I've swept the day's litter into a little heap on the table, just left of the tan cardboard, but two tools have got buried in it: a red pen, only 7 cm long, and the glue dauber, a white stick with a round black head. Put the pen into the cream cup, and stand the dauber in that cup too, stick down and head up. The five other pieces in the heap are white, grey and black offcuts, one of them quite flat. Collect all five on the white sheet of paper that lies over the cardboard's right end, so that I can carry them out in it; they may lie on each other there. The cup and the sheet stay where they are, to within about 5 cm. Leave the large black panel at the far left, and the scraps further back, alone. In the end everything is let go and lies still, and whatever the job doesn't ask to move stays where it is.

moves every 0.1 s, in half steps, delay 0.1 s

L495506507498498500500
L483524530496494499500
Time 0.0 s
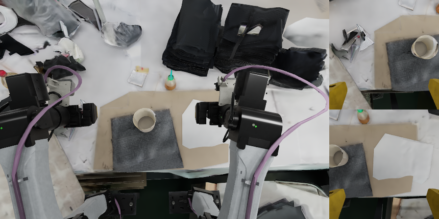C567 R542632304500587549600500501094 L431634304498588547600500506094

L467552561489488496500
L447586594483482495500
L427620616480476494500
L412644623481470496500
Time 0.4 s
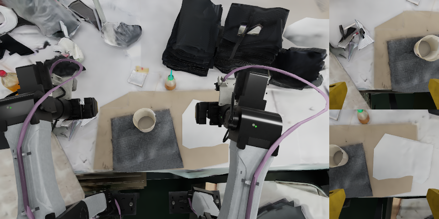C567 R542632304500587549600500501094 L424650317499594533599497513094

L405666619483468497500
L405682606483466497500
L409690587484466499500
L417686567486468501500
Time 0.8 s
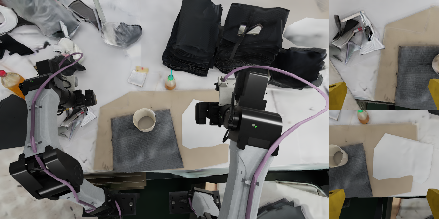C567 R542632304500587549600500501094 L410682331498598517596497529094

L432668546488472500500
L445634529492476502500
L461588520496482503500
L476542513501488504500
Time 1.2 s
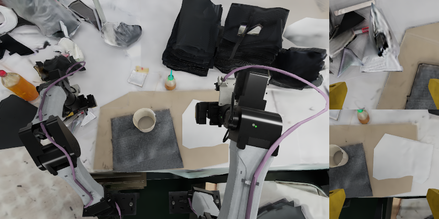C567 R542632304500587549600500501094 L403703334497599510592499539094

L487516509503494504500
L493506504
L494508499
L495508497
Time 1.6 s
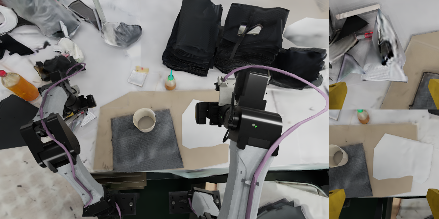C567 R542632304500587549600500501094 L402703336496599512592499539094

L495508497
L497508496
L497506496
L497506496
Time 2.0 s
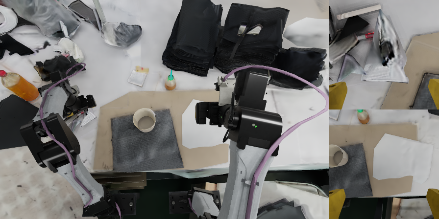C567 R542632304500587549600500501094 L402704336495599512591499540094

L500506498
L500504498
L502504500
hold
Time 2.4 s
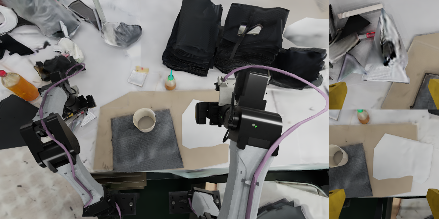C567 R542632304500587549600500501094 L402704335495599511591499541094

hold
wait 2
R527500495500512500500 L499510506500502500500
R555500489500522500500 L498520511502506502500
R580500480500534500500 L496528513502508502500
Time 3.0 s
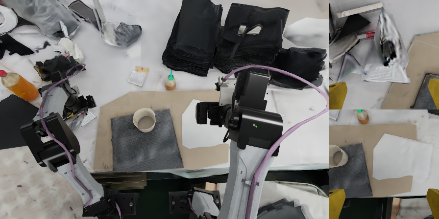C567 R547632303503587548600500493094 L402706336496599511591499541094

R585500475500536500500 L495528515504510501500
R561500480500526500500 L496520513504510501500
R560500476500526500500 L497526515504510501500
R566500471500530500500 L495536515504510501500
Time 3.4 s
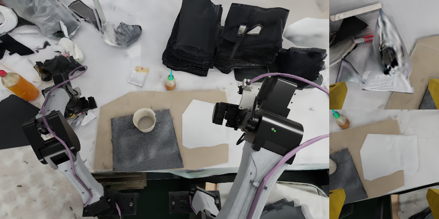C567 R559632299512587547597500476094 L401711337495599512593500538094

R565500469500530500500 L495538515504510501500
R564500463500530500500 L498544513502508500500
R565500459500532500500 L498544513502506500500
R563500459500530500500 L498540513
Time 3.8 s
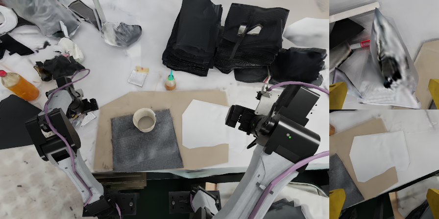C567 R569632294519587545592500461094 L401717338496599511593500536094

R562500453500530500500 L500534508
R561500449500532500500 L499528506
R554500453500528500500 L500520508
R551500449500528500500 L500516508502504500500
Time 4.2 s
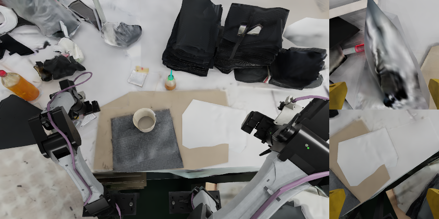C567 R580632285528587540583500444094 L401723338496599511593500536094

R550500445500530500500 L501516506
R542500453500526500500 L501512504
R539500451500526500500 L501508504
R540500445500528500500 L501508504
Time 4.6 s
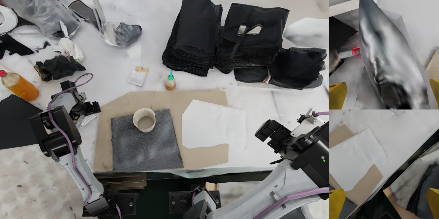C567 R588632276534587534571500430094 L400725338496599511593500536094

R530500457500520500500 L502506502500504498495
R516500478500510500500 L502506502500504498495
R504500497 L502504502500504498494
L503500504502504498494
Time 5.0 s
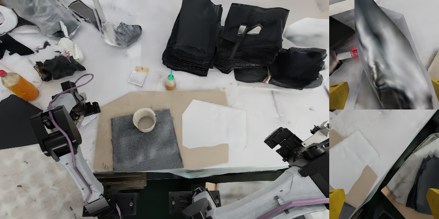C567 R591632272537587532566500425094 L401726338496599511593500536088

L501498504502504500494
L501496504502504500494
L501498504502502500494
L501498504502502500494
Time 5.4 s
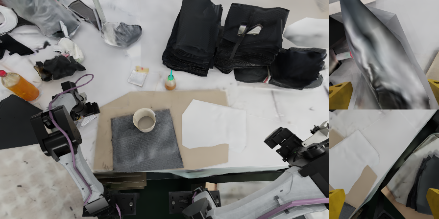C567 R591632272537587532566500425094 L401726338496599511594500535079

L501498504502502500494
L500498502500500500494
L500498502500500500494
L500498502500500500494
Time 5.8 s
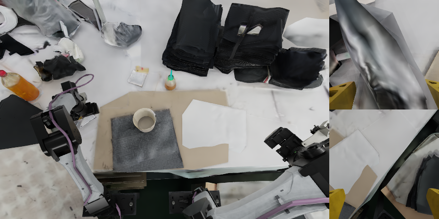C567 R591632272537588532566500425094 L401726338496599511594500535072

L500498502500500500495
L500498502500500500495
L506490499498498498507
L515482493
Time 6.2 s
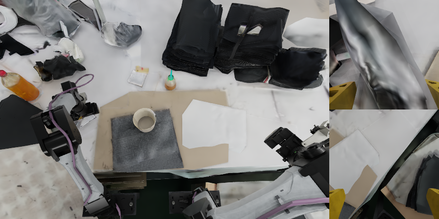C567 R591632272537588532566500425094 L401726338496599511594500535072

L523454493496498499500
L527426495
L528418497
L526396507502500500500
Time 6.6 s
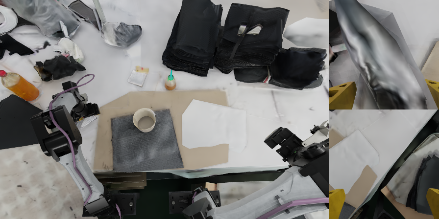C567 R591632272537588532566500425094 L404723335498600506594500535072

L521382512
L516394511
L528394507502502502500
L536402505502506500500
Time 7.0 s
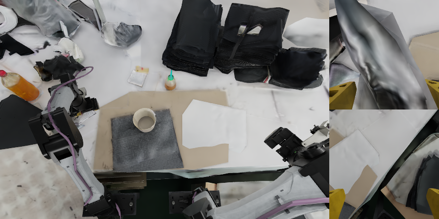C567 R591632272537588532566500425094 L405711338497600507594500534072

L540406504500506500500
L529424502
L525432503504504501500
L523440504504504501500
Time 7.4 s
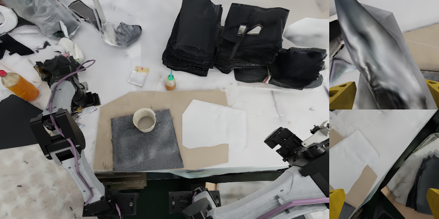C567 R591632272537588532566500425094 L410703339498600506595500530072

L522440510507504503500
L523438516509506502500
L521440514509504502500
L516442511509504502500
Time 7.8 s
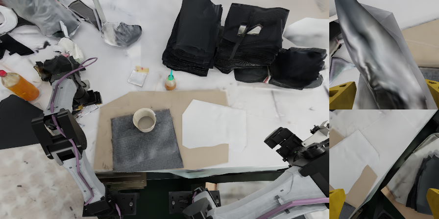C567 R591632272537587532566500425094 L413700341498600507596500527072

L514444509509504502500
L514446509509504502500
L516444509509504502500
L514448509511504502500
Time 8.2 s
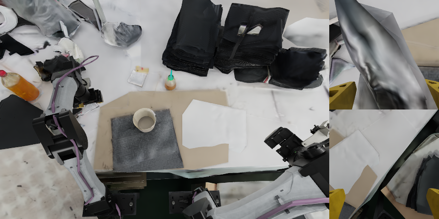C567 R591632272537587532566500425094 L414698342498600507597500526072

L511452506509502502500
L507456505509502502500
L507458503509500502500
L507458505509500502500
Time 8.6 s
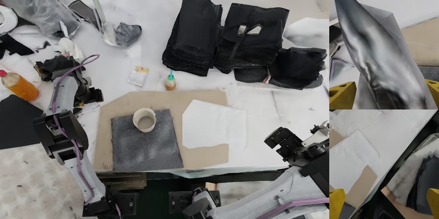C567 R591632272537587532566500425094 L415697342498600508597500525072

L507458505509502502500
L505464503507502503500
L503478504
L500492502
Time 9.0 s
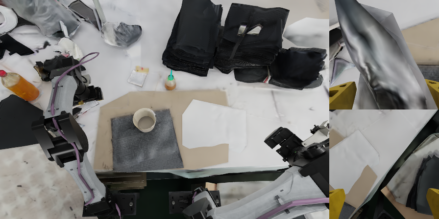C567 R591632272537587532566500425094 L415692343497599511597500524072

hold
L500504498
L500504500
L500504500
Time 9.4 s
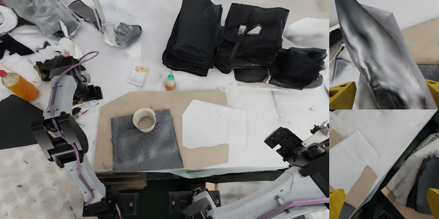C567 R591632272537587532566500425094 L416692343497599511597500524072

L500504500
L500504500
L500504500
L500504500
L500504500
L500504500
L507504507
L531506520504508499500
L567510542506516501500
L610514564511526502500
L655520584515536501500
L693530589516542501500
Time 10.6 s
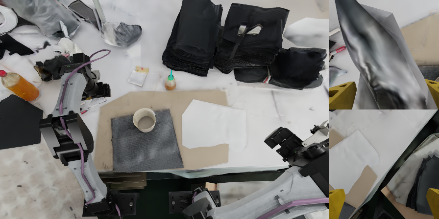C567 R591632272537587532566500425094 L436691352499598518600500506072

L726538580518546498500
L755538564520548498500
L782534544524550495500
L801532518525552491500
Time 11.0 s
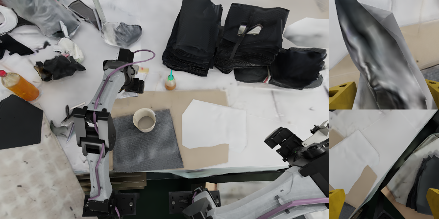C567 R591632272537587532566500425094 L475694360506597526598500478072

L700526510519532492500
L701528487517532491500
L713528466518534488500
L759530437520542486500
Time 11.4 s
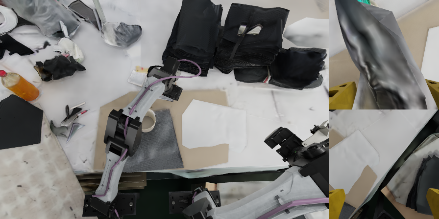C567 R591632272537587532566500425094 L513696356517593532589499455072

L701528442514532489500
L698528420512534487500
L677524414511530486500
L674524411513528483500
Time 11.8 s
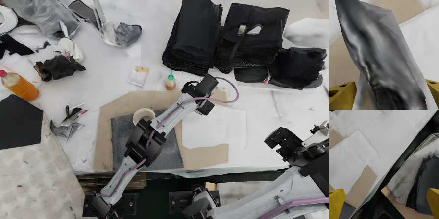C567 R591632272537587532566500425094 L550698339531590531575497433072

L668526400511528486500
L640524405510524488500
L589520446508514490500
L537516491505502493500
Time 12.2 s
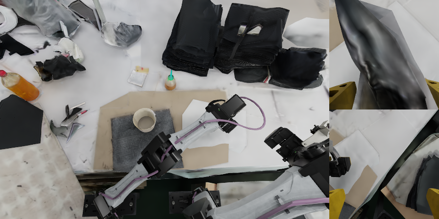C567 R591632272537587532566500425094 L575700318542587527560496420072

L505516527503492495500
L497518535503490495500
L500518529504492497500
L502520522502494498500
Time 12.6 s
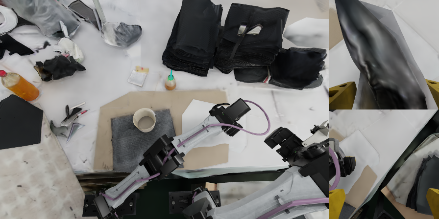C567 R591632272537587532566500425094 L576699319543586528561496421072

L502522518
L501520516
L499512515
L500502510
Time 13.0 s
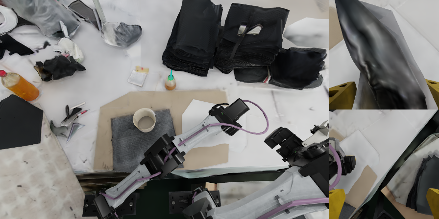C567 R591632272537587532566500425094 L576702321542586529562496422072

L501498504
L502496502
hold
hold
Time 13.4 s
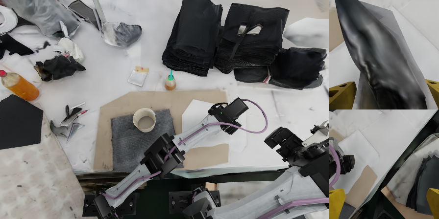C567 R591632272537587532566500425094 L576702322543585530563496422072

hold
L504514501502502498500
L509528502505502495500
L504550501504502497500
L495568495498500502500
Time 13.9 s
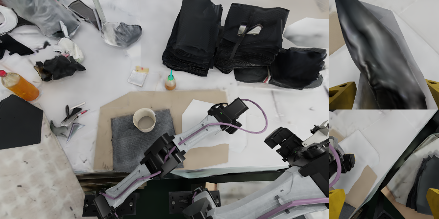C567 R591632272537587532566500425094 L577706322544584531563496422072

L500566498
L504568501497502505500
L507564503497502505500
L507554503
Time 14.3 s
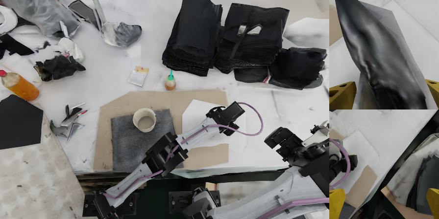C567 R591632272537587532566500425094 L577714323543585530563496422072

L507528503
L509508504
L509498504502502500520
L504502501500502500520
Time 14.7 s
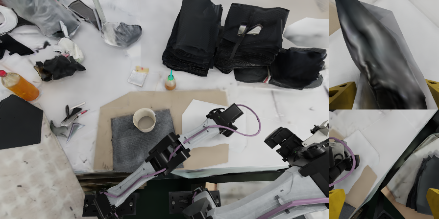C567 R591632272537587532566500425094 L579717324544584531563496422086

L497508496498500502511
L493514493
L493514493
L493514493
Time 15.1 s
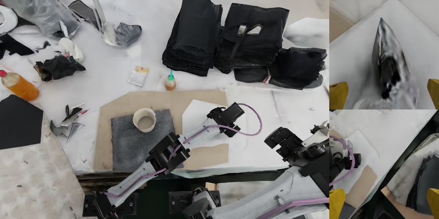C567 R591632272537587532566500425094 L579716324544584531563496422091

L488506490497502505500
L483498487497502507500
L474468481495502507500
L469430480497502507500
L466394503500498502495
L469360529505496495495
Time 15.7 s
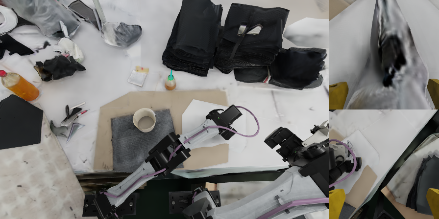C567 R591632272537587532566500425094 L574716321538588527563496423088

L465360558508490490494
L456376576510484488494
L466406556508488490494
L482430524505494493494
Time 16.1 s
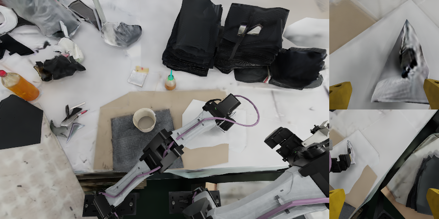C567 R591632272537587532566500425094 L568706332539586532569496427081

L498440502505500495494
L508442490505504493494
L511440492505504493494
L511440494505502493494
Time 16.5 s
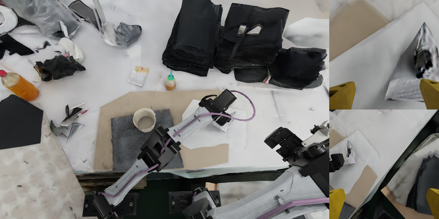C567 R591632272537587532566500425094 L567705333538586533570496428072

L509446494505502493494
L507460496505502495494
L504480499502502498494
L500502500500500500494
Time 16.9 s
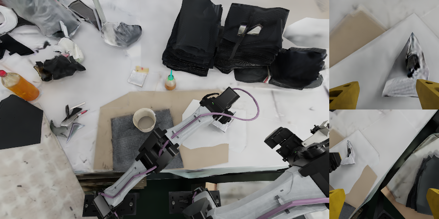C567 R591632272537587532566500425094 L568697332542584535569496428063

L498514500498500502494
L498514500498500502494
L498514500498500502494
L498514500498500502494
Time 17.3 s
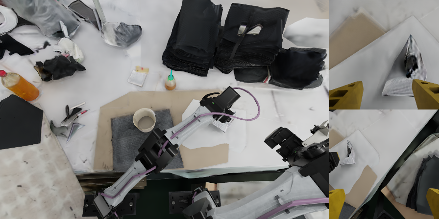C567 R591632272537587532566500425094 L568697332542584535569496428054

L498514500498500502494
L500512500498500500494
L500512500498500500494
L500512500498500500494
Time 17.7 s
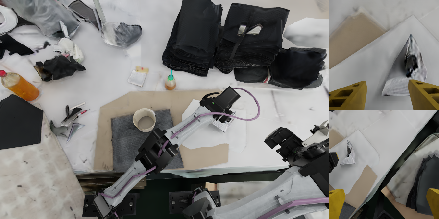C567 R591632272537587532566500425094 L568697332541584535569496428045

L500512500498500502494
L498512502498500502494
L498512502500500502494
L498512498498500502494
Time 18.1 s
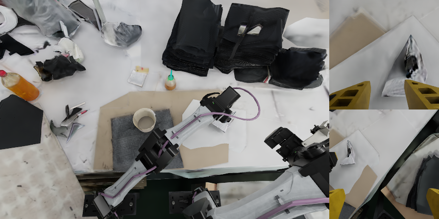C567 R591632272537587532566500425094 L568697333541584535569496428036

L498508498500500500494
L498508498500500500494
L498508498500500500494
L500500500500500500494
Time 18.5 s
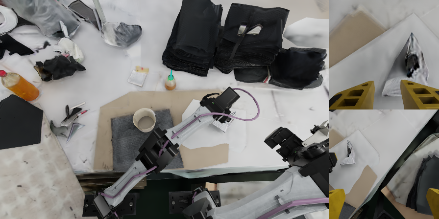C567 R591632272537587532566500425094 L568699332540585534569496428026

L502494502
L503492504
L503492504
L503492504
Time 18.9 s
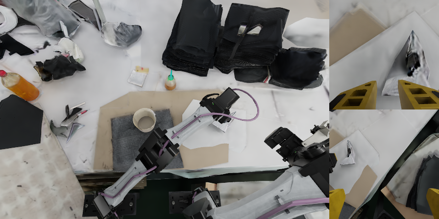C567 R591632272537587532566500425094 L568699332540585534569496428024

L504492501
L504492501
L499494506500498498500
L487498517498492498500
L467506529494482499500
L443514544490468502500
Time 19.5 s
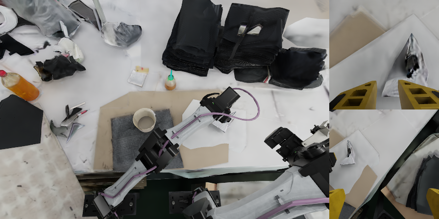C567 R591632272537587532566500425094 L568698333541584535570496428024

L417518563486454501500
L391524577482442503500
L370530583480432504500
L351534582478422502500
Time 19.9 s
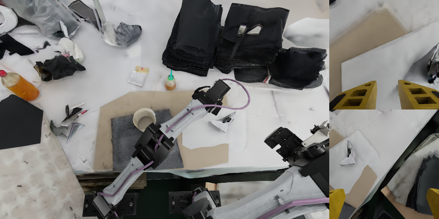C567 R591632272537587532566500425094 L555699345534586539585491447024

L337536581476412503500
L319542574476406503500
L303544567474398503500
L292544559476392501500
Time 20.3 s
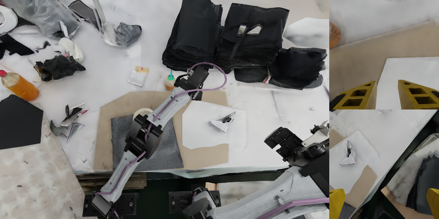C567 R591632272537587532566500425094 L529701361518589543598485490024

L279546548476388503500
L272542533478384502500
L269540519480382502500
L268534503484382503500
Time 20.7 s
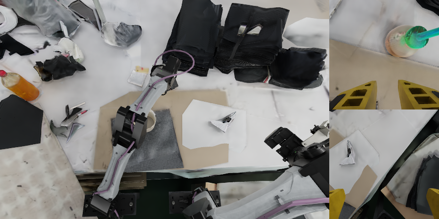C567 R591632272537587532566500425094 L490705372494592538584484552024

L269532488487382505500
L274530471487382507500
L281530453487386509500
L290530439485388509500
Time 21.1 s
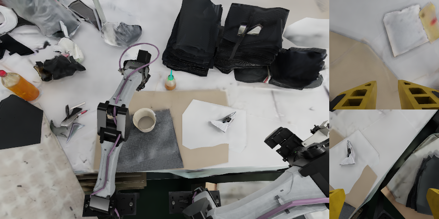C567 R591632272537587532566500425094 L459706373478593529547484587024

L302528427488392511500
L315526418488398513500
L332520415489404514500
L348518410489412514500
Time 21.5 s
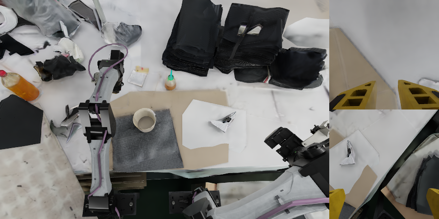C567 R591632272537587532566500425094 L425708366464593513492483598024

L368518408487420515500
L385514411489428514500
L404510415489438514500
L424510423488448513500
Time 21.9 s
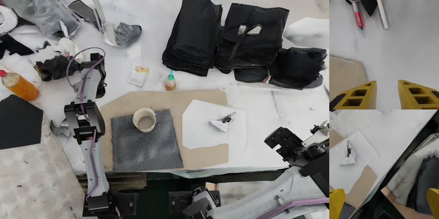C567 R591632272537587532566500425094 L406708359459591501459480589024

L443510430486460511500
L465512438483472507500
L482512449481484506500
L493512454481490506500
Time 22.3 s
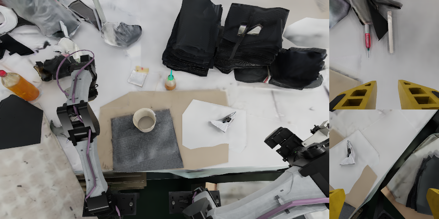C567 R591632272537587532566500425094 L401708355457590496448479583024

L496512458481494506500
L497510462483496505500
L497510462482496503500
L497510462482496503500
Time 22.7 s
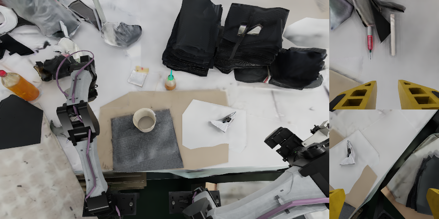C567 R591632272537587532566500425094 L401708354456590494447479582024

L497510466484498503500
L499512472486498503500
L500508482490500502500
L501502494
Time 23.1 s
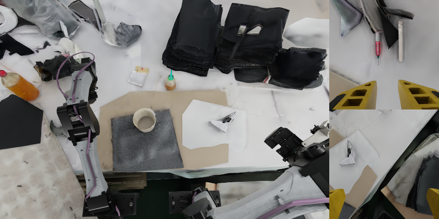C567 R591632272537587532566500425094 L400709350455589488446484583024

hold
hold
hold
hold
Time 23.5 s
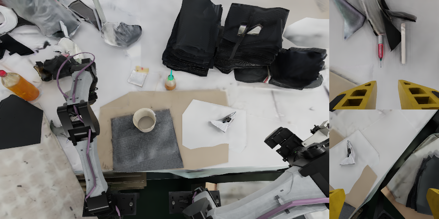C567 R591632272537587532566500425094 L400710350455588487446485583024

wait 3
L499498504
L496514493491502496500
L494532481480502492500
L492548479475504489500
L487558476473504489500
L484556483482504489500
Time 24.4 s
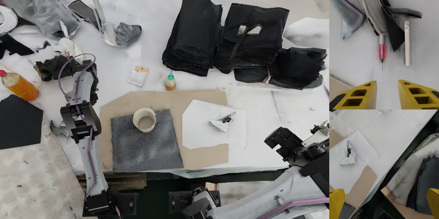C567 R591632272537587532566500425094 L399717349457588480447493584024

L484550491488504492500
L484548493493504493500
L481548496496502493500
L482542493499502494500
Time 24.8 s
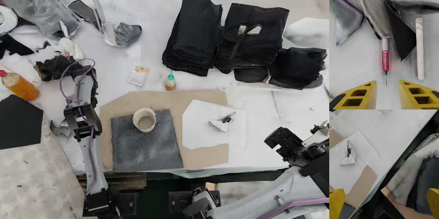C567 R591632272537587532566500425094 L396725347458587475447499585024

L482536493
L489528494
L492514500503502495500
L500500500500500500500
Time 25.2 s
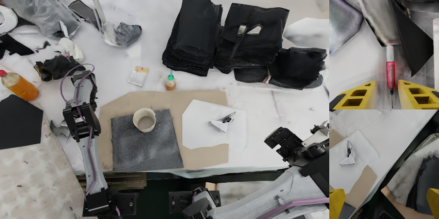C567 R591632272537587532566500425094 L394731344458587472447502585024

L500500500
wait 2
L498500500
L494498499
L491500498
L489500496
L491502496
L493502495
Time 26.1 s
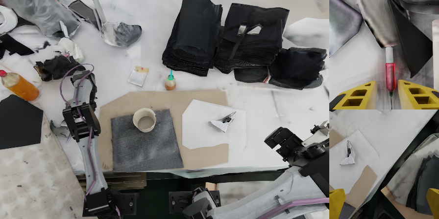C567 R591632272537587532566500425094 L393731344458587472447501585024

L497504494
L497504494
L499504496502500498495
L502504498501500496495
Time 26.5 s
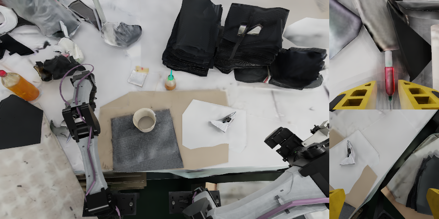C567 R591632272537587532566500425094 L392731344456586472447500585022

L503504495501500494495
L505504495499500494495
L505504495499500494495
L506504497499500494495
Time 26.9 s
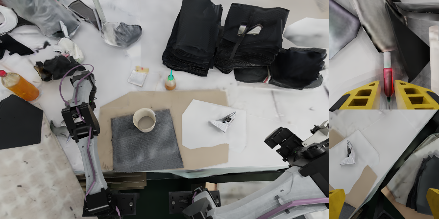C567 R591632272537587532566500425094 L392731344456586473447500585013

L505504495499500494495
L505504495499500496495
L506504497497500496495
L504504499500500498495
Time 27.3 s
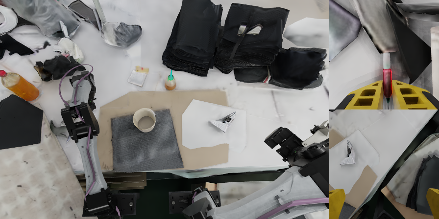C567 R591632272537587532566500425094 L392731344458587473447501585008

L502502500500500498495
L502504502500500500495
L502504502500500500508
L504494501
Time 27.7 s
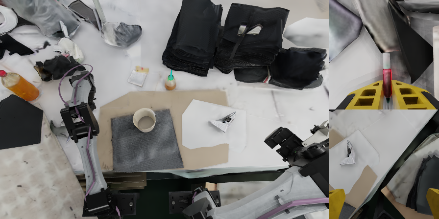C567 R591632272537587532566500425094 L392731344458587473447501585008

L508484500498498500500
L513446504502498502500
L514410509507500507500
L512376518515500513500
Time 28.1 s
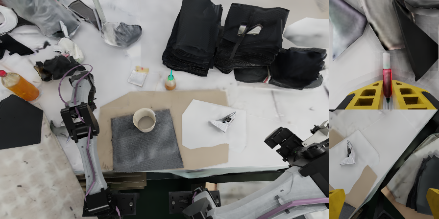C567 R591632272537587532566500425094 L394729342462588470447506584009

L514340530524502518500
L509356533524502518500
L516358531526504519500
L523368526526506519500
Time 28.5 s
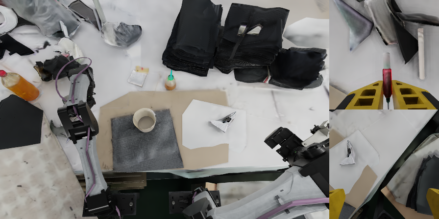C567 R591632272537587532566500425094 L397714345459589478448497585009

L540368527524512520500
L549356541531518520500
L532380541528514519500
L509412527522506518500
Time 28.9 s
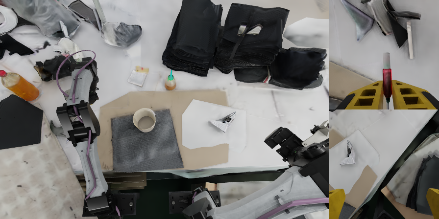C567 R591632272537587532566500425094 L407701348457589488455490589009

L487442517515500515500
L478456511511498516500
L478456511511498516500
L480456510511498516500
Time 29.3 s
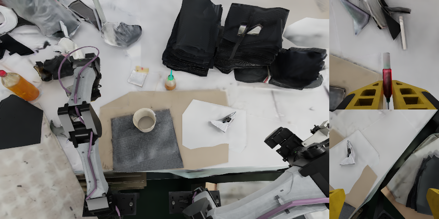C567 R591632272537587532566500425094 L408699349456589490456488589009

L482458510511498514500
L485462509510500510500
L491472506507500507500
L494488503
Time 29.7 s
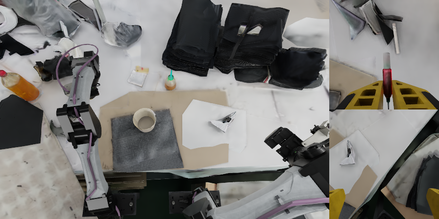C567 R591632272537587532566500425094 L406694350451587494457481588009

hold
L502510498
L502510498
L502508498
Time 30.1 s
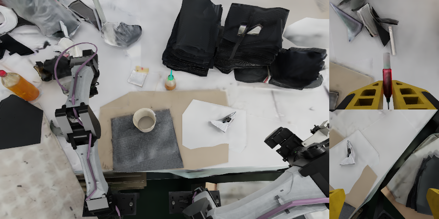C567 R591632272537587532566500425094 L405693350450586495457481588009

L502506500
L502506500
L502506500
L502506500
L502506500
L502504500
L518506500499504496500
L567508501499514486500
L634512496497528474500
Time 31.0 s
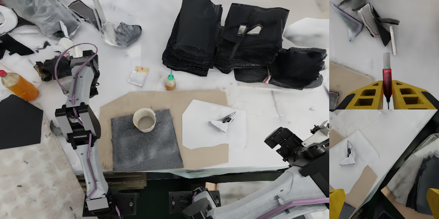C567 R591632272537587532566500425094 L406695349451587493457483589009

L708502488500546459500
L762490473502558447500
L781484447502564438500
L764488422498562437500
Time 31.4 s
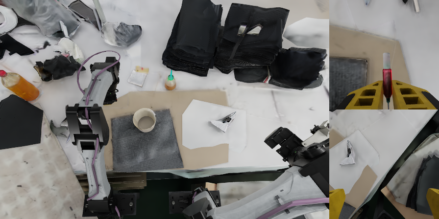C567 R591632272537587532566500425094 L441698342468595498480495598009

L728496404494556440500
L682500409494548446500
L626498435496534458500
L572492472500518471500
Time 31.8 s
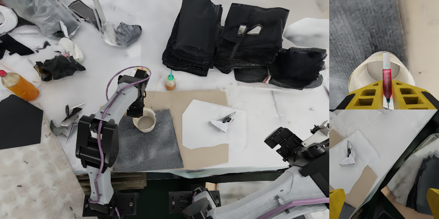C567 R591632272537587532566500425094 L472699325492600497506503600009

L538488497503508483500
L521488504504504489500
L515488501502504491500
L513488502503504493500
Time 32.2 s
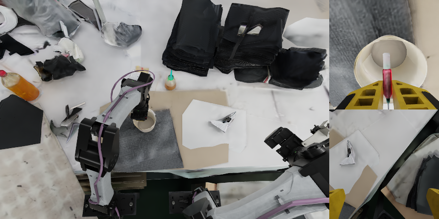C567 R591632272537587532566500425094 L475699325497600498508503600009

L512488500503504493500
L510488500
L506490501
L504496499
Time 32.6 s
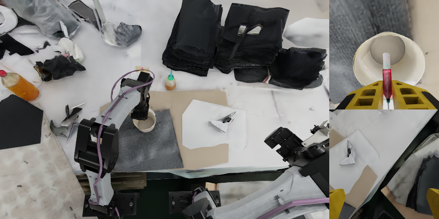C567 R591632272537587532566500425094 L476697325500600499510501600009

hold
hold
hold
L504520507502498500500
L509538515504498499500
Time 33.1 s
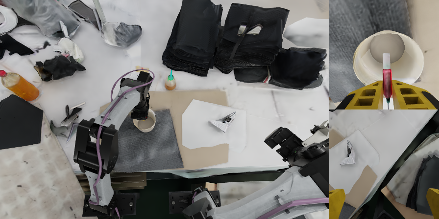C567 R591632272537587532566500425094 L476697325500600499510501600009

L509554515
L511566512
L508576509
L505582505
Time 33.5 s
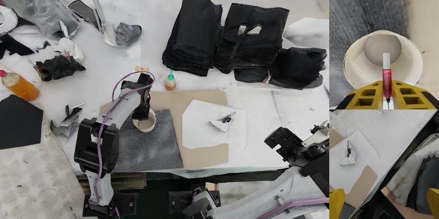C567 R591632272537587532566500425094 L477703327501600502510497599009

L502582502
L502580500
L502572500496498503500
L502564500
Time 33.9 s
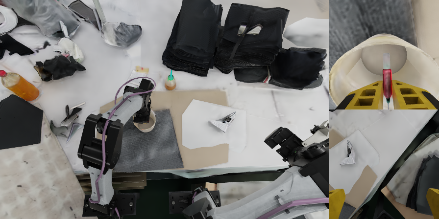C567 R591632272537587532566500425094 L477712326501600502510498599009

L502554498
L501546494494498503500
L498540492493498504500
L498536492493498504500
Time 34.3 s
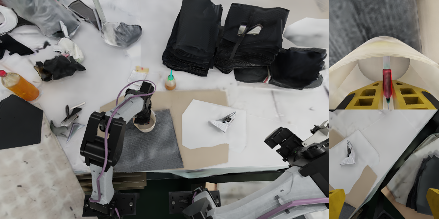C567 R591632272537587532566500425094 L477716326501600502510498599009

L498532492493498504514
L498528492494498503511
L498528492493498504505
L498528492493498504500
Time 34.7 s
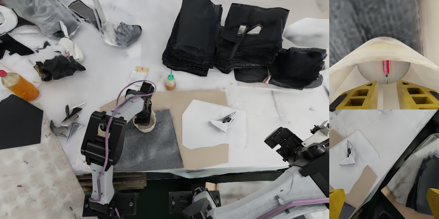C567 R591632272537587532566500425094 L477716327501600502510498599020

L498528490493498504500
L498522492494498503500
L500510498
L496478493496500503500
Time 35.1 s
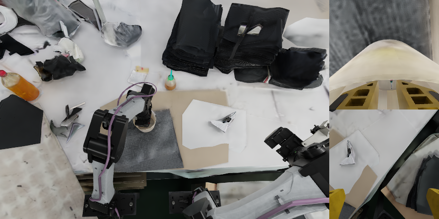C567 R591632272537587532566500425094 L477720325500600498510502600020

L493454487493500504500
L493420487494500503500
L497388494
L493360504
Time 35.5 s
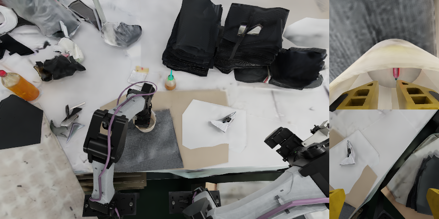C567 R591632272537587532566500425094 L476715323498600494510506599020

L487344509506504499500
L458378514504504499540
L435420511502504500540
L422456509498504500527
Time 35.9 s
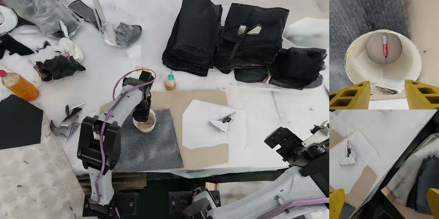C567 R591632272537587532566500425094 L474697328500600499510501599059

L431468510498506500507
L461468510502508500500
L472472512504506499529
L473478509504504499529
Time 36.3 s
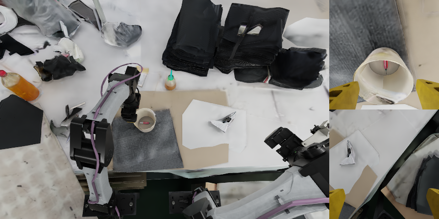C567 R591632272537587532566500425094 L466696329500600497510503599080

L471480510504502499514
L470480512
L472480514
L476480513
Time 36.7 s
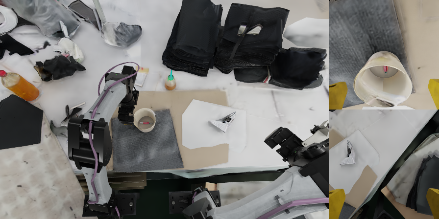C567 R591632272537587532566500425094 L462696330500600497509503600094

L476482513
L476484511502500502500
L479486508
L485490505
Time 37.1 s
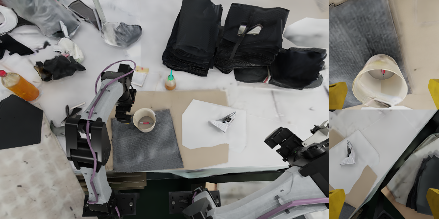C567 R591632272537587532566500425094 L460694332500600499509501600094

L488492502
L488492502
L488492502
L488492502
L490494502
L492496502
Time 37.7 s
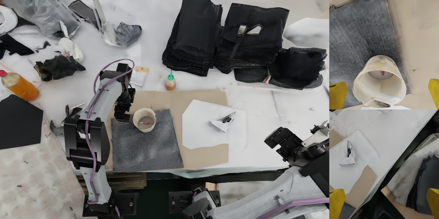C567 R591632272537587532566500425094 L459694332500600499509501600094

L496498501
hold
hold
hold
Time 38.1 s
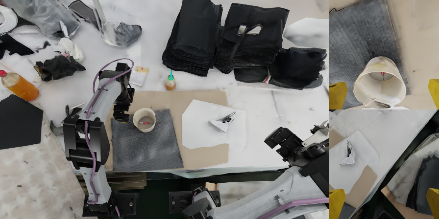C567 R591632272537587532566500425094 L458693332499600499510501600094

hold
L496500503
L483502509500502498500
L463506518502506498500
L438514526500510498500
L416520531499514496500
L399524534501518496500
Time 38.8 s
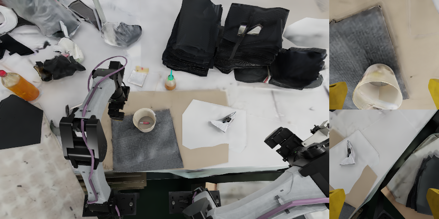C567 R591632272537587532566500425094 L449694336500600499511501599094

L384526531501524496500
L370530525501528494500
L358532522503532493500
L347536510503534493500
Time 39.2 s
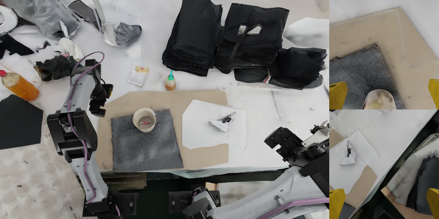C567 R591632272537587532566500425094 L426699341500600500518500598094

L340538497503534493500
L338540487505536493500
L342542476505538495500
L348542465507538495500
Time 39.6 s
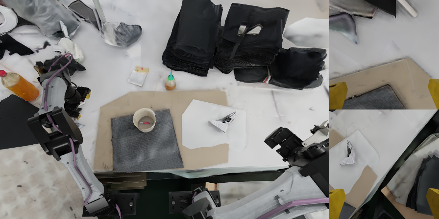C567 R591632272537587532566500425094 L395705338502600500528499596094

L357542455507538495500
L368538452507536496500
L384536451507534496500
L403534454507530496500
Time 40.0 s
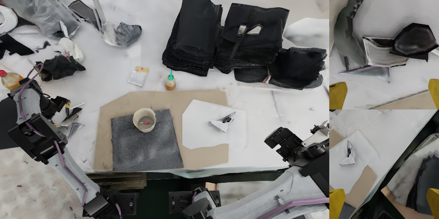C567 R591632272537587532566500425094 L370711328503600502539497592094

L425528460507528496500
L446524472507524496500
L471516487507518496500
L490510502508514498500
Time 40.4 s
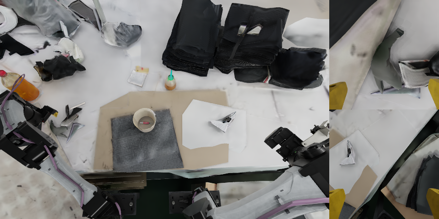C567 R591632272537587532566500425094 L357715319503600502547497588094

L505506513506510497500
L509504517506506497500
L509506515506504497500
L509506515506504497500
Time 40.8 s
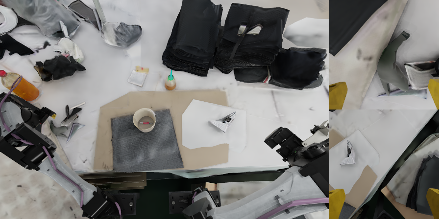C567 R591632272537587532566500425094 L356715319503600503550496587094

L509506515506502497500
L509506513
L508506511
L505506507
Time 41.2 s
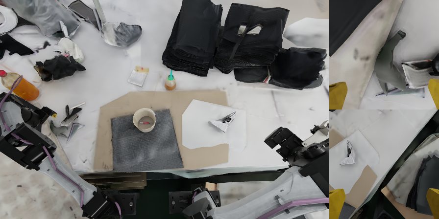C567 R591632272537587532566500425094 L357715320505600504550494586094

L501506504
L500504500
L500504498
L499504496
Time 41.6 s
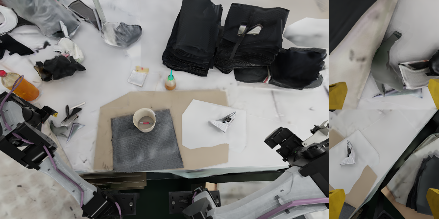C567 R591632272537587532566500425094 L358715321505600505551493586094

L499502496
L499502496
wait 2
L496518503500500502495
L491534508503500504495
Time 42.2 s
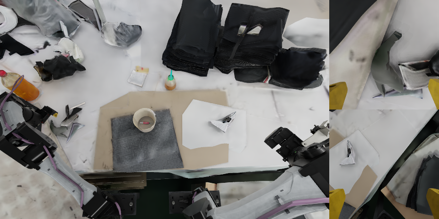C567 R591632272537587532566500425094 L358716321505600505551493586092

L493550507503500504494
L495556507500500502494
L495546507500500502494
L496536509502500502494
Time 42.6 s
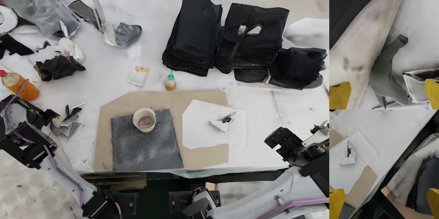C567 R591632272537587532566500425094 L358725321506600504551494586083

L498524509502500502494
L499518506502500502494
L501514504500500502494
L503512504500500500494
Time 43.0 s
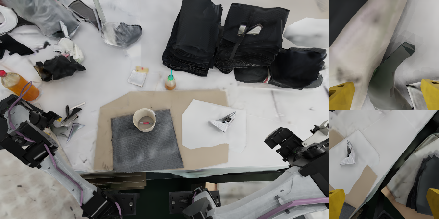C567 R591632272537587532566500425094 L358728321505600505551493586074

L503508504500500500494
L501504504500500500494
L501500506500500502494
L501498506500500502494
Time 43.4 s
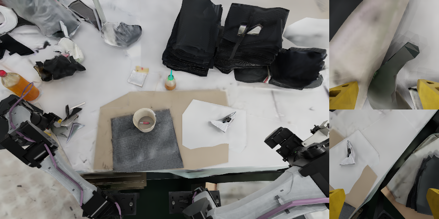C567 R591632272537587532566500425094 L358729321506600504551494586064

L501498506500500502494
L501498504500500500494
L500498502500500500494
L498498500500500500494
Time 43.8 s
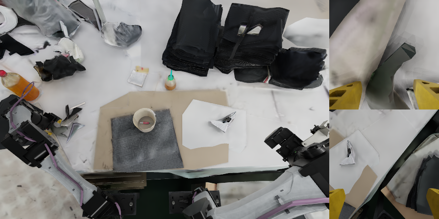C567 R591632272537587532566500425094 L358729321505600504551493586057

L498498500500500500494
L498498500500500500495
L498498500500500500495
L501488496500500498507
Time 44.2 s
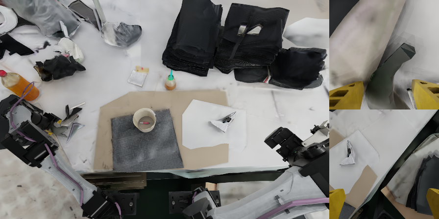C567 R591632272537587532566500425094 L358730321505600504551494586055

L502478491497500496500
L502444489
L500412490
L501388496
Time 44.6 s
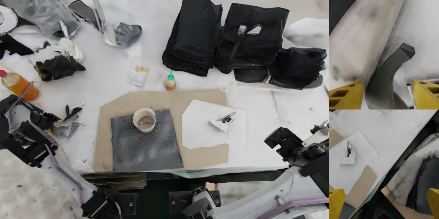C567 R591632272537587532566500425094 L359726320508600502550494586055

L501366504
L499350516508502509500
L505344524513504514500
L521350526518508517500
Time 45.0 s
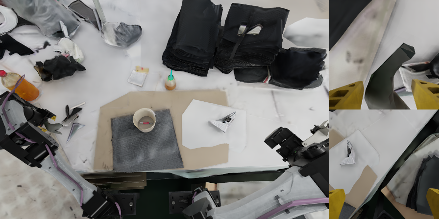C567 R591632272537587532566500425094 L358713322506600504551494586055

L530354531520512519500
L523390522517510515500
L509428513512506510500
L500464502505502507500
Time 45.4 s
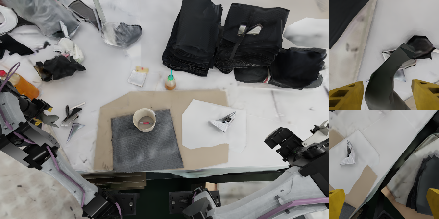C567 R591632272537587532566500425094 L363697327500599510556491583055

L497480496
L497480496
L495478497505500503500
L494474501505502505500
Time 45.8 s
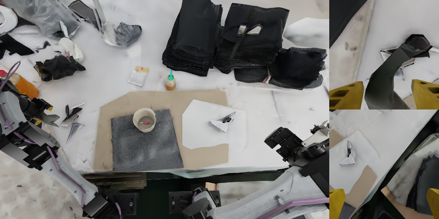C567 R591632272537587532566500425094 L363698326501600509556492583055

L494472503505502505500
L496476503505502505500
L496486501
hold
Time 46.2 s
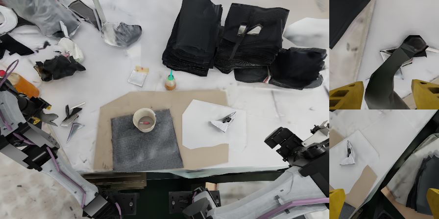C567 R591632272537587532566500425094 L363694327498599512556491582055

L500506500
L500510498
L500508498
L500508498
L500508498
L500508498
L500508498
L500508498
L500508498
L507508505
L524508520500508498500
L549508543500520500500
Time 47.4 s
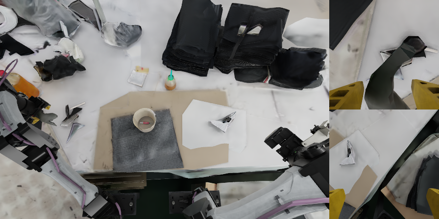C567 R591632272537587532566500425094 L363694327498599512557491582055

L583508569500534500500
L623512596498550502500
L657514612498562502500
L684516615499570504500
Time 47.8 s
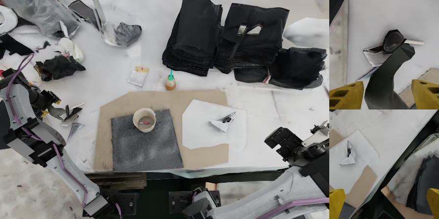C567 R591632272537587532566500425094 L379694339500599513573491568055

L703520611501576504500
L724520601501582504500
L748522588503588506500
L768522570503594506500
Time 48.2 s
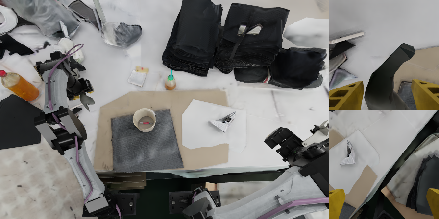C567 R591632272537587532566500425094 L416696356504599512595493530055

L784520544505596505500
L791522516505598505500
L791522490505598505500
L786524460505598505500
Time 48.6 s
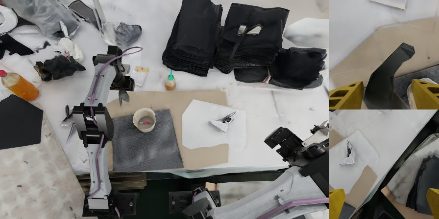C567 R591632272537587532566500425094 L465697359509599511597494476055

L777526435505596505500
L762522414507594503500
L741518398507588503500
L718514386508584500500
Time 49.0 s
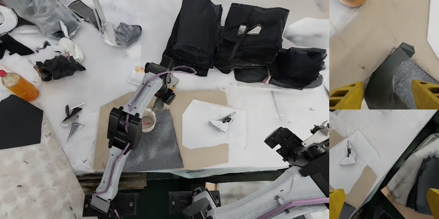C567 R591632272537587532566500425094 L515701342512599506567497426055

L693514381508576500500
L662514382506568501500
L633516390506558501500
L604518408504548501500
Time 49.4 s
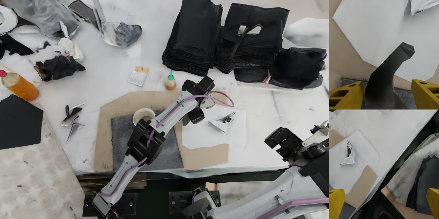C567 R591632272537587532566500425094 L540701323514599504538498407055

L578514430504538501500
L549514458502524502500
L523512483502512500500
L510508498
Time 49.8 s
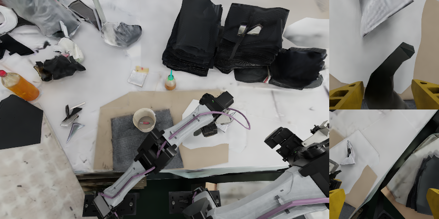C567 R591632272537587532566500425094 L550703313515599503522499402055

L506506501
L504506501
L504508499
L504506499
L504506499
L502506500
L502506500
L502506500
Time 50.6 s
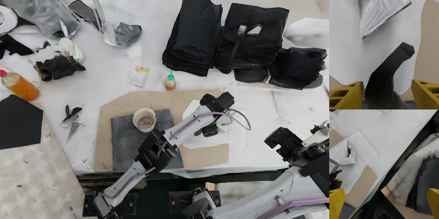C567 R591632272537587532566500425094 L550703313515599503521500402055

L502504502
hold
hold
L502494502
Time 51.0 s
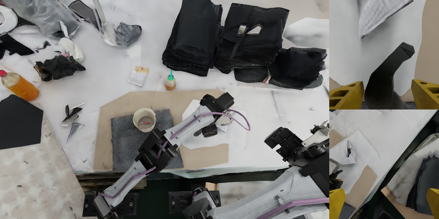C567 R591632272537587532566500425094 L550704313514599503521500402055

L502494502
L500496500
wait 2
L502518500500500502500
L502538502498500502500
L500558502497500505500
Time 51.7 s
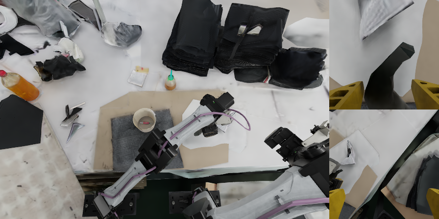C567 R591632272537587532566500425094 L551704314515599504521501402055

L498574498493500507500
L497580496494500509500
L500576498493500507500
L502568502
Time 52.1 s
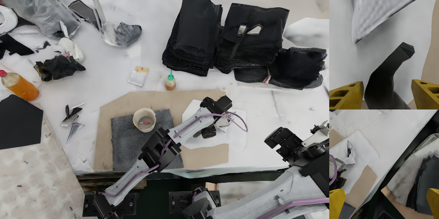C567 R591632272537587532566500425094 L550717314510599500521498402055

L509560502
L508548500
L504544497498500502500
L496540493
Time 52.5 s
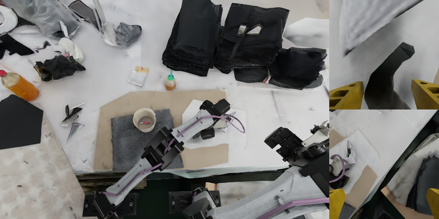C567 R591632272537587532566500425094 L552722315512599501521499402055

L494538489495500505500
L496522491496500503520
L499512494498500502520
L496510493498500502511
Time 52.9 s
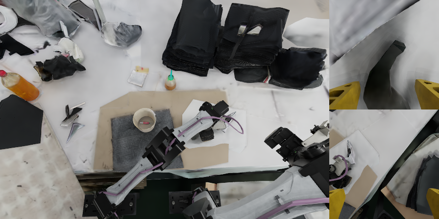C567 R591632272537587532566500425094 L551726314510599500521498402074

L496510493
L496510493
L496510491
L489500488495500505500
L485490485493500507500
L483452487495500507500
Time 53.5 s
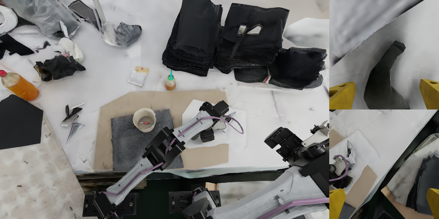C567 R591632272537587532566500425094 L551726314509600500521498402074

L486412493
L487378517505498493495
L485358536511494484495
L461362550513488483494
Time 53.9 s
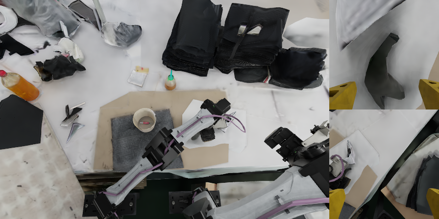C567 R591632272537587532566500425094 L550717314509600499521498402069

L444366568515480483494
L456404556511484486494
L474440534508490490494
L494466509505496493494
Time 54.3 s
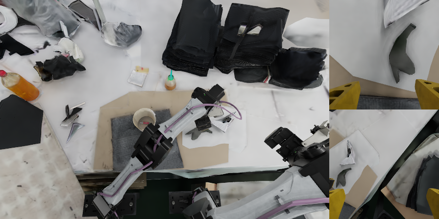C567 R591632272537587532566500425094 L542704324514599506530501405060

L505474495503500495494
L507468496503500495494
L508464500505500493495
L507464503505500493500
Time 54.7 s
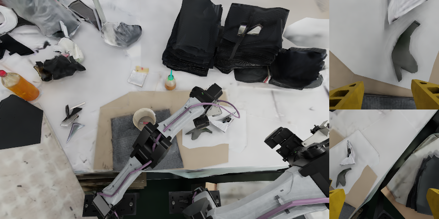C567 R591632272537587532566500425094 L542704323514599505530501405052

L505468503503500493500
L502480502
L502496500
L500504500
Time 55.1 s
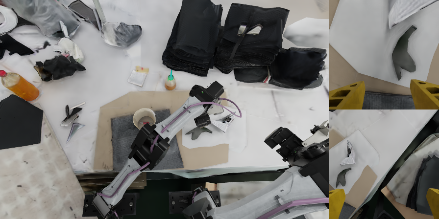C567 R591632272537587532566500425094 L543699323517598507530502405052

L500506500
L500506500
L498506500
L498506500
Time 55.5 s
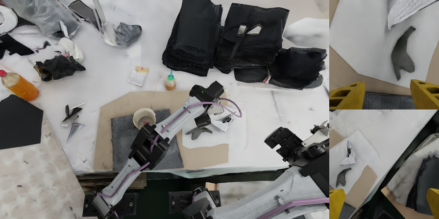C567 R591632272537587532566500425094 L543699323517598507530502405052

L498506500
L498508500
L498508500
L498512498
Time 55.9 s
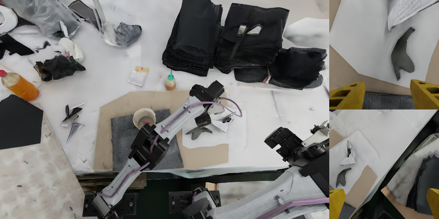C567 R591632272537587532566500425094 L543698323518598507530502405052

L491512504498498502500
L470514522501494504500
L438518547499490506500
L395524576500482508500
L351528601500476512500
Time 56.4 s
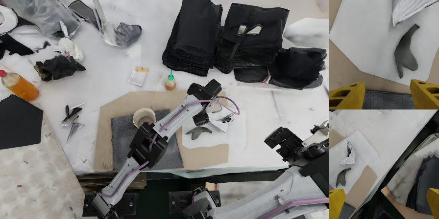C567 R591632272537587532566500425094 L537700328516598507534501406052

L311532608501474514500
L285524608501472514500
L262518596503472514500
L241506582503470514500
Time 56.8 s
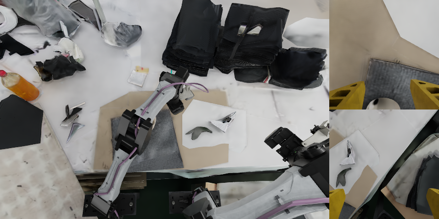C567 R591632272537587532566500425094 L502708345508600504552499415052

L226500558503470516500
L217498533503470516500
L215500501501470514500
L221502471499472515500
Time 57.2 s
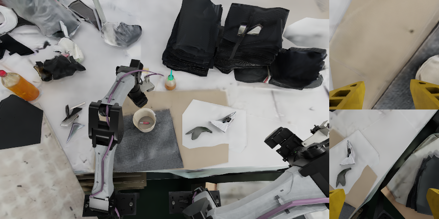C567 R591632272537587532566500425094 L449713350501600500573500431052

L234504444496472513500
L256502420494474511500
L281502402494476509500
L310498393492480510500
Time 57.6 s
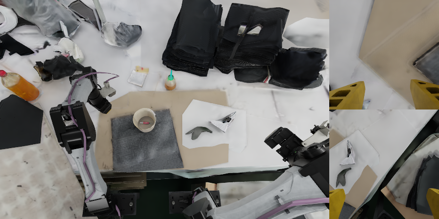C567 R591632272537587532566500425094 L408717336499600494586498449052

L340496391493482507500
L369494395493486507500
L400492407495490505500
L428490426495494505500
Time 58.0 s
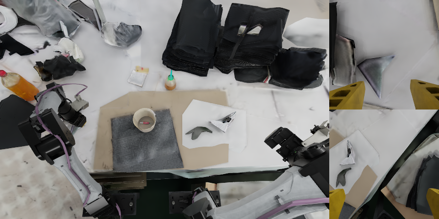C567 R591632272537587532566500425094 L387719321499599489592497460052

L458488451
L481486475499504506500
L496482489501504504500
L499480494501504504500
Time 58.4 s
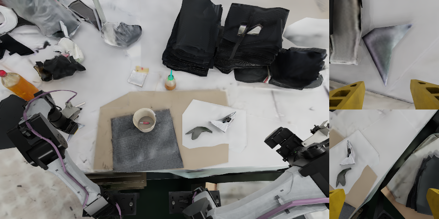C567 R591632272537587532566500425094 L382720315499599488592496462052

L499480494
L499482494
L499480494
L499484494
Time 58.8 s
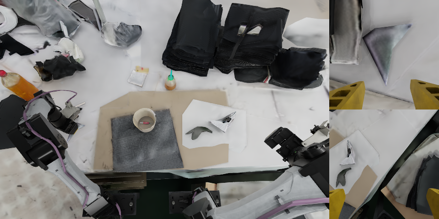C567 R591632272537587532566500425094 L382718316498599489592497461052

L501492494
L503500493
L503504493
hold
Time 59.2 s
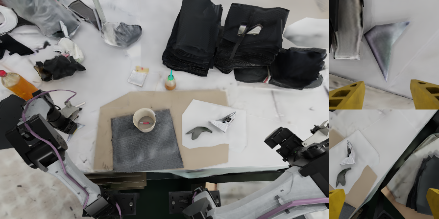C567 R591632272537587532566500425094 L382717315498599489592498460052

hold
hold
L494520503502500502500
L487540505505502503500
L488558502
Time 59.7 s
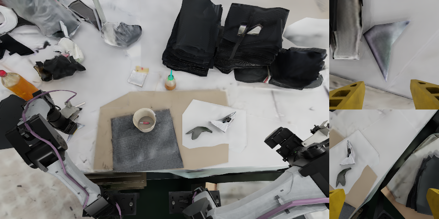C567 R591632272537587532566500425094 L382718315497599490592499460052

L490568500
L493568495500500500500
L496568491495498497500
L498560490495498497500
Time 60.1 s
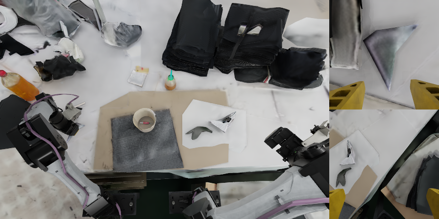C567 R591632272537587532566500425094 L381724315495600492591501459052

L498554490
L500548490
L500544490
L502542487495498497500
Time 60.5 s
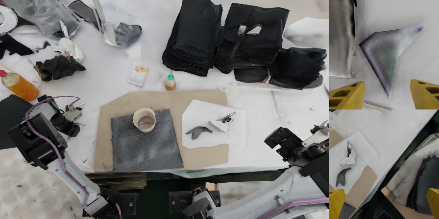C567 R591632272537587532566500425094 L381727315495600492591501459052

L502542487493498495500
L502538487493498495495
L502536487493498495495
L500530490495498497495
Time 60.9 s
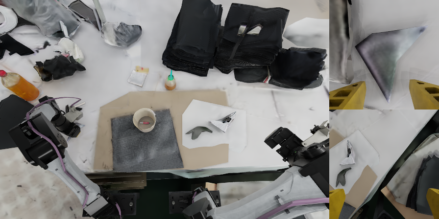C567 R591632272537587532566500425094 L381729314496599491591500459047

L498528492497500496495
L498526492497500496495
L500528492495498497495
L501524494495498497495
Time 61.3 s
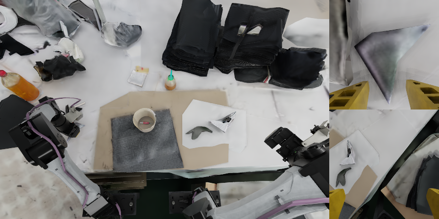C567 R591632272537587532566500425094 L381730314496599490591499459040

L502516498498500498495
L500508500500500500495
L500506500500500500495
L502506498500500500495
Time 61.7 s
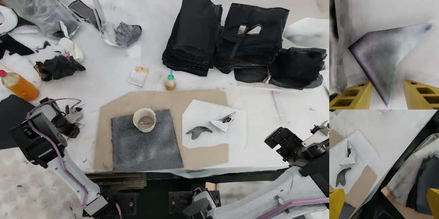C567 R591632272537587532566500425094 L381731313496599489591499459036

L502506498498500498495
L507496493497498496508
L512486487495498497500
L516450487495500497500
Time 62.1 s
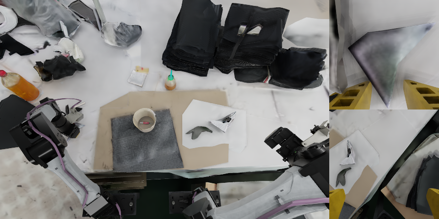C567 R591632272537587532566500425094 L381731313496599489591499459036

L521416484493500495500
L526382489495500495500
L523352504500502500500
L524334528507506505500
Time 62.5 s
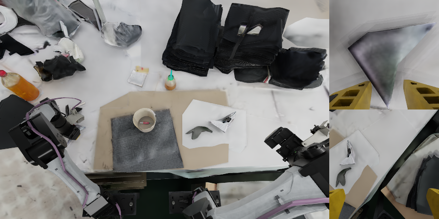C567 R591632272537587532566500425094 L384724310501599483591492459036

L536336538507510505500
L550352545507516505500
L558366546507520505500
L544398528507514503500
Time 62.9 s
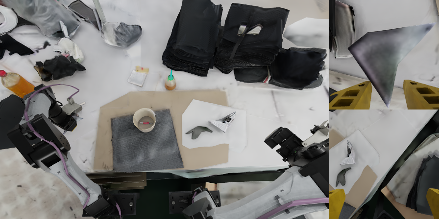C567 R591632272537587532566500425094 L389707318497599486588496452036

L527422511507508503500
L510440498505502503500
L504446497507500503500
L502448502507500505500
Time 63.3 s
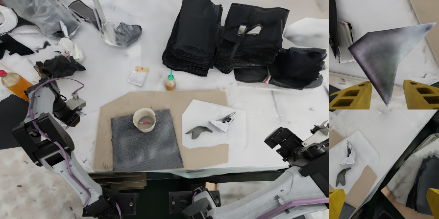C567 R591632272537587532566500425094 L392704320497599485586495449036

L501448504509500504500
L499452504509500504500
L499462506507500505500
L499480504
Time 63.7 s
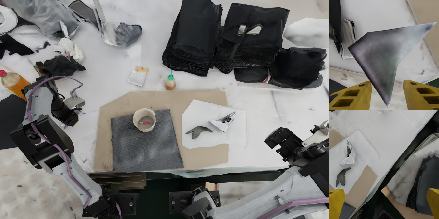C567 R591632272537587532566500425094 L392697320495599489586498449036

hold
L500506498
L500506500
L500506500
L500506500
L500506500
L500506500
L500506500
L500506500
L500506500
L505506507500502500500
L524508528502506500500
L550512559507512503500
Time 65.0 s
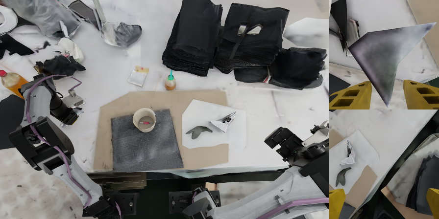C567 R591632272537587532566500425094 L392696320495599489586499449036

L586516597511520504500
L627524628517528505500
L663528643521532504500
L700528646525534503500
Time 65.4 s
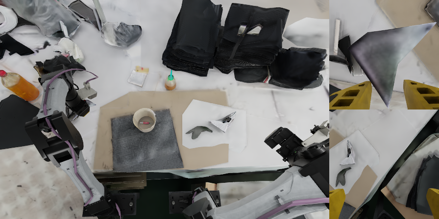C567 R591632272537587532566500425094 L411698337491600496576505436036

L733528640528534499500
L767528625532536496500
L685522580523522493500
L702522562523522491500
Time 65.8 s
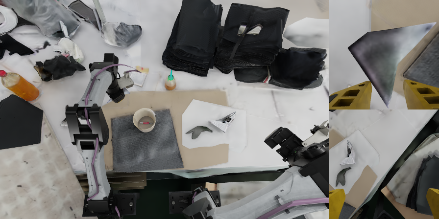C567 R591632272537587532566500425094 L453702356492599512558514420036

L731520546524524487500
L786522534528532484500
L729520514522526486500
L736520486519526484500
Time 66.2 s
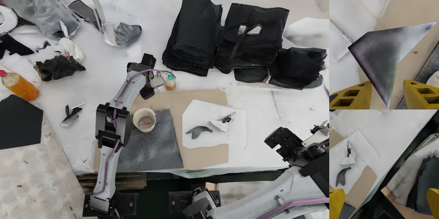C567 R591632272537587532566500425094 L492705359500597522544520412036

L726518470519524480500
L737518460520522478500
L744520436518526478500
L721516424514526479500
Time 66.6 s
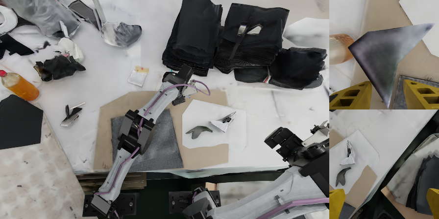C567 R591632272537587532566500425094 L527707350511595528532523408036

L667510439511518482500
L600506470509508484500
L542504506508498488500
L512504520506494491500
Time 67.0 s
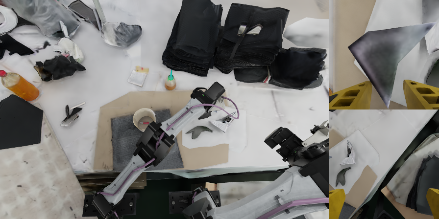C567 R591632272537587532566500425094 L549708338521593529523524406036

L508506519505496493500
L507508517505498495500
L507508515
L507508513
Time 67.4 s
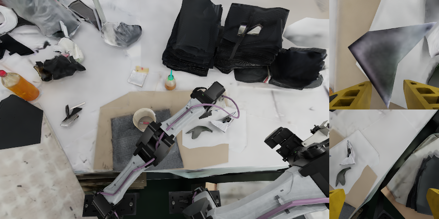C567 R591632272537587532566500425094 L550707339522593530525525406036

L506508511
L502510508
L499512504
L498510500
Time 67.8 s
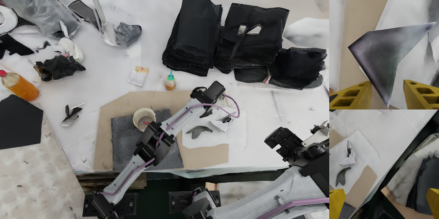C567 R591632272537587532566500425094 L551708341523592532525526407036

L498508498
hold
hold
hold
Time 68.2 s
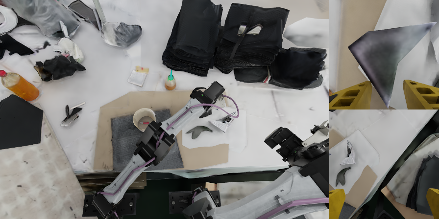C567 R591632272537587532566500425094 L550709341523592532525526407036

L502514502502500498500
L505528505503500495500
L500542502
L500540502503500495500
L505536507503500495500
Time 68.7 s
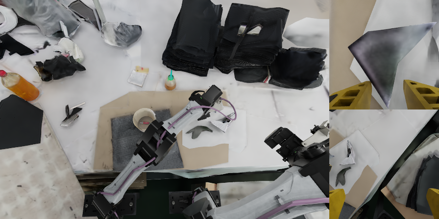C567 R591632272537587532566500425094 L549718339521593530525524406036

L511528514503500495500
L516524519
L514528518
L513512516
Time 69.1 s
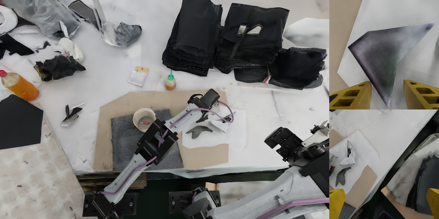C567 R591632272537587532566500425094 L549725340521593530525524406036

L513500516
L513492514503500495517
L513488512503500495518
L510486510504500497509
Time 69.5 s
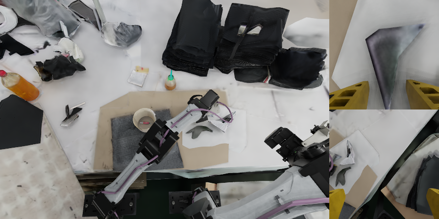C567 R591632272537587532566500425094 L550726341521593530525525407051

L507486507
L507488507
L507488507
L502482502500500498500
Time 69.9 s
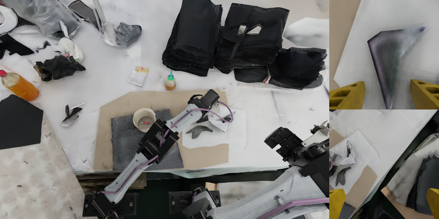C567 R591632272537587532566500425094 L550725342522592532526526407051

L495478493498500500500
L484450483494502503500
L477416476495502505500
L468384492496498503521
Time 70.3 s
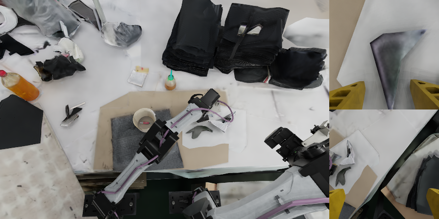C567 R591632272537587532566500425094 L549723340520594529525524406056

L464354515502496498521
L454352544509490492511
L443364560512484487500
L453402540509488492500
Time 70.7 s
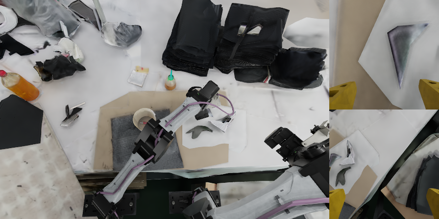C567 R591632272537587532566500425094 L543709346520592532531525408072

L475432517505494495500
L495454497
L509460486
L512458487503504495500
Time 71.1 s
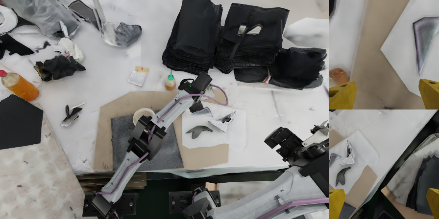C567 R591632272537587532566500425094 L538706350519592534535526410072

L512456489503504495500
L509458494505502495500
L506464497
L502480500
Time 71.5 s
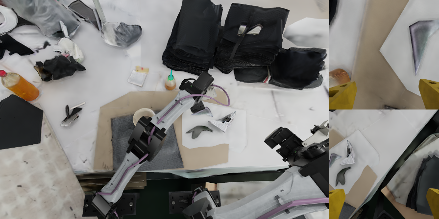C567 R591632272537587532566500425094 L540700349521591536534528410072

hold
L495518497
L495520497
L498516498
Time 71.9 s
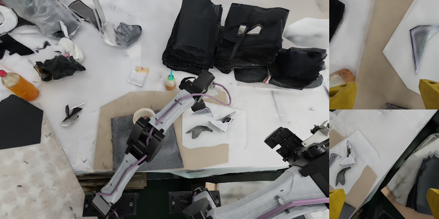C567 R591632272537587532566500425094 L539700349521591536534527410072

L503506504
L503504504
L501504504
L503504504
L500506502
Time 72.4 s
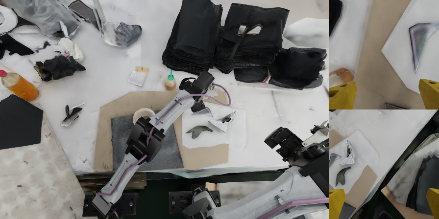C567 R591632272537587532566500425094 L539700349521591536534528410072

L500506502
L491506506
L467510519496496503500
L428514541495492505500
L380520562491488508500
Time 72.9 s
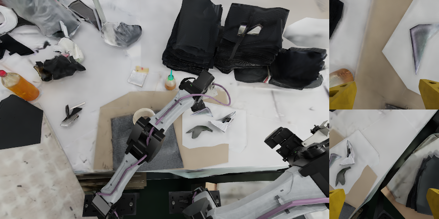C567 R591632272537587532566500425094 L538699350521591537536528411072

L326526579490482510500
L284534581486480511500
L257536568482480512500
L242520555483480507500
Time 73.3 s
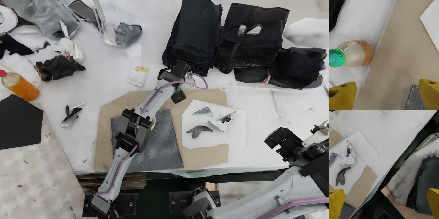C567 R591632272537587532566500425094 L505705365511594534548524416072

L229512533483480505500
L218510505480480502500
L213502479480480500500
L218496454483480495500
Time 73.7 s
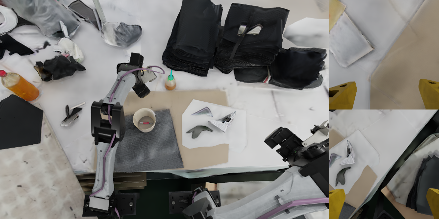C567 R591632272537587532566500425094 L456711371503597525563518425072

L229494427484480493500
L248496401484482489500
L276494385486484489500
L304494373489486486500
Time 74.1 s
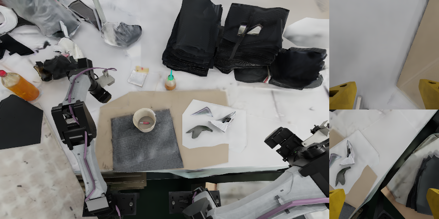C567 R591632272537587532566500425094 L408714358502598518578510438072

L333494368491486483500
L362490370493488483500
L393488382497492484500
L425486397497494486500
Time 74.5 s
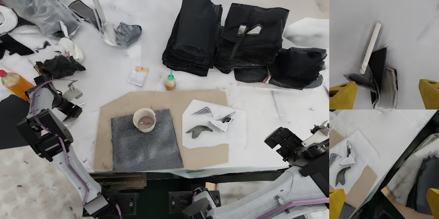C567 R591632272537587532566500425094 L378716337505599514587503450072

L454482419499498486500
L482480449500502488500
L505478473500506490500
L518478486500508492500
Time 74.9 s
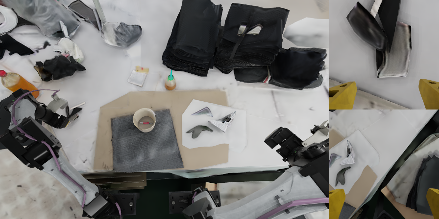C567 R591632272537587532566500425094 L369717328507599514589500453072

L521478492500508492500
L518478490501506494500
L518478490501506494500
L518478490501504494500
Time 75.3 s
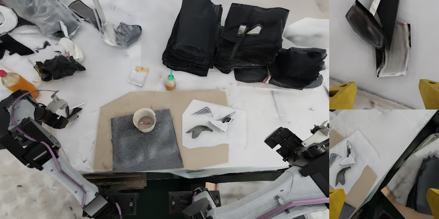C567 R591632272537587532566500425094 L370716327508599514588500452072

L513482495501504494500
L509490496
L507500496
hold
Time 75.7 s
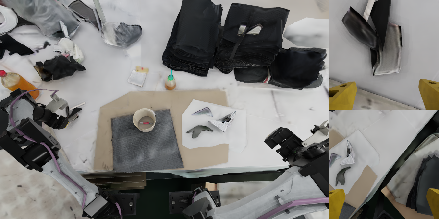C567 R591632272537587532566500425094 L372714326511598514587498451072

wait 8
L495518507502498502500
L493534514503498504500
L494550513
L500566512
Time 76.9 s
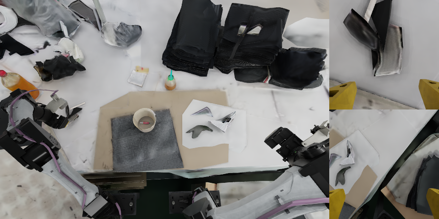C567 R591632272537587532566500425094 L371714328509598517587501451072

L509584506
L517594503493500495500
L518588500493500495500
L516578501495498495500
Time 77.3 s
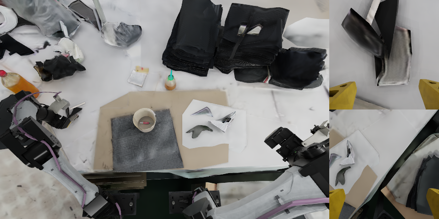C567 R591632272537587532566500425094 L371722329509598517587501450072

L514564497495498497500
L512558498495498497500
L513552495493498495500
L515550495493498495500
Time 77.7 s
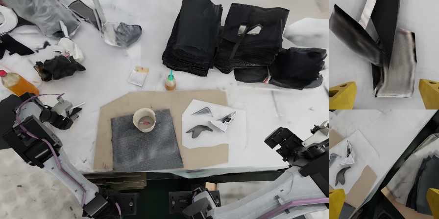C567 R591632272537587532566500425094 L371726330509598517587501450072

L515546493493498495495
L513540493493498495495
L513538493493498495495
L513538491493498495495
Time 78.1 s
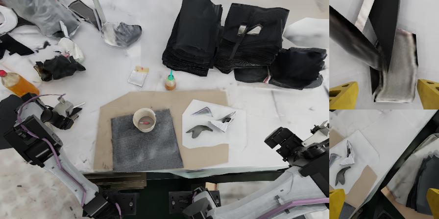C567 R591632272537587532566500425094 L372727330509598517587500450065

L513536493493498495495
L513534493495498497495
L509530494495500497495
L505520495498500498495
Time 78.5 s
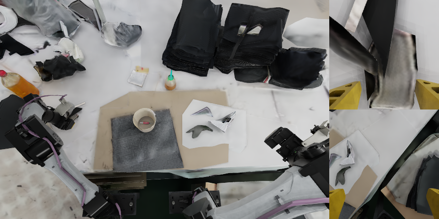C567 R591632272537587532566500425094 L373730329511598515587498451059

L502508498498500500495
L500502498498500500495
L501502496498500500495
L501502496498500500495
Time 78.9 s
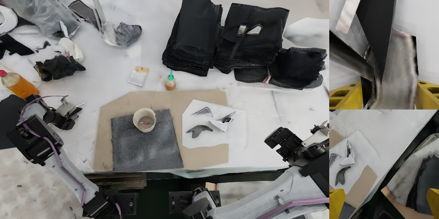C567 R591632272537587532566500425094 L373731330511598515587498451052

L501502496498500500495
L501502496498500500495
L501502496498500500495
L501502496498500500495
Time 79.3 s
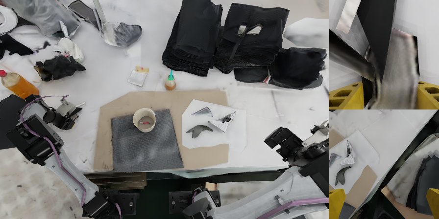C567 R591632272537587532566500425094 L373731330510598515587498451049

L498502488500502500507
L494500481
L490498461
L488496447
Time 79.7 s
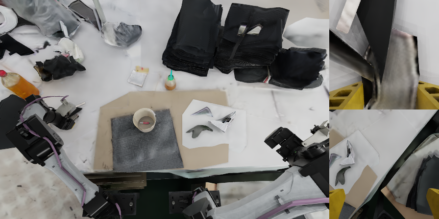C567 R591632272537587532566500425094 L373731329510598516587500450049

L490482439495502497500
L490470439493500495500
L497438454493500495500
L503406463493500497500
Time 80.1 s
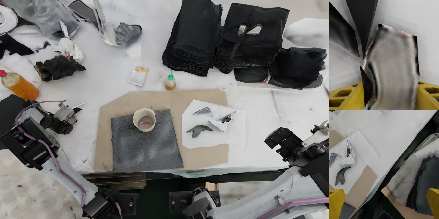C567 R591632272537587532566500425094 L373730320513598512587494451049

L507376486498502500500
L507354507505504503500
L513350524507508505500
L521356535507512505500
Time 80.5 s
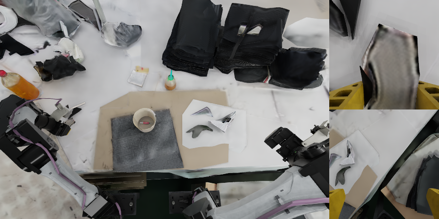C567 R591632272537587532566500425094 L375715320514599510587493451049

L536366546509518506500
L543372551511522506500
L527400535509516506500
L510422520509510504500
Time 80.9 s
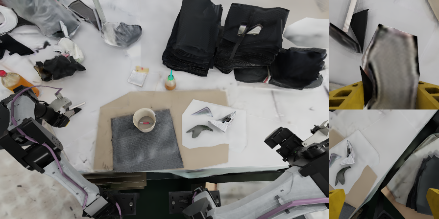C567 R591632272537587532566500425094 L381705327514599510582494443049

L497442507509504504500
L490448502509502504500
L489450506511502506500
L487450507511502506500
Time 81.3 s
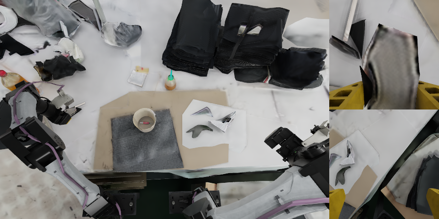C567 R591632272537587532566500425094 L382704327515599509581493442049

L487452509511500506500
L489462508509500504500
L495482505
hold
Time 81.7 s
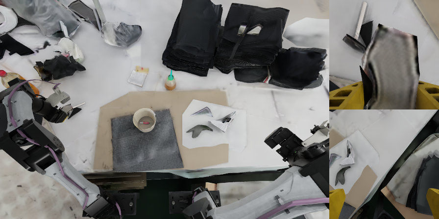C567 R591632272537587532566500425094 L380697328511598514581499442049

L506508501
L504508499
L504508499
L502508500
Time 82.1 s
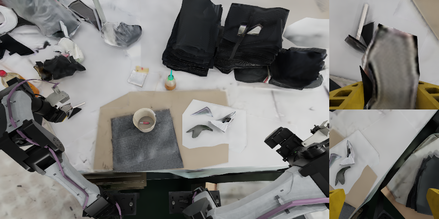C567 R591632272537587532566500425094 L381697328512598514581499441049

L502508500
L502508500
L502508500
L502508500
L502508500
L507508505
L524510520
L549512543498504500500
L586518573
L621522598498508502500
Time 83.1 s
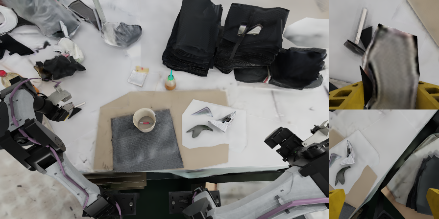C567 R591632272537587532566500425094 L387697332513598513580498440049

L649526613499506504500
L672526617501504506500
L694526615501502506500
L718526604503500506500
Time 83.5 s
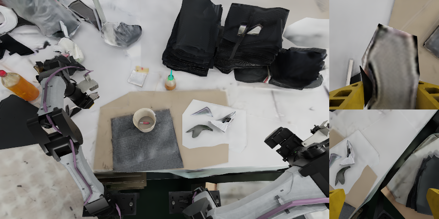C567 R591632272537587532566500425094 L417700350514598511573497432049

L741528587505498505500
L761530563505496505500
L771530539507496503500
L772530516509494502500
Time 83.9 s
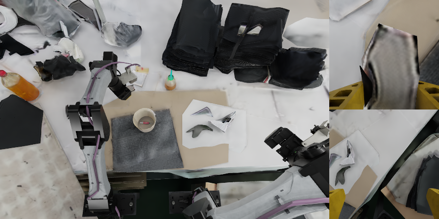C567 R591632272537587532566500425094 L462704360514598511567499425049

L767530490508494500500
L753528471510492498500
L734526454509492496500
L707524441509490496500
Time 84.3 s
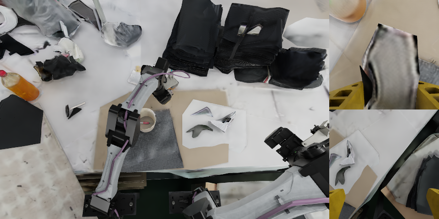C567 R591632272537587532566500425094 L509708352516598511561499421049

L678520441509490496500
L643518448509490496500
L607514463509490496500
L566512485510488498500
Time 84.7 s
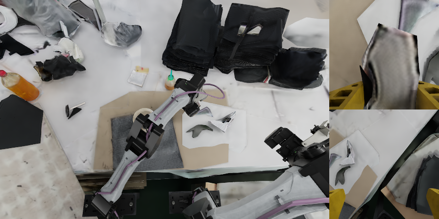C567 R591632272537587532566500425094 L537711337520597511559497419049

L528508509510488498500
L507506523510488500500
L501506526508490500500
L499506525509492502500
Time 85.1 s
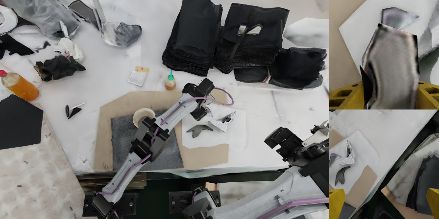C567 R591632272537587532566500425094 L540711335520597512561497421049

L498506523509494502500
L498508521507494503500
L497508517506496501500
L499506515
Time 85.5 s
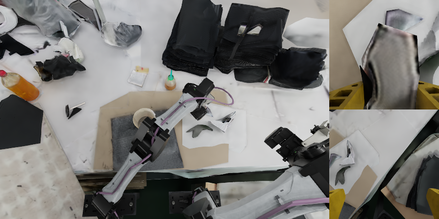C567 R591632272537587532566500425094 L540712337520597515563500422049

L500502508
hold
hold
L499504496
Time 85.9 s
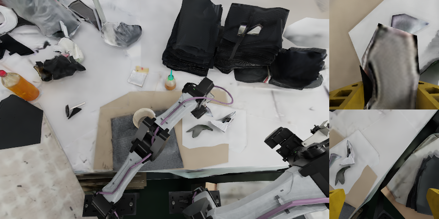C567 R591632272537587532566500425094 L540711339520596517563501423049

L499504494
L499502494
L499502494
hold
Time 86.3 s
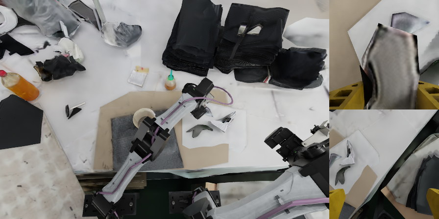C567 R591632272537587532566500425094 L540712338519597516563500423049

hold
L502494500
L502494500
L505510503
L505528505
L505544505
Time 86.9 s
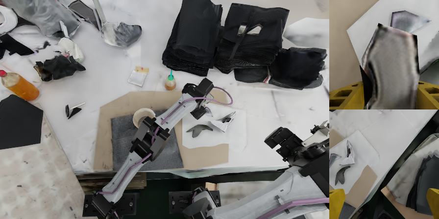C567 R591632272537587532566500425094 L540712338520597517563501423049

L502562502
L502574500497500505500
L505572503
L505560507
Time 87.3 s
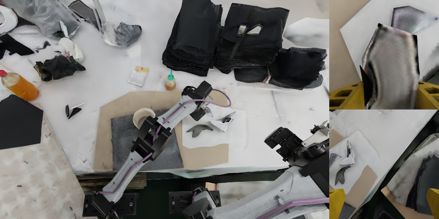C567 R591632272537587532566500425094 L540722338518597515563500423049

L508540511
L511518514
L511512514
L508510511502500498518
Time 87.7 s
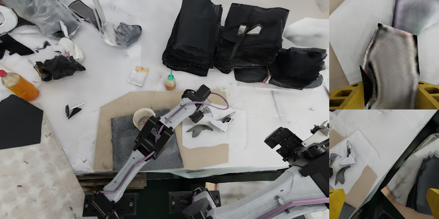C567 R591632272537587532566500425094 L540727338518597515563500423052

L505510507500500500518
L505508505500500500510
L502504502
L500504502
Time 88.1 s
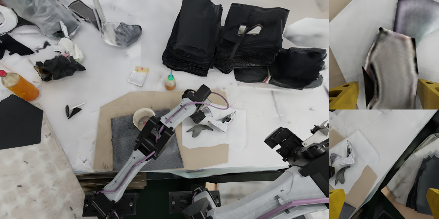C567 R591632272537587532566500425094 L541727339518597515563500423066

L500504502
L495496497
L492488489496500503500
L485458485495500505500
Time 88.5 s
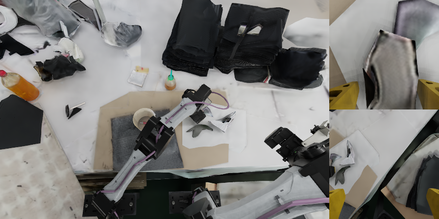C567 R591632272537587532566500425094 L541728339518597515563500423066

L480430480495500505500
L483398495
L489368514505498495500
L489352535516496487520
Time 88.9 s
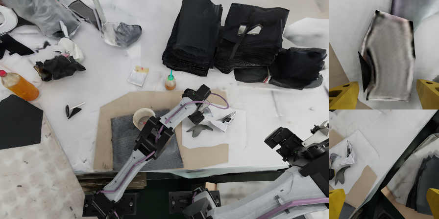C567 R591632272537587532566500425094 L539723337514598511563499423066

L474356546521492484520
L455372550519488484510
L447392551518484486500
L463428538513490491500
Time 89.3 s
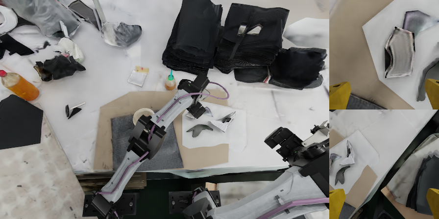C567 R591632272537587532566500425094 L532705345519596520569501427085

L483452520509494494500
L499464506507498495500
L506466501507500495500
L508466500507502495500
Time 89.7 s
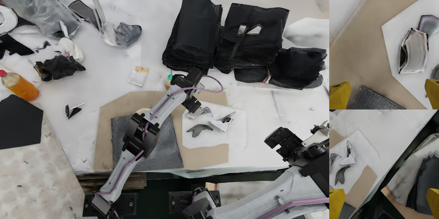C567 R591632272537587532566500425094 L529705346519596520570501429085

L508462500507502495500
L509462502507502495500
L509468502507500495500
L505484503
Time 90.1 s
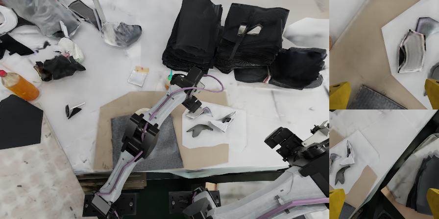C567 R591632272537587532566500425094 L530700347522595524570502429085

hold
L498510500
L498512498
L498512498
L498512498
L498510498
L498510498
L498510498
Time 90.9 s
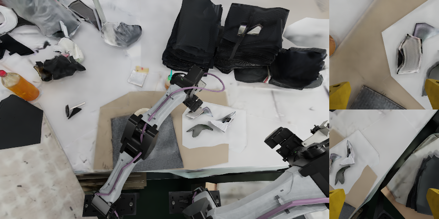C567 R591632272537587532566500425094 L530699347522594524570502429085

L498508500
L500506500
L493506505498498500500
L473508520496486501500
L440510538494470499500
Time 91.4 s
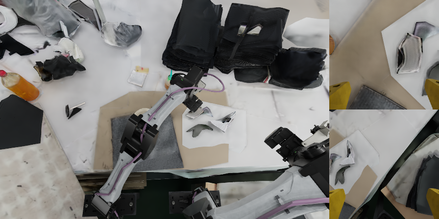C567 R591632272537587532566500425094 L530699347522595524572501430085

L399514558489452498500
L354520578485432495500
L317524585482414493500
L294528581480402492500
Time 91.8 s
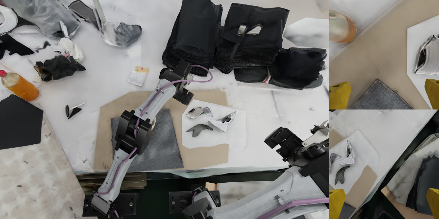C567 R591632272537587532566500425094 L511701358517595526589496454085

L275530569480392490500
L260532553479384488500
L242532536479376488500
L230534516479368486500
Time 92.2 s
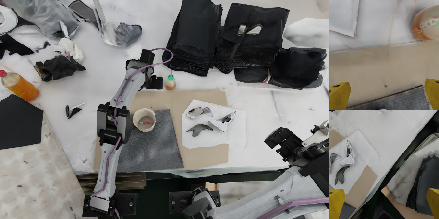C567 R591632272537587532566500425094 L472703370508596526599488512085

L225536493479366486500
L231534469481366485500
L241530447483366485500
L258528429485370487500
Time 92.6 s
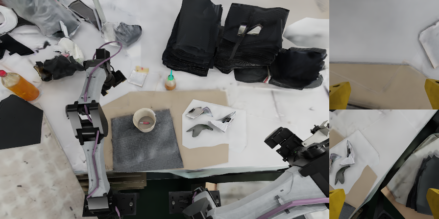C567 R591632272537587532566500425094 L426707368499598521566485574085

L277528415485376487500
L302528404485384487500
L330528401486396489500
L359524403488408490500
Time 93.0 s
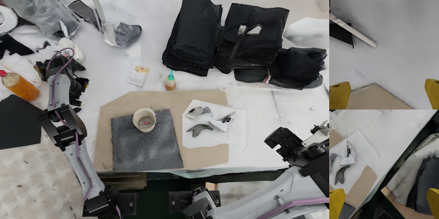C567 R591632272537587532566500425094 L390710355495599515508486599085

L387520414488424492500
L419518428491440494500
L455518450489460494500
L484516469491478496500
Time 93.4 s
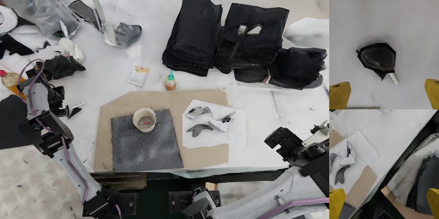C567 R591632272537587532566500425094 L372711344493599512472487595085

L500516480489490496500
L503514483491494496500
L503514483491496496500
L503512483491498498500
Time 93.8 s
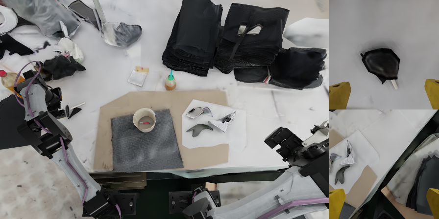C567 R591632272537587532566500425094 L372711344493599511469487594085

L503512485491500498500
L503512485491500498500
L500508490494500499500
L499504494
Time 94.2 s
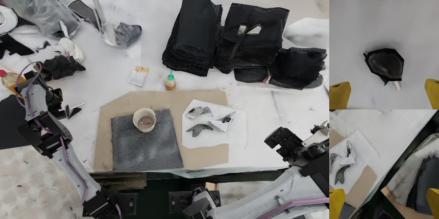C567 R591632272537587532566500425094 L372713343495600508468491594085

L498496498
L498496500
L498496502
L498496502
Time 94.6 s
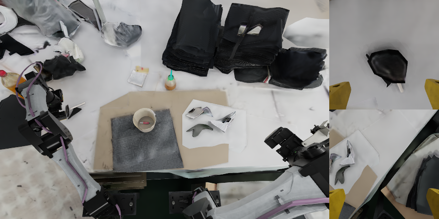C567 R591632272537587532566500425094 L372713342494600507468492595085

L498496502
L498496502
L500496502
L498496502
L500496500
hold
L497516507
L496536511500500500500
L493554514
L493572514
L497570507
L499558504498500498500
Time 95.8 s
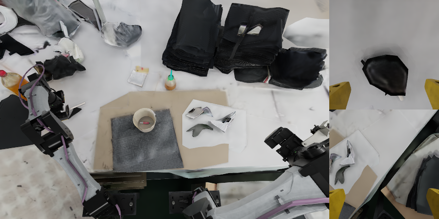C567 R591632272537587532566500425094 L371721343495600506468492595085

L499542504
L500538502
L500534500
L502530500
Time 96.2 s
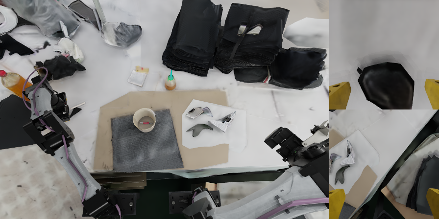C567 R591632272537587532566500425094 L371724344494600507468492595085

L502526498498500498495
L505526495497500496495
L507526493495500497494
L505524493495500497494
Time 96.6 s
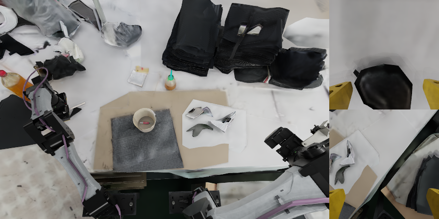C567 R591632272537587532566500425094 L371725344494600507468491594080

L505522493495500497494
L505520495498500498494
L502508498500500500494
L500500500500500500494
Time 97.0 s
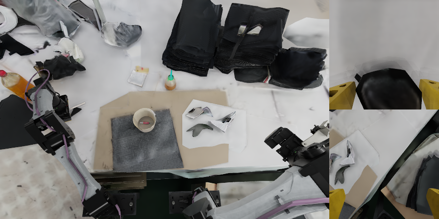C567 R591632272537587532566500425094 L372728343495600505468493595070

L500496500500500500494
L500496502500500500494
L500496502500500500494
L498496502502500500494
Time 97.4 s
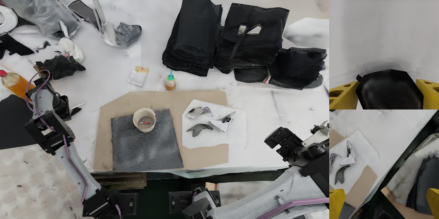C567 R591632272537587532566500425094 L372728343495600505468494595063

L499496504502500502495
L499496504502500502495
L504486497498500498507
L506478491
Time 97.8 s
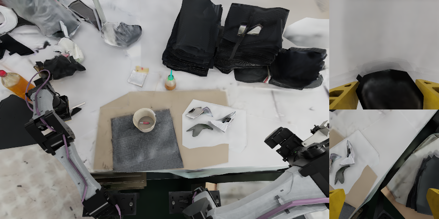C567 R591632272537587532566500425094 L372728343495600505468494595063

L505442495
L506410499
L506376511507500505500
L510362520516502511500
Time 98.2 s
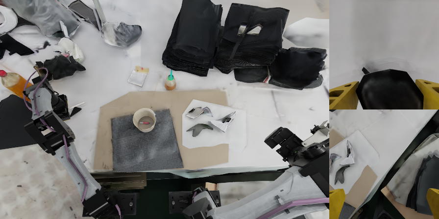C567 R591632272537587532566500425094 L371718344494600507469492595063

L532368518516504509500
L543368524518508511500
L554376534518512511500
L562388535518516511500
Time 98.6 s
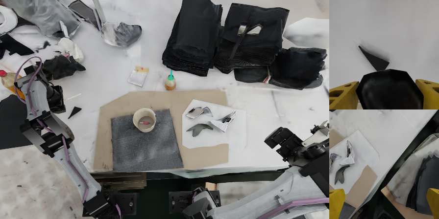C567 R591632272537587532566500425094 L376703348491599513473485595063

L543422524514510507500
L524452509507506505500
L504472501505502503500
L495480497
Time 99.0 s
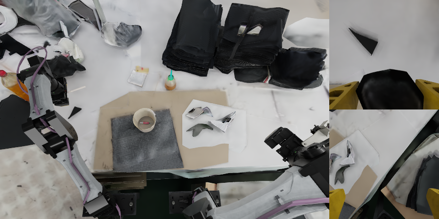C567 R591632272537587532566500425094 L383695351489598518479480596063

L495480497
L495480497
L495482497
L495482497
L496484499
L498490500
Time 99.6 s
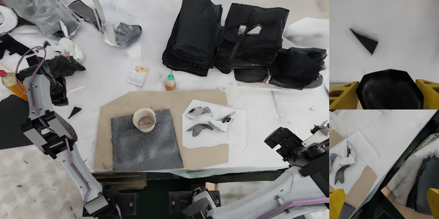C567 R591632272537587532566500425094 L382693351489598519478479595063

hold
hold
L500504502
hold
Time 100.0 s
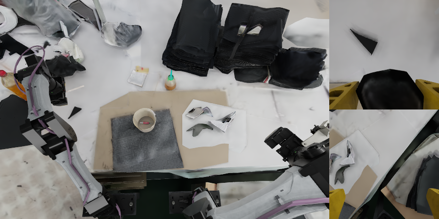C567 R591632272537587532566500425094 L382693351488597519479478595063

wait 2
L511502502498502502500
L538504507493508507500
L577502509487516515500
L625492514482528524500
L665482512480538534500
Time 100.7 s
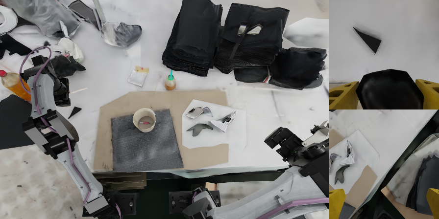C567 R591632272537587532566500425094 L391695351485598513486485598063

L686474500480544545500
L686470480481548557500
L678468461484550564500
L664464443492550571500
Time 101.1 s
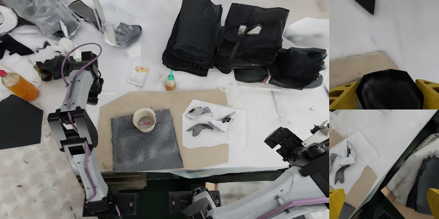C567 R591632272537587532566500425094 L427692348466594510521498598063

L647458430498550574500
L626450424506550572500
L606446426513548569500
L582446431518544562500
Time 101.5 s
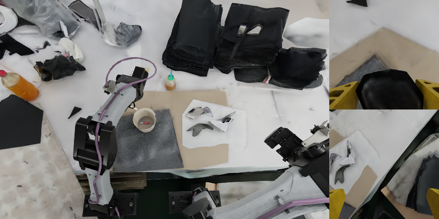C567 R591632272537587532566500425094 L454687334443578524552512584063

L562450441521538555500
L542456455521528545500
L521466473518516531500
L502476491514506520500
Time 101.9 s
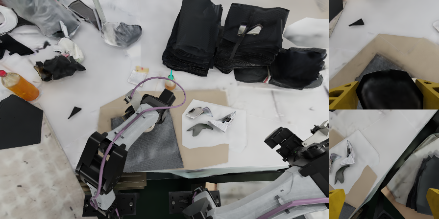C567 R591632272537587532566500425094 L466681325435562544566519572063

L492484500509500513500
L492488502506498509500
L492492500504498507500
L494494499504498507500
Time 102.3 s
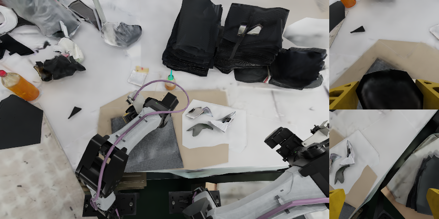C567 R591632272537587532566500425094 L465680326433559546566519573063

L494494499503498506500
L494496499
L495498497
L497500496
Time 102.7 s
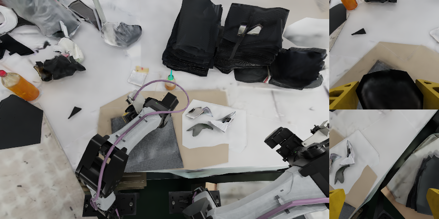C567 R591632272537587532566500425094 L465680326432557546565518573063

L497502496
hold
hold
hold
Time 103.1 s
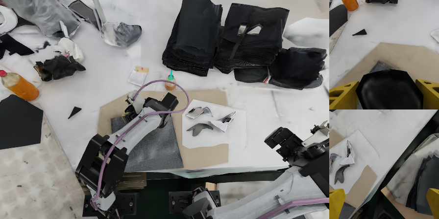C567 R591632272537587532566500425094 L464679325432557546565519574063

hold
L503522504502500498500
L506542509506500497500
L506560509506500497500
L508568511506500497500
L509574513
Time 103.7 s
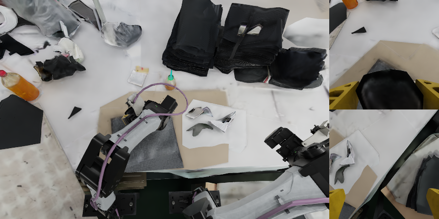C567 R591632272537587532566500425094 L464685325432557546565518574063

L509576513
L506576511
L506574509
L505564507502500498500
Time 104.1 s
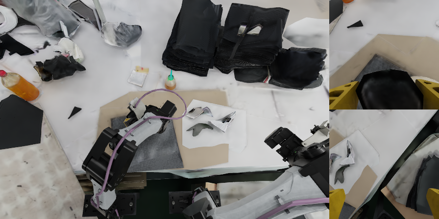C567 R591632272537587532566500425094 L463696324432557546565519574063

L505554507
L504542507500500500500
L503536506
L503530504
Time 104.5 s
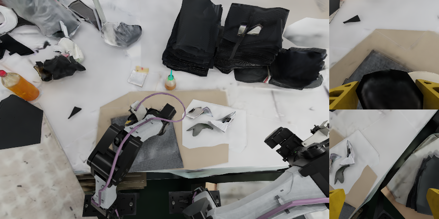C567 R591632272537587532566500425094 L464702325432557546565518574063

L502526502
L500522502498500500515
L500520502498500500515
L500518502498500500509
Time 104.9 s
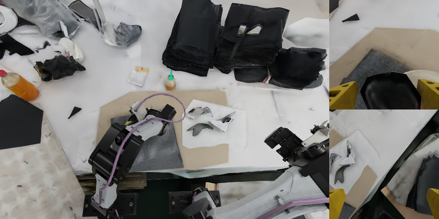C567 R591632272537587532566500425094 L464702325432557546565518574077

L502518502
L502518500
L502516500
L497484494494500503500
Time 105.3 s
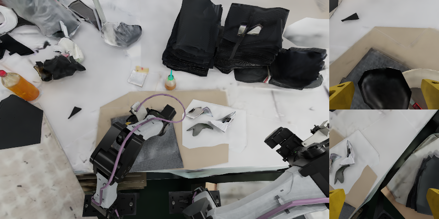C567 R591632272537587532566500425094 L464704325432557546565519574077

L492454489493500505500
L501414484493500504500
L513376485
L529358494507500495500
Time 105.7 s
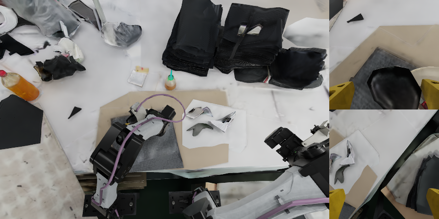C567 R591632272537587532566500425094 L464695323430557544564523573077

L539364492511500492500
L526412487506500497500
L507450484
L495472487
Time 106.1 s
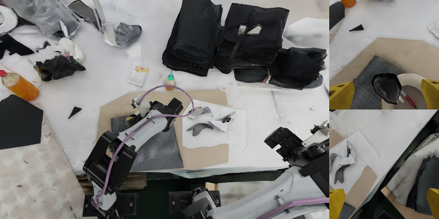C567 R591632272537587532566500425094 L468684323431557546565520573077

L496476493
L499476496
L500476498
L502476500
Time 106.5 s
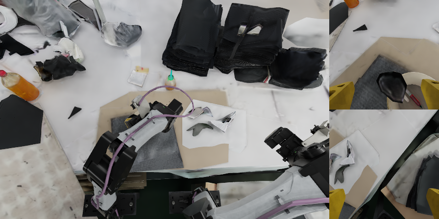C567 R591632272537587532566500425094 L467684322430556545565522573077

L504480501
L505486503
L502496502
hold
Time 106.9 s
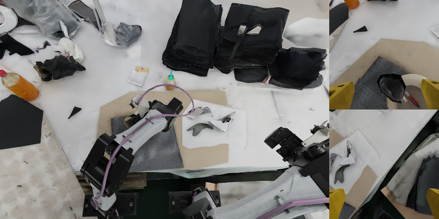C567 R591632272537587532566500425094 L468681322431556546565519574077

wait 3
L496504503496500501500
L493508507490502500500
L488512513484502501500
L483516518478502500500
L476526521470502502500
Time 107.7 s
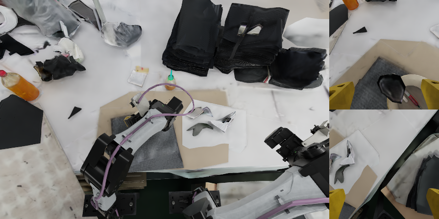C567 R591632272537587532566500425094 L467680324432557545565521573077

L470538522462504501500
L468550523454508503500
L464556523449510502500
L462556526447512498500
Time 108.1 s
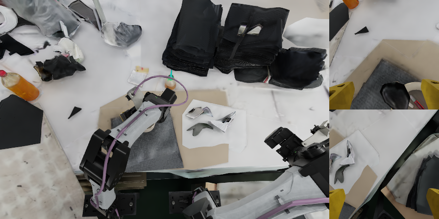C567 R591632272537587532566500425094 L462682329431562537566532569077

L459558528444514495500
L455560529442518493500
L451564530441520489500
L447566529438524488500
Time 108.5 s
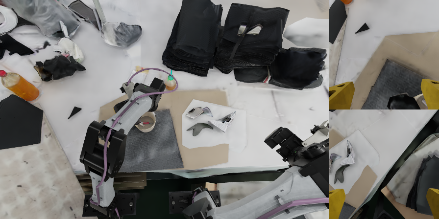C567 R591632272537587532566500425094 L453686334434570525569545557077

L443568530440526483500
L441568530441530481500
L438570528442532477500
L436570529446534474500
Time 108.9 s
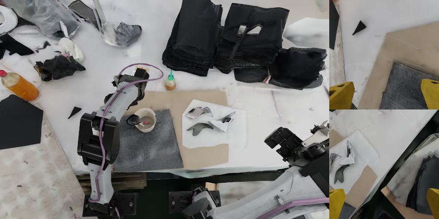C567 R591632272537587532566500425094 L442692340440579513577552538077

L434572525448536472500
L431572524451540469500
L429572522455542466500
L427570521460544463500
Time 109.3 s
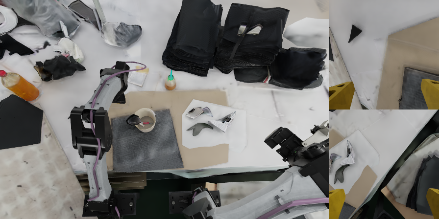C567 R591632272537587532566500425094 L426699345452588501587547513077

L426570517466544462500
L427568514470546461500
L429568512474546462500
L429568512480548461500
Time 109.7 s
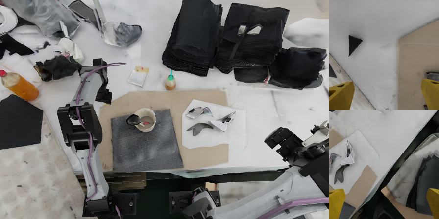C567 R591632272537587532566500425094 L413704347464593497593536495077

L430566508484546462500
L432564505489546463500
L435562503491546465500
L439560502495544466500
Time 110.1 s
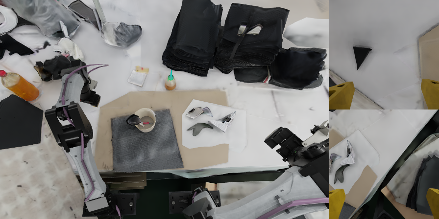C567 R591632272537587532566500425094 L399709347476597496594523476077

L445558499498542468500
L449556498500540469500
L453552497502538471500
L459550498503534475500
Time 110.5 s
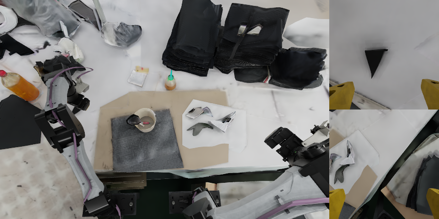C567 R591632272537587532566500425094 L385713345485599499591513460077

L467548496506532476500
L475546495506528478500
L481544498506524478500
L487542505507518482500
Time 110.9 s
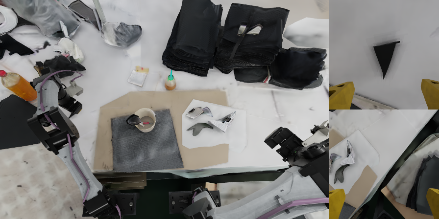C567 R591632272537587532566500425094 L379715344491600501586509450077

L495540507505514485500
L505538505503510485500
L509536506503506485500
L509536504504504487500
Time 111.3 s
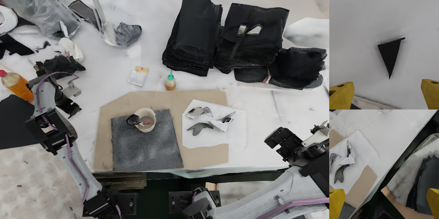C567 R591632272537587532566500425094 L378715344492600502584508447077

L509536504504502487500
L509536502504502487500
L509534502502502489500
L504524501500500492500
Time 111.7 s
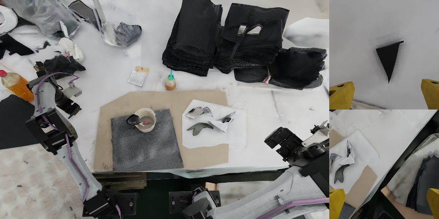C567 R591632272537587532566500425094 L379718344496600503584505446077

L504512501
hold
L499492504
L497490505
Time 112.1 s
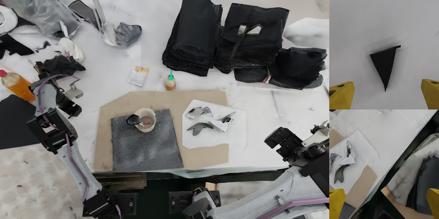C567 R591632272537587532566500425094 L380721344499600502584502446077

L496490503
L498492500
L500496498
L500496498
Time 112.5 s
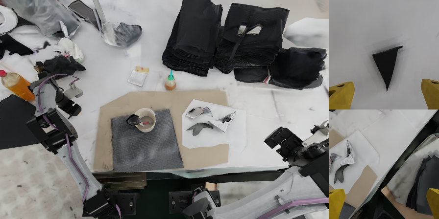C567 R591632272537587532566500425094 L379720344498600503584503446077

L500496498
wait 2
L499510494493500497495
L500524490487500494495
L497542494489500496495
L496564493489500496495
L501568485489500496495
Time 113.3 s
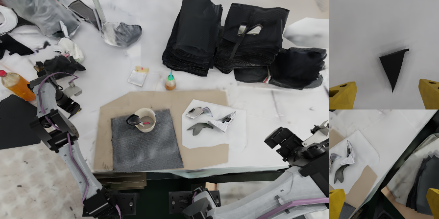C567 R591632272537587532566500425094 L378722346499600502584502446069

L498558492493500497495
L498544492496500499495
L497536494498500500495
L499534494498500500495
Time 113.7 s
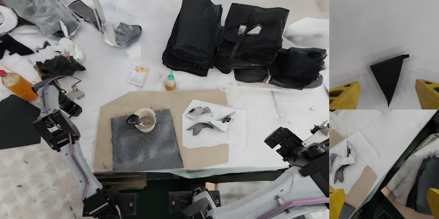C567 R591632272537587532566500425094 L378727345500600500584500446062

L502536489496500499495
L502530489496500499495
L500526492496500499495
L502524489496500499495
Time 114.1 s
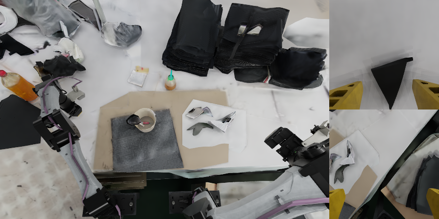C567 R591632272537587532566500425094 L378729345500600500584500446054

L502524489494502499495
L502524489494502499495
L502524489494500499495
L500520492496500499495
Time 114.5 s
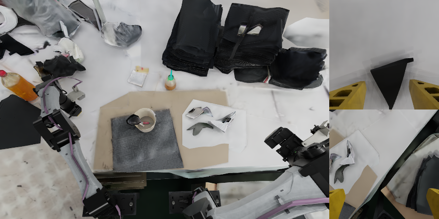C567 R591632272537587532566500425094 L379731345500600499584499446047

L499510496498500500495
L500506498500500500495
L500506498500500500495
L501506496498500498495
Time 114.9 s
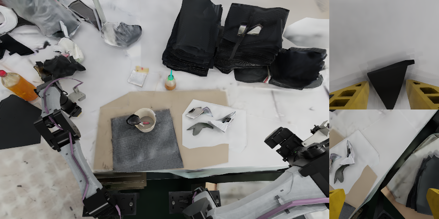C567 R591632272537587532566500425094 L379731344500600499584499446040

L501506496498500498495
L501504496498500498495
L500504498500500500495
L502504498500500500495
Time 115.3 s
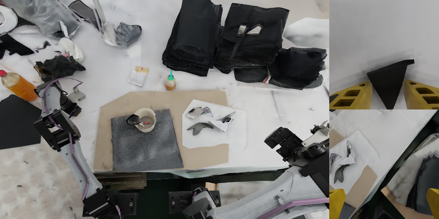C567 R591632272537587532566500425094 L378731344500600499584499446033

L502504498500500500495
L502506498498500498495
L502504498498500498495
L503494495498500498508
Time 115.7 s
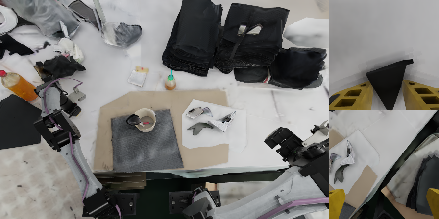C567 R591632272537587532566500425094 L378731344500600498584499446033

L503484493
L504448497502500502500
L504412499507500503500
L511378504509500504500
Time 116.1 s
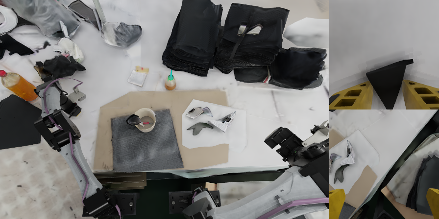C567 R591632272537587532566500425094 L379731343501600497584498446033

L514344518516502509500
L507354527518502511500
L517352533523504512500
L532358539523508514500
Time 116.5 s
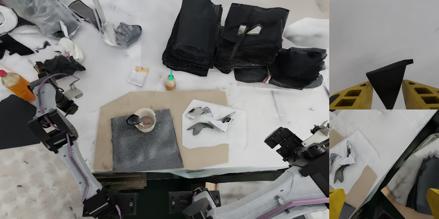C567 R591632272537587532566500425094 L379717344498600502584502446033

L555358540525514513500
L567350548529518515500
L547374542527514513500
L523402536522508510500
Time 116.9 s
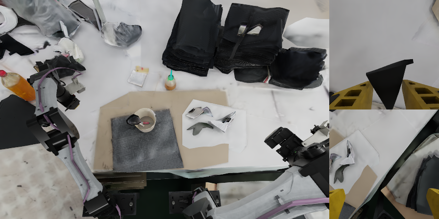C567 R591632272537587532566500425094 L388704347495600508579509440033

L505434524518502507500
L499450515513500506500
L496450513513500506500
L498450513513500506500
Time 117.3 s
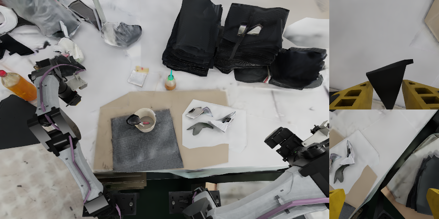C567 R591632272537587532566500425094 L389702349494599510578511439033

L498450513511500506500
L498456513511500504500
L500472508507500503500
L499490506
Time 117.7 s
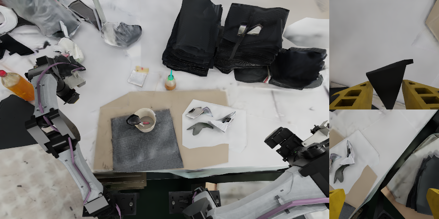C567 R591632272537587532566500425094 L389696350492599514578515439033

L501500506
L499500504
hold
hold
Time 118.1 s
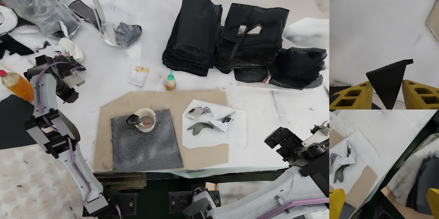C567 R591632272537587532566500425094 L389695350492598515578516440033

L502504502
L502506500
L502506498
L502508498
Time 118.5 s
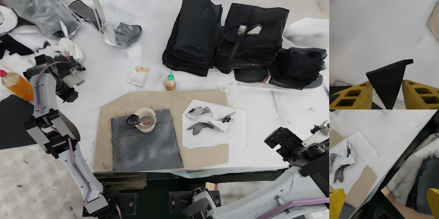C567 R591632272537587532566500425094 L389695351491598516578517440033

L502508498
L502508498
L509508502
L533510512498504498500
L569514527497506496500
L617518546497512494500
L662524558497516494500
L699534557496518493500
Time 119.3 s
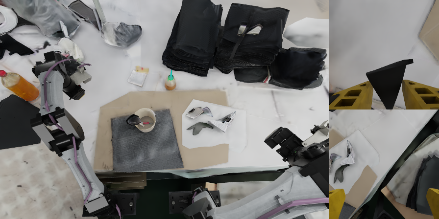C567 R591632272537587532566500425094 L403694357493598518574517435033

L727542545494518491500
L749548531492518491500
L767552511492518491500
L779554488490518492500
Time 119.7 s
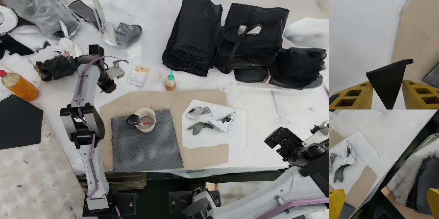C567 R591632272537587532566500425094 L450698364500599516562513422033

L788550464493518493500
L785548436493516493500
L778546411493516493500
L759546388493514495500
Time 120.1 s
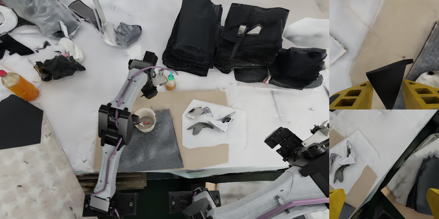C567 R591632272537587532566500425094 L494702355504599513550510414033

L739546369491512498500
L714546356491512498500
L687542351492510500500
L652538352492508500500
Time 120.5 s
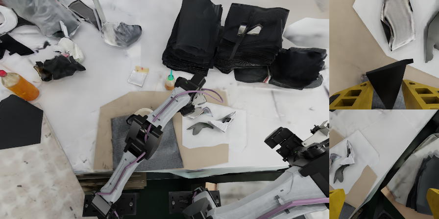C567 R591632272537587532566500425094 L534707330508599510537506407033

L624536364494506501500
L593534384494504501500
L566534410
L536532446496498503500
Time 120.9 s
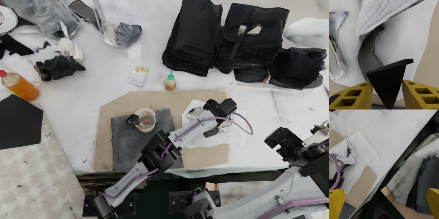C567 R591632272537587532566500425094 L554709308509599507529504404033

L512528479496494503500
L500526498498494502500
L496524503
L496522503
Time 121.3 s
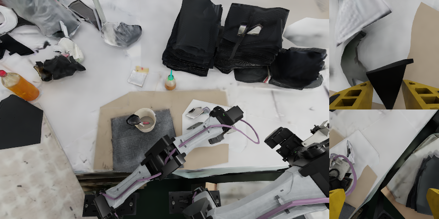C567 R591632272537587532566500425094 L556709305509599507531504405033

L494522501
L494522501
L492522502
L492522500
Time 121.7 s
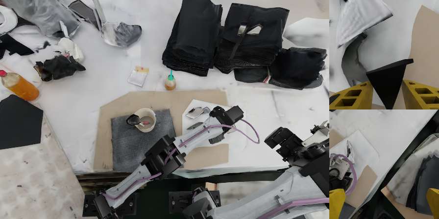C567 R591632272537587532566500425094 L556711306509599507531504405033

L492516500
L494508499
hold
hold
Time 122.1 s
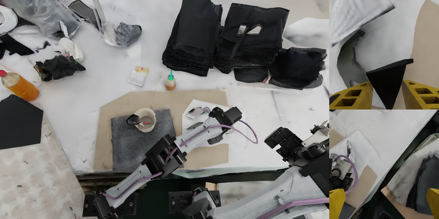C567 R591632272537587532566500425094 L555713305508600506532503405033

L502494502
L502494502
L502494500
L502494502
L502494502
L502494502
L502494500
L502494500
L500512500498502502500
L498530500497502507500
L500548502495500507500
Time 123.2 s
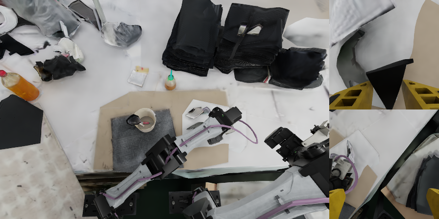C567 R591632272537587532566500425094 L556713306509599506532503405033

L496562501494500509500
L496566499493500507500
L498560502
L500548502
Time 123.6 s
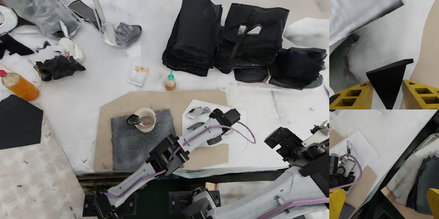C567 R591632272537587532566500425094 L555723306504600503532502405033

L503540504
L503530504502502500500
L498530498
L493526497499502504515
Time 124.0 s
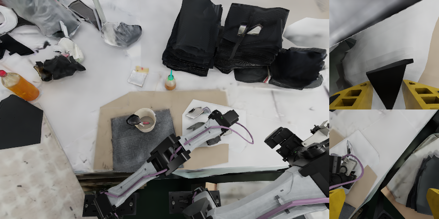C567 R591632272537587532566500425094 L556725307505600504532502405033

L491526494497502505515
L493522493497502505509
L493518495
L493516495
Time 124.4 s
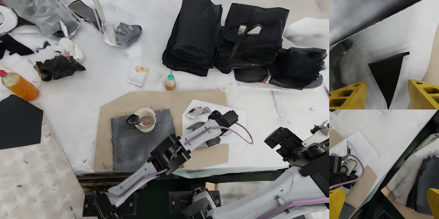C567 R591632272537587532566500425094 L556727306505600504532502405047

L493516495
L490502492497502505500
L486490489495502507500
L488448492497502505500
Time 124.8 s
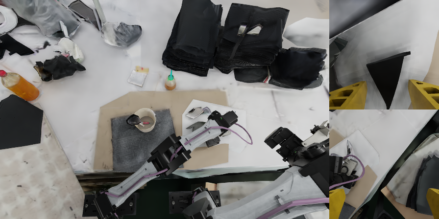C567 R591632272537587532566500425094 L555728306503600503532502405047

L495408497500502500500
L505374503508500490500
L509352504513500481500
L507334503516500477500
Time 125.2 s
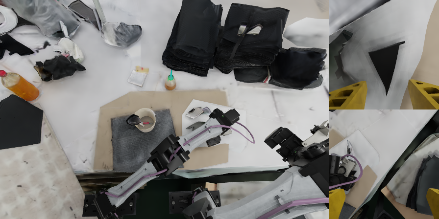C567 R591632272537587532566500425094 L554715305504600504532502405047

L507324503517502472500
L507372503514502479500
L505424503509500486500
L502468502505500493500
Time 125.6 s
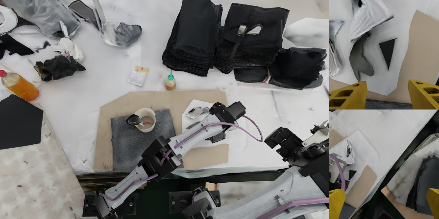C567 R591632272537587532566500425094 L556698306514599510532505405047

L500486498
L502482500
L502480502
L504478501503500495500
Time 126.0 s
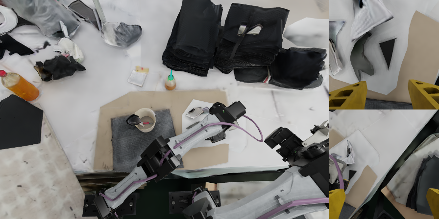C567 R591632272537587532566500425094 L555699306513599509532505405047

L504476501503500495500
L505476503505500495500
L505478503
L502488502
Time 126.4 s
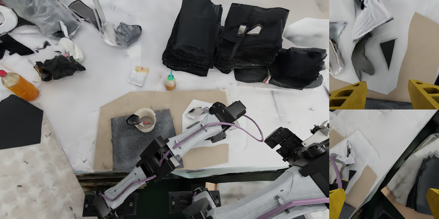C567 R591632272537587532566500425094 L556696306515598511532505405047

hold
L500508498
L500510498
L498510498
L498510500
L498508500
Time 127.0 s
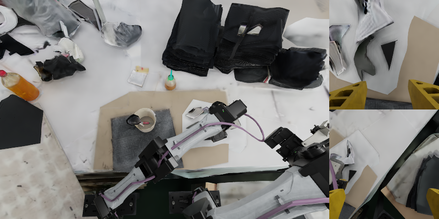C567 R591632272537587532566500425094 L556696306516598511532506405047

L500504500
L500504500
L500504500
L500504500
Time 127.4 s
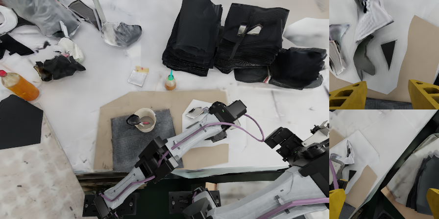C567 R591632272537587532566500425094 L556696306516598511532506406047

L500504500
L500504500
hold
L500504500
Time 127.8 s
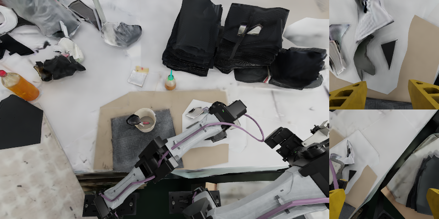C567 R591632272537587532566500425094 L556696306515598511532506406047

L500504500
hold
hold
hold
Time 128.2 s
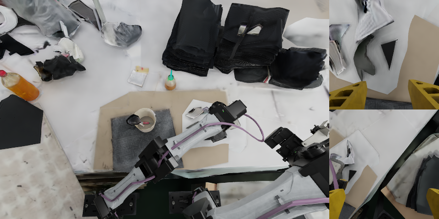C567 R591632272537587532566500425094 L556696306515598511532506406047

done
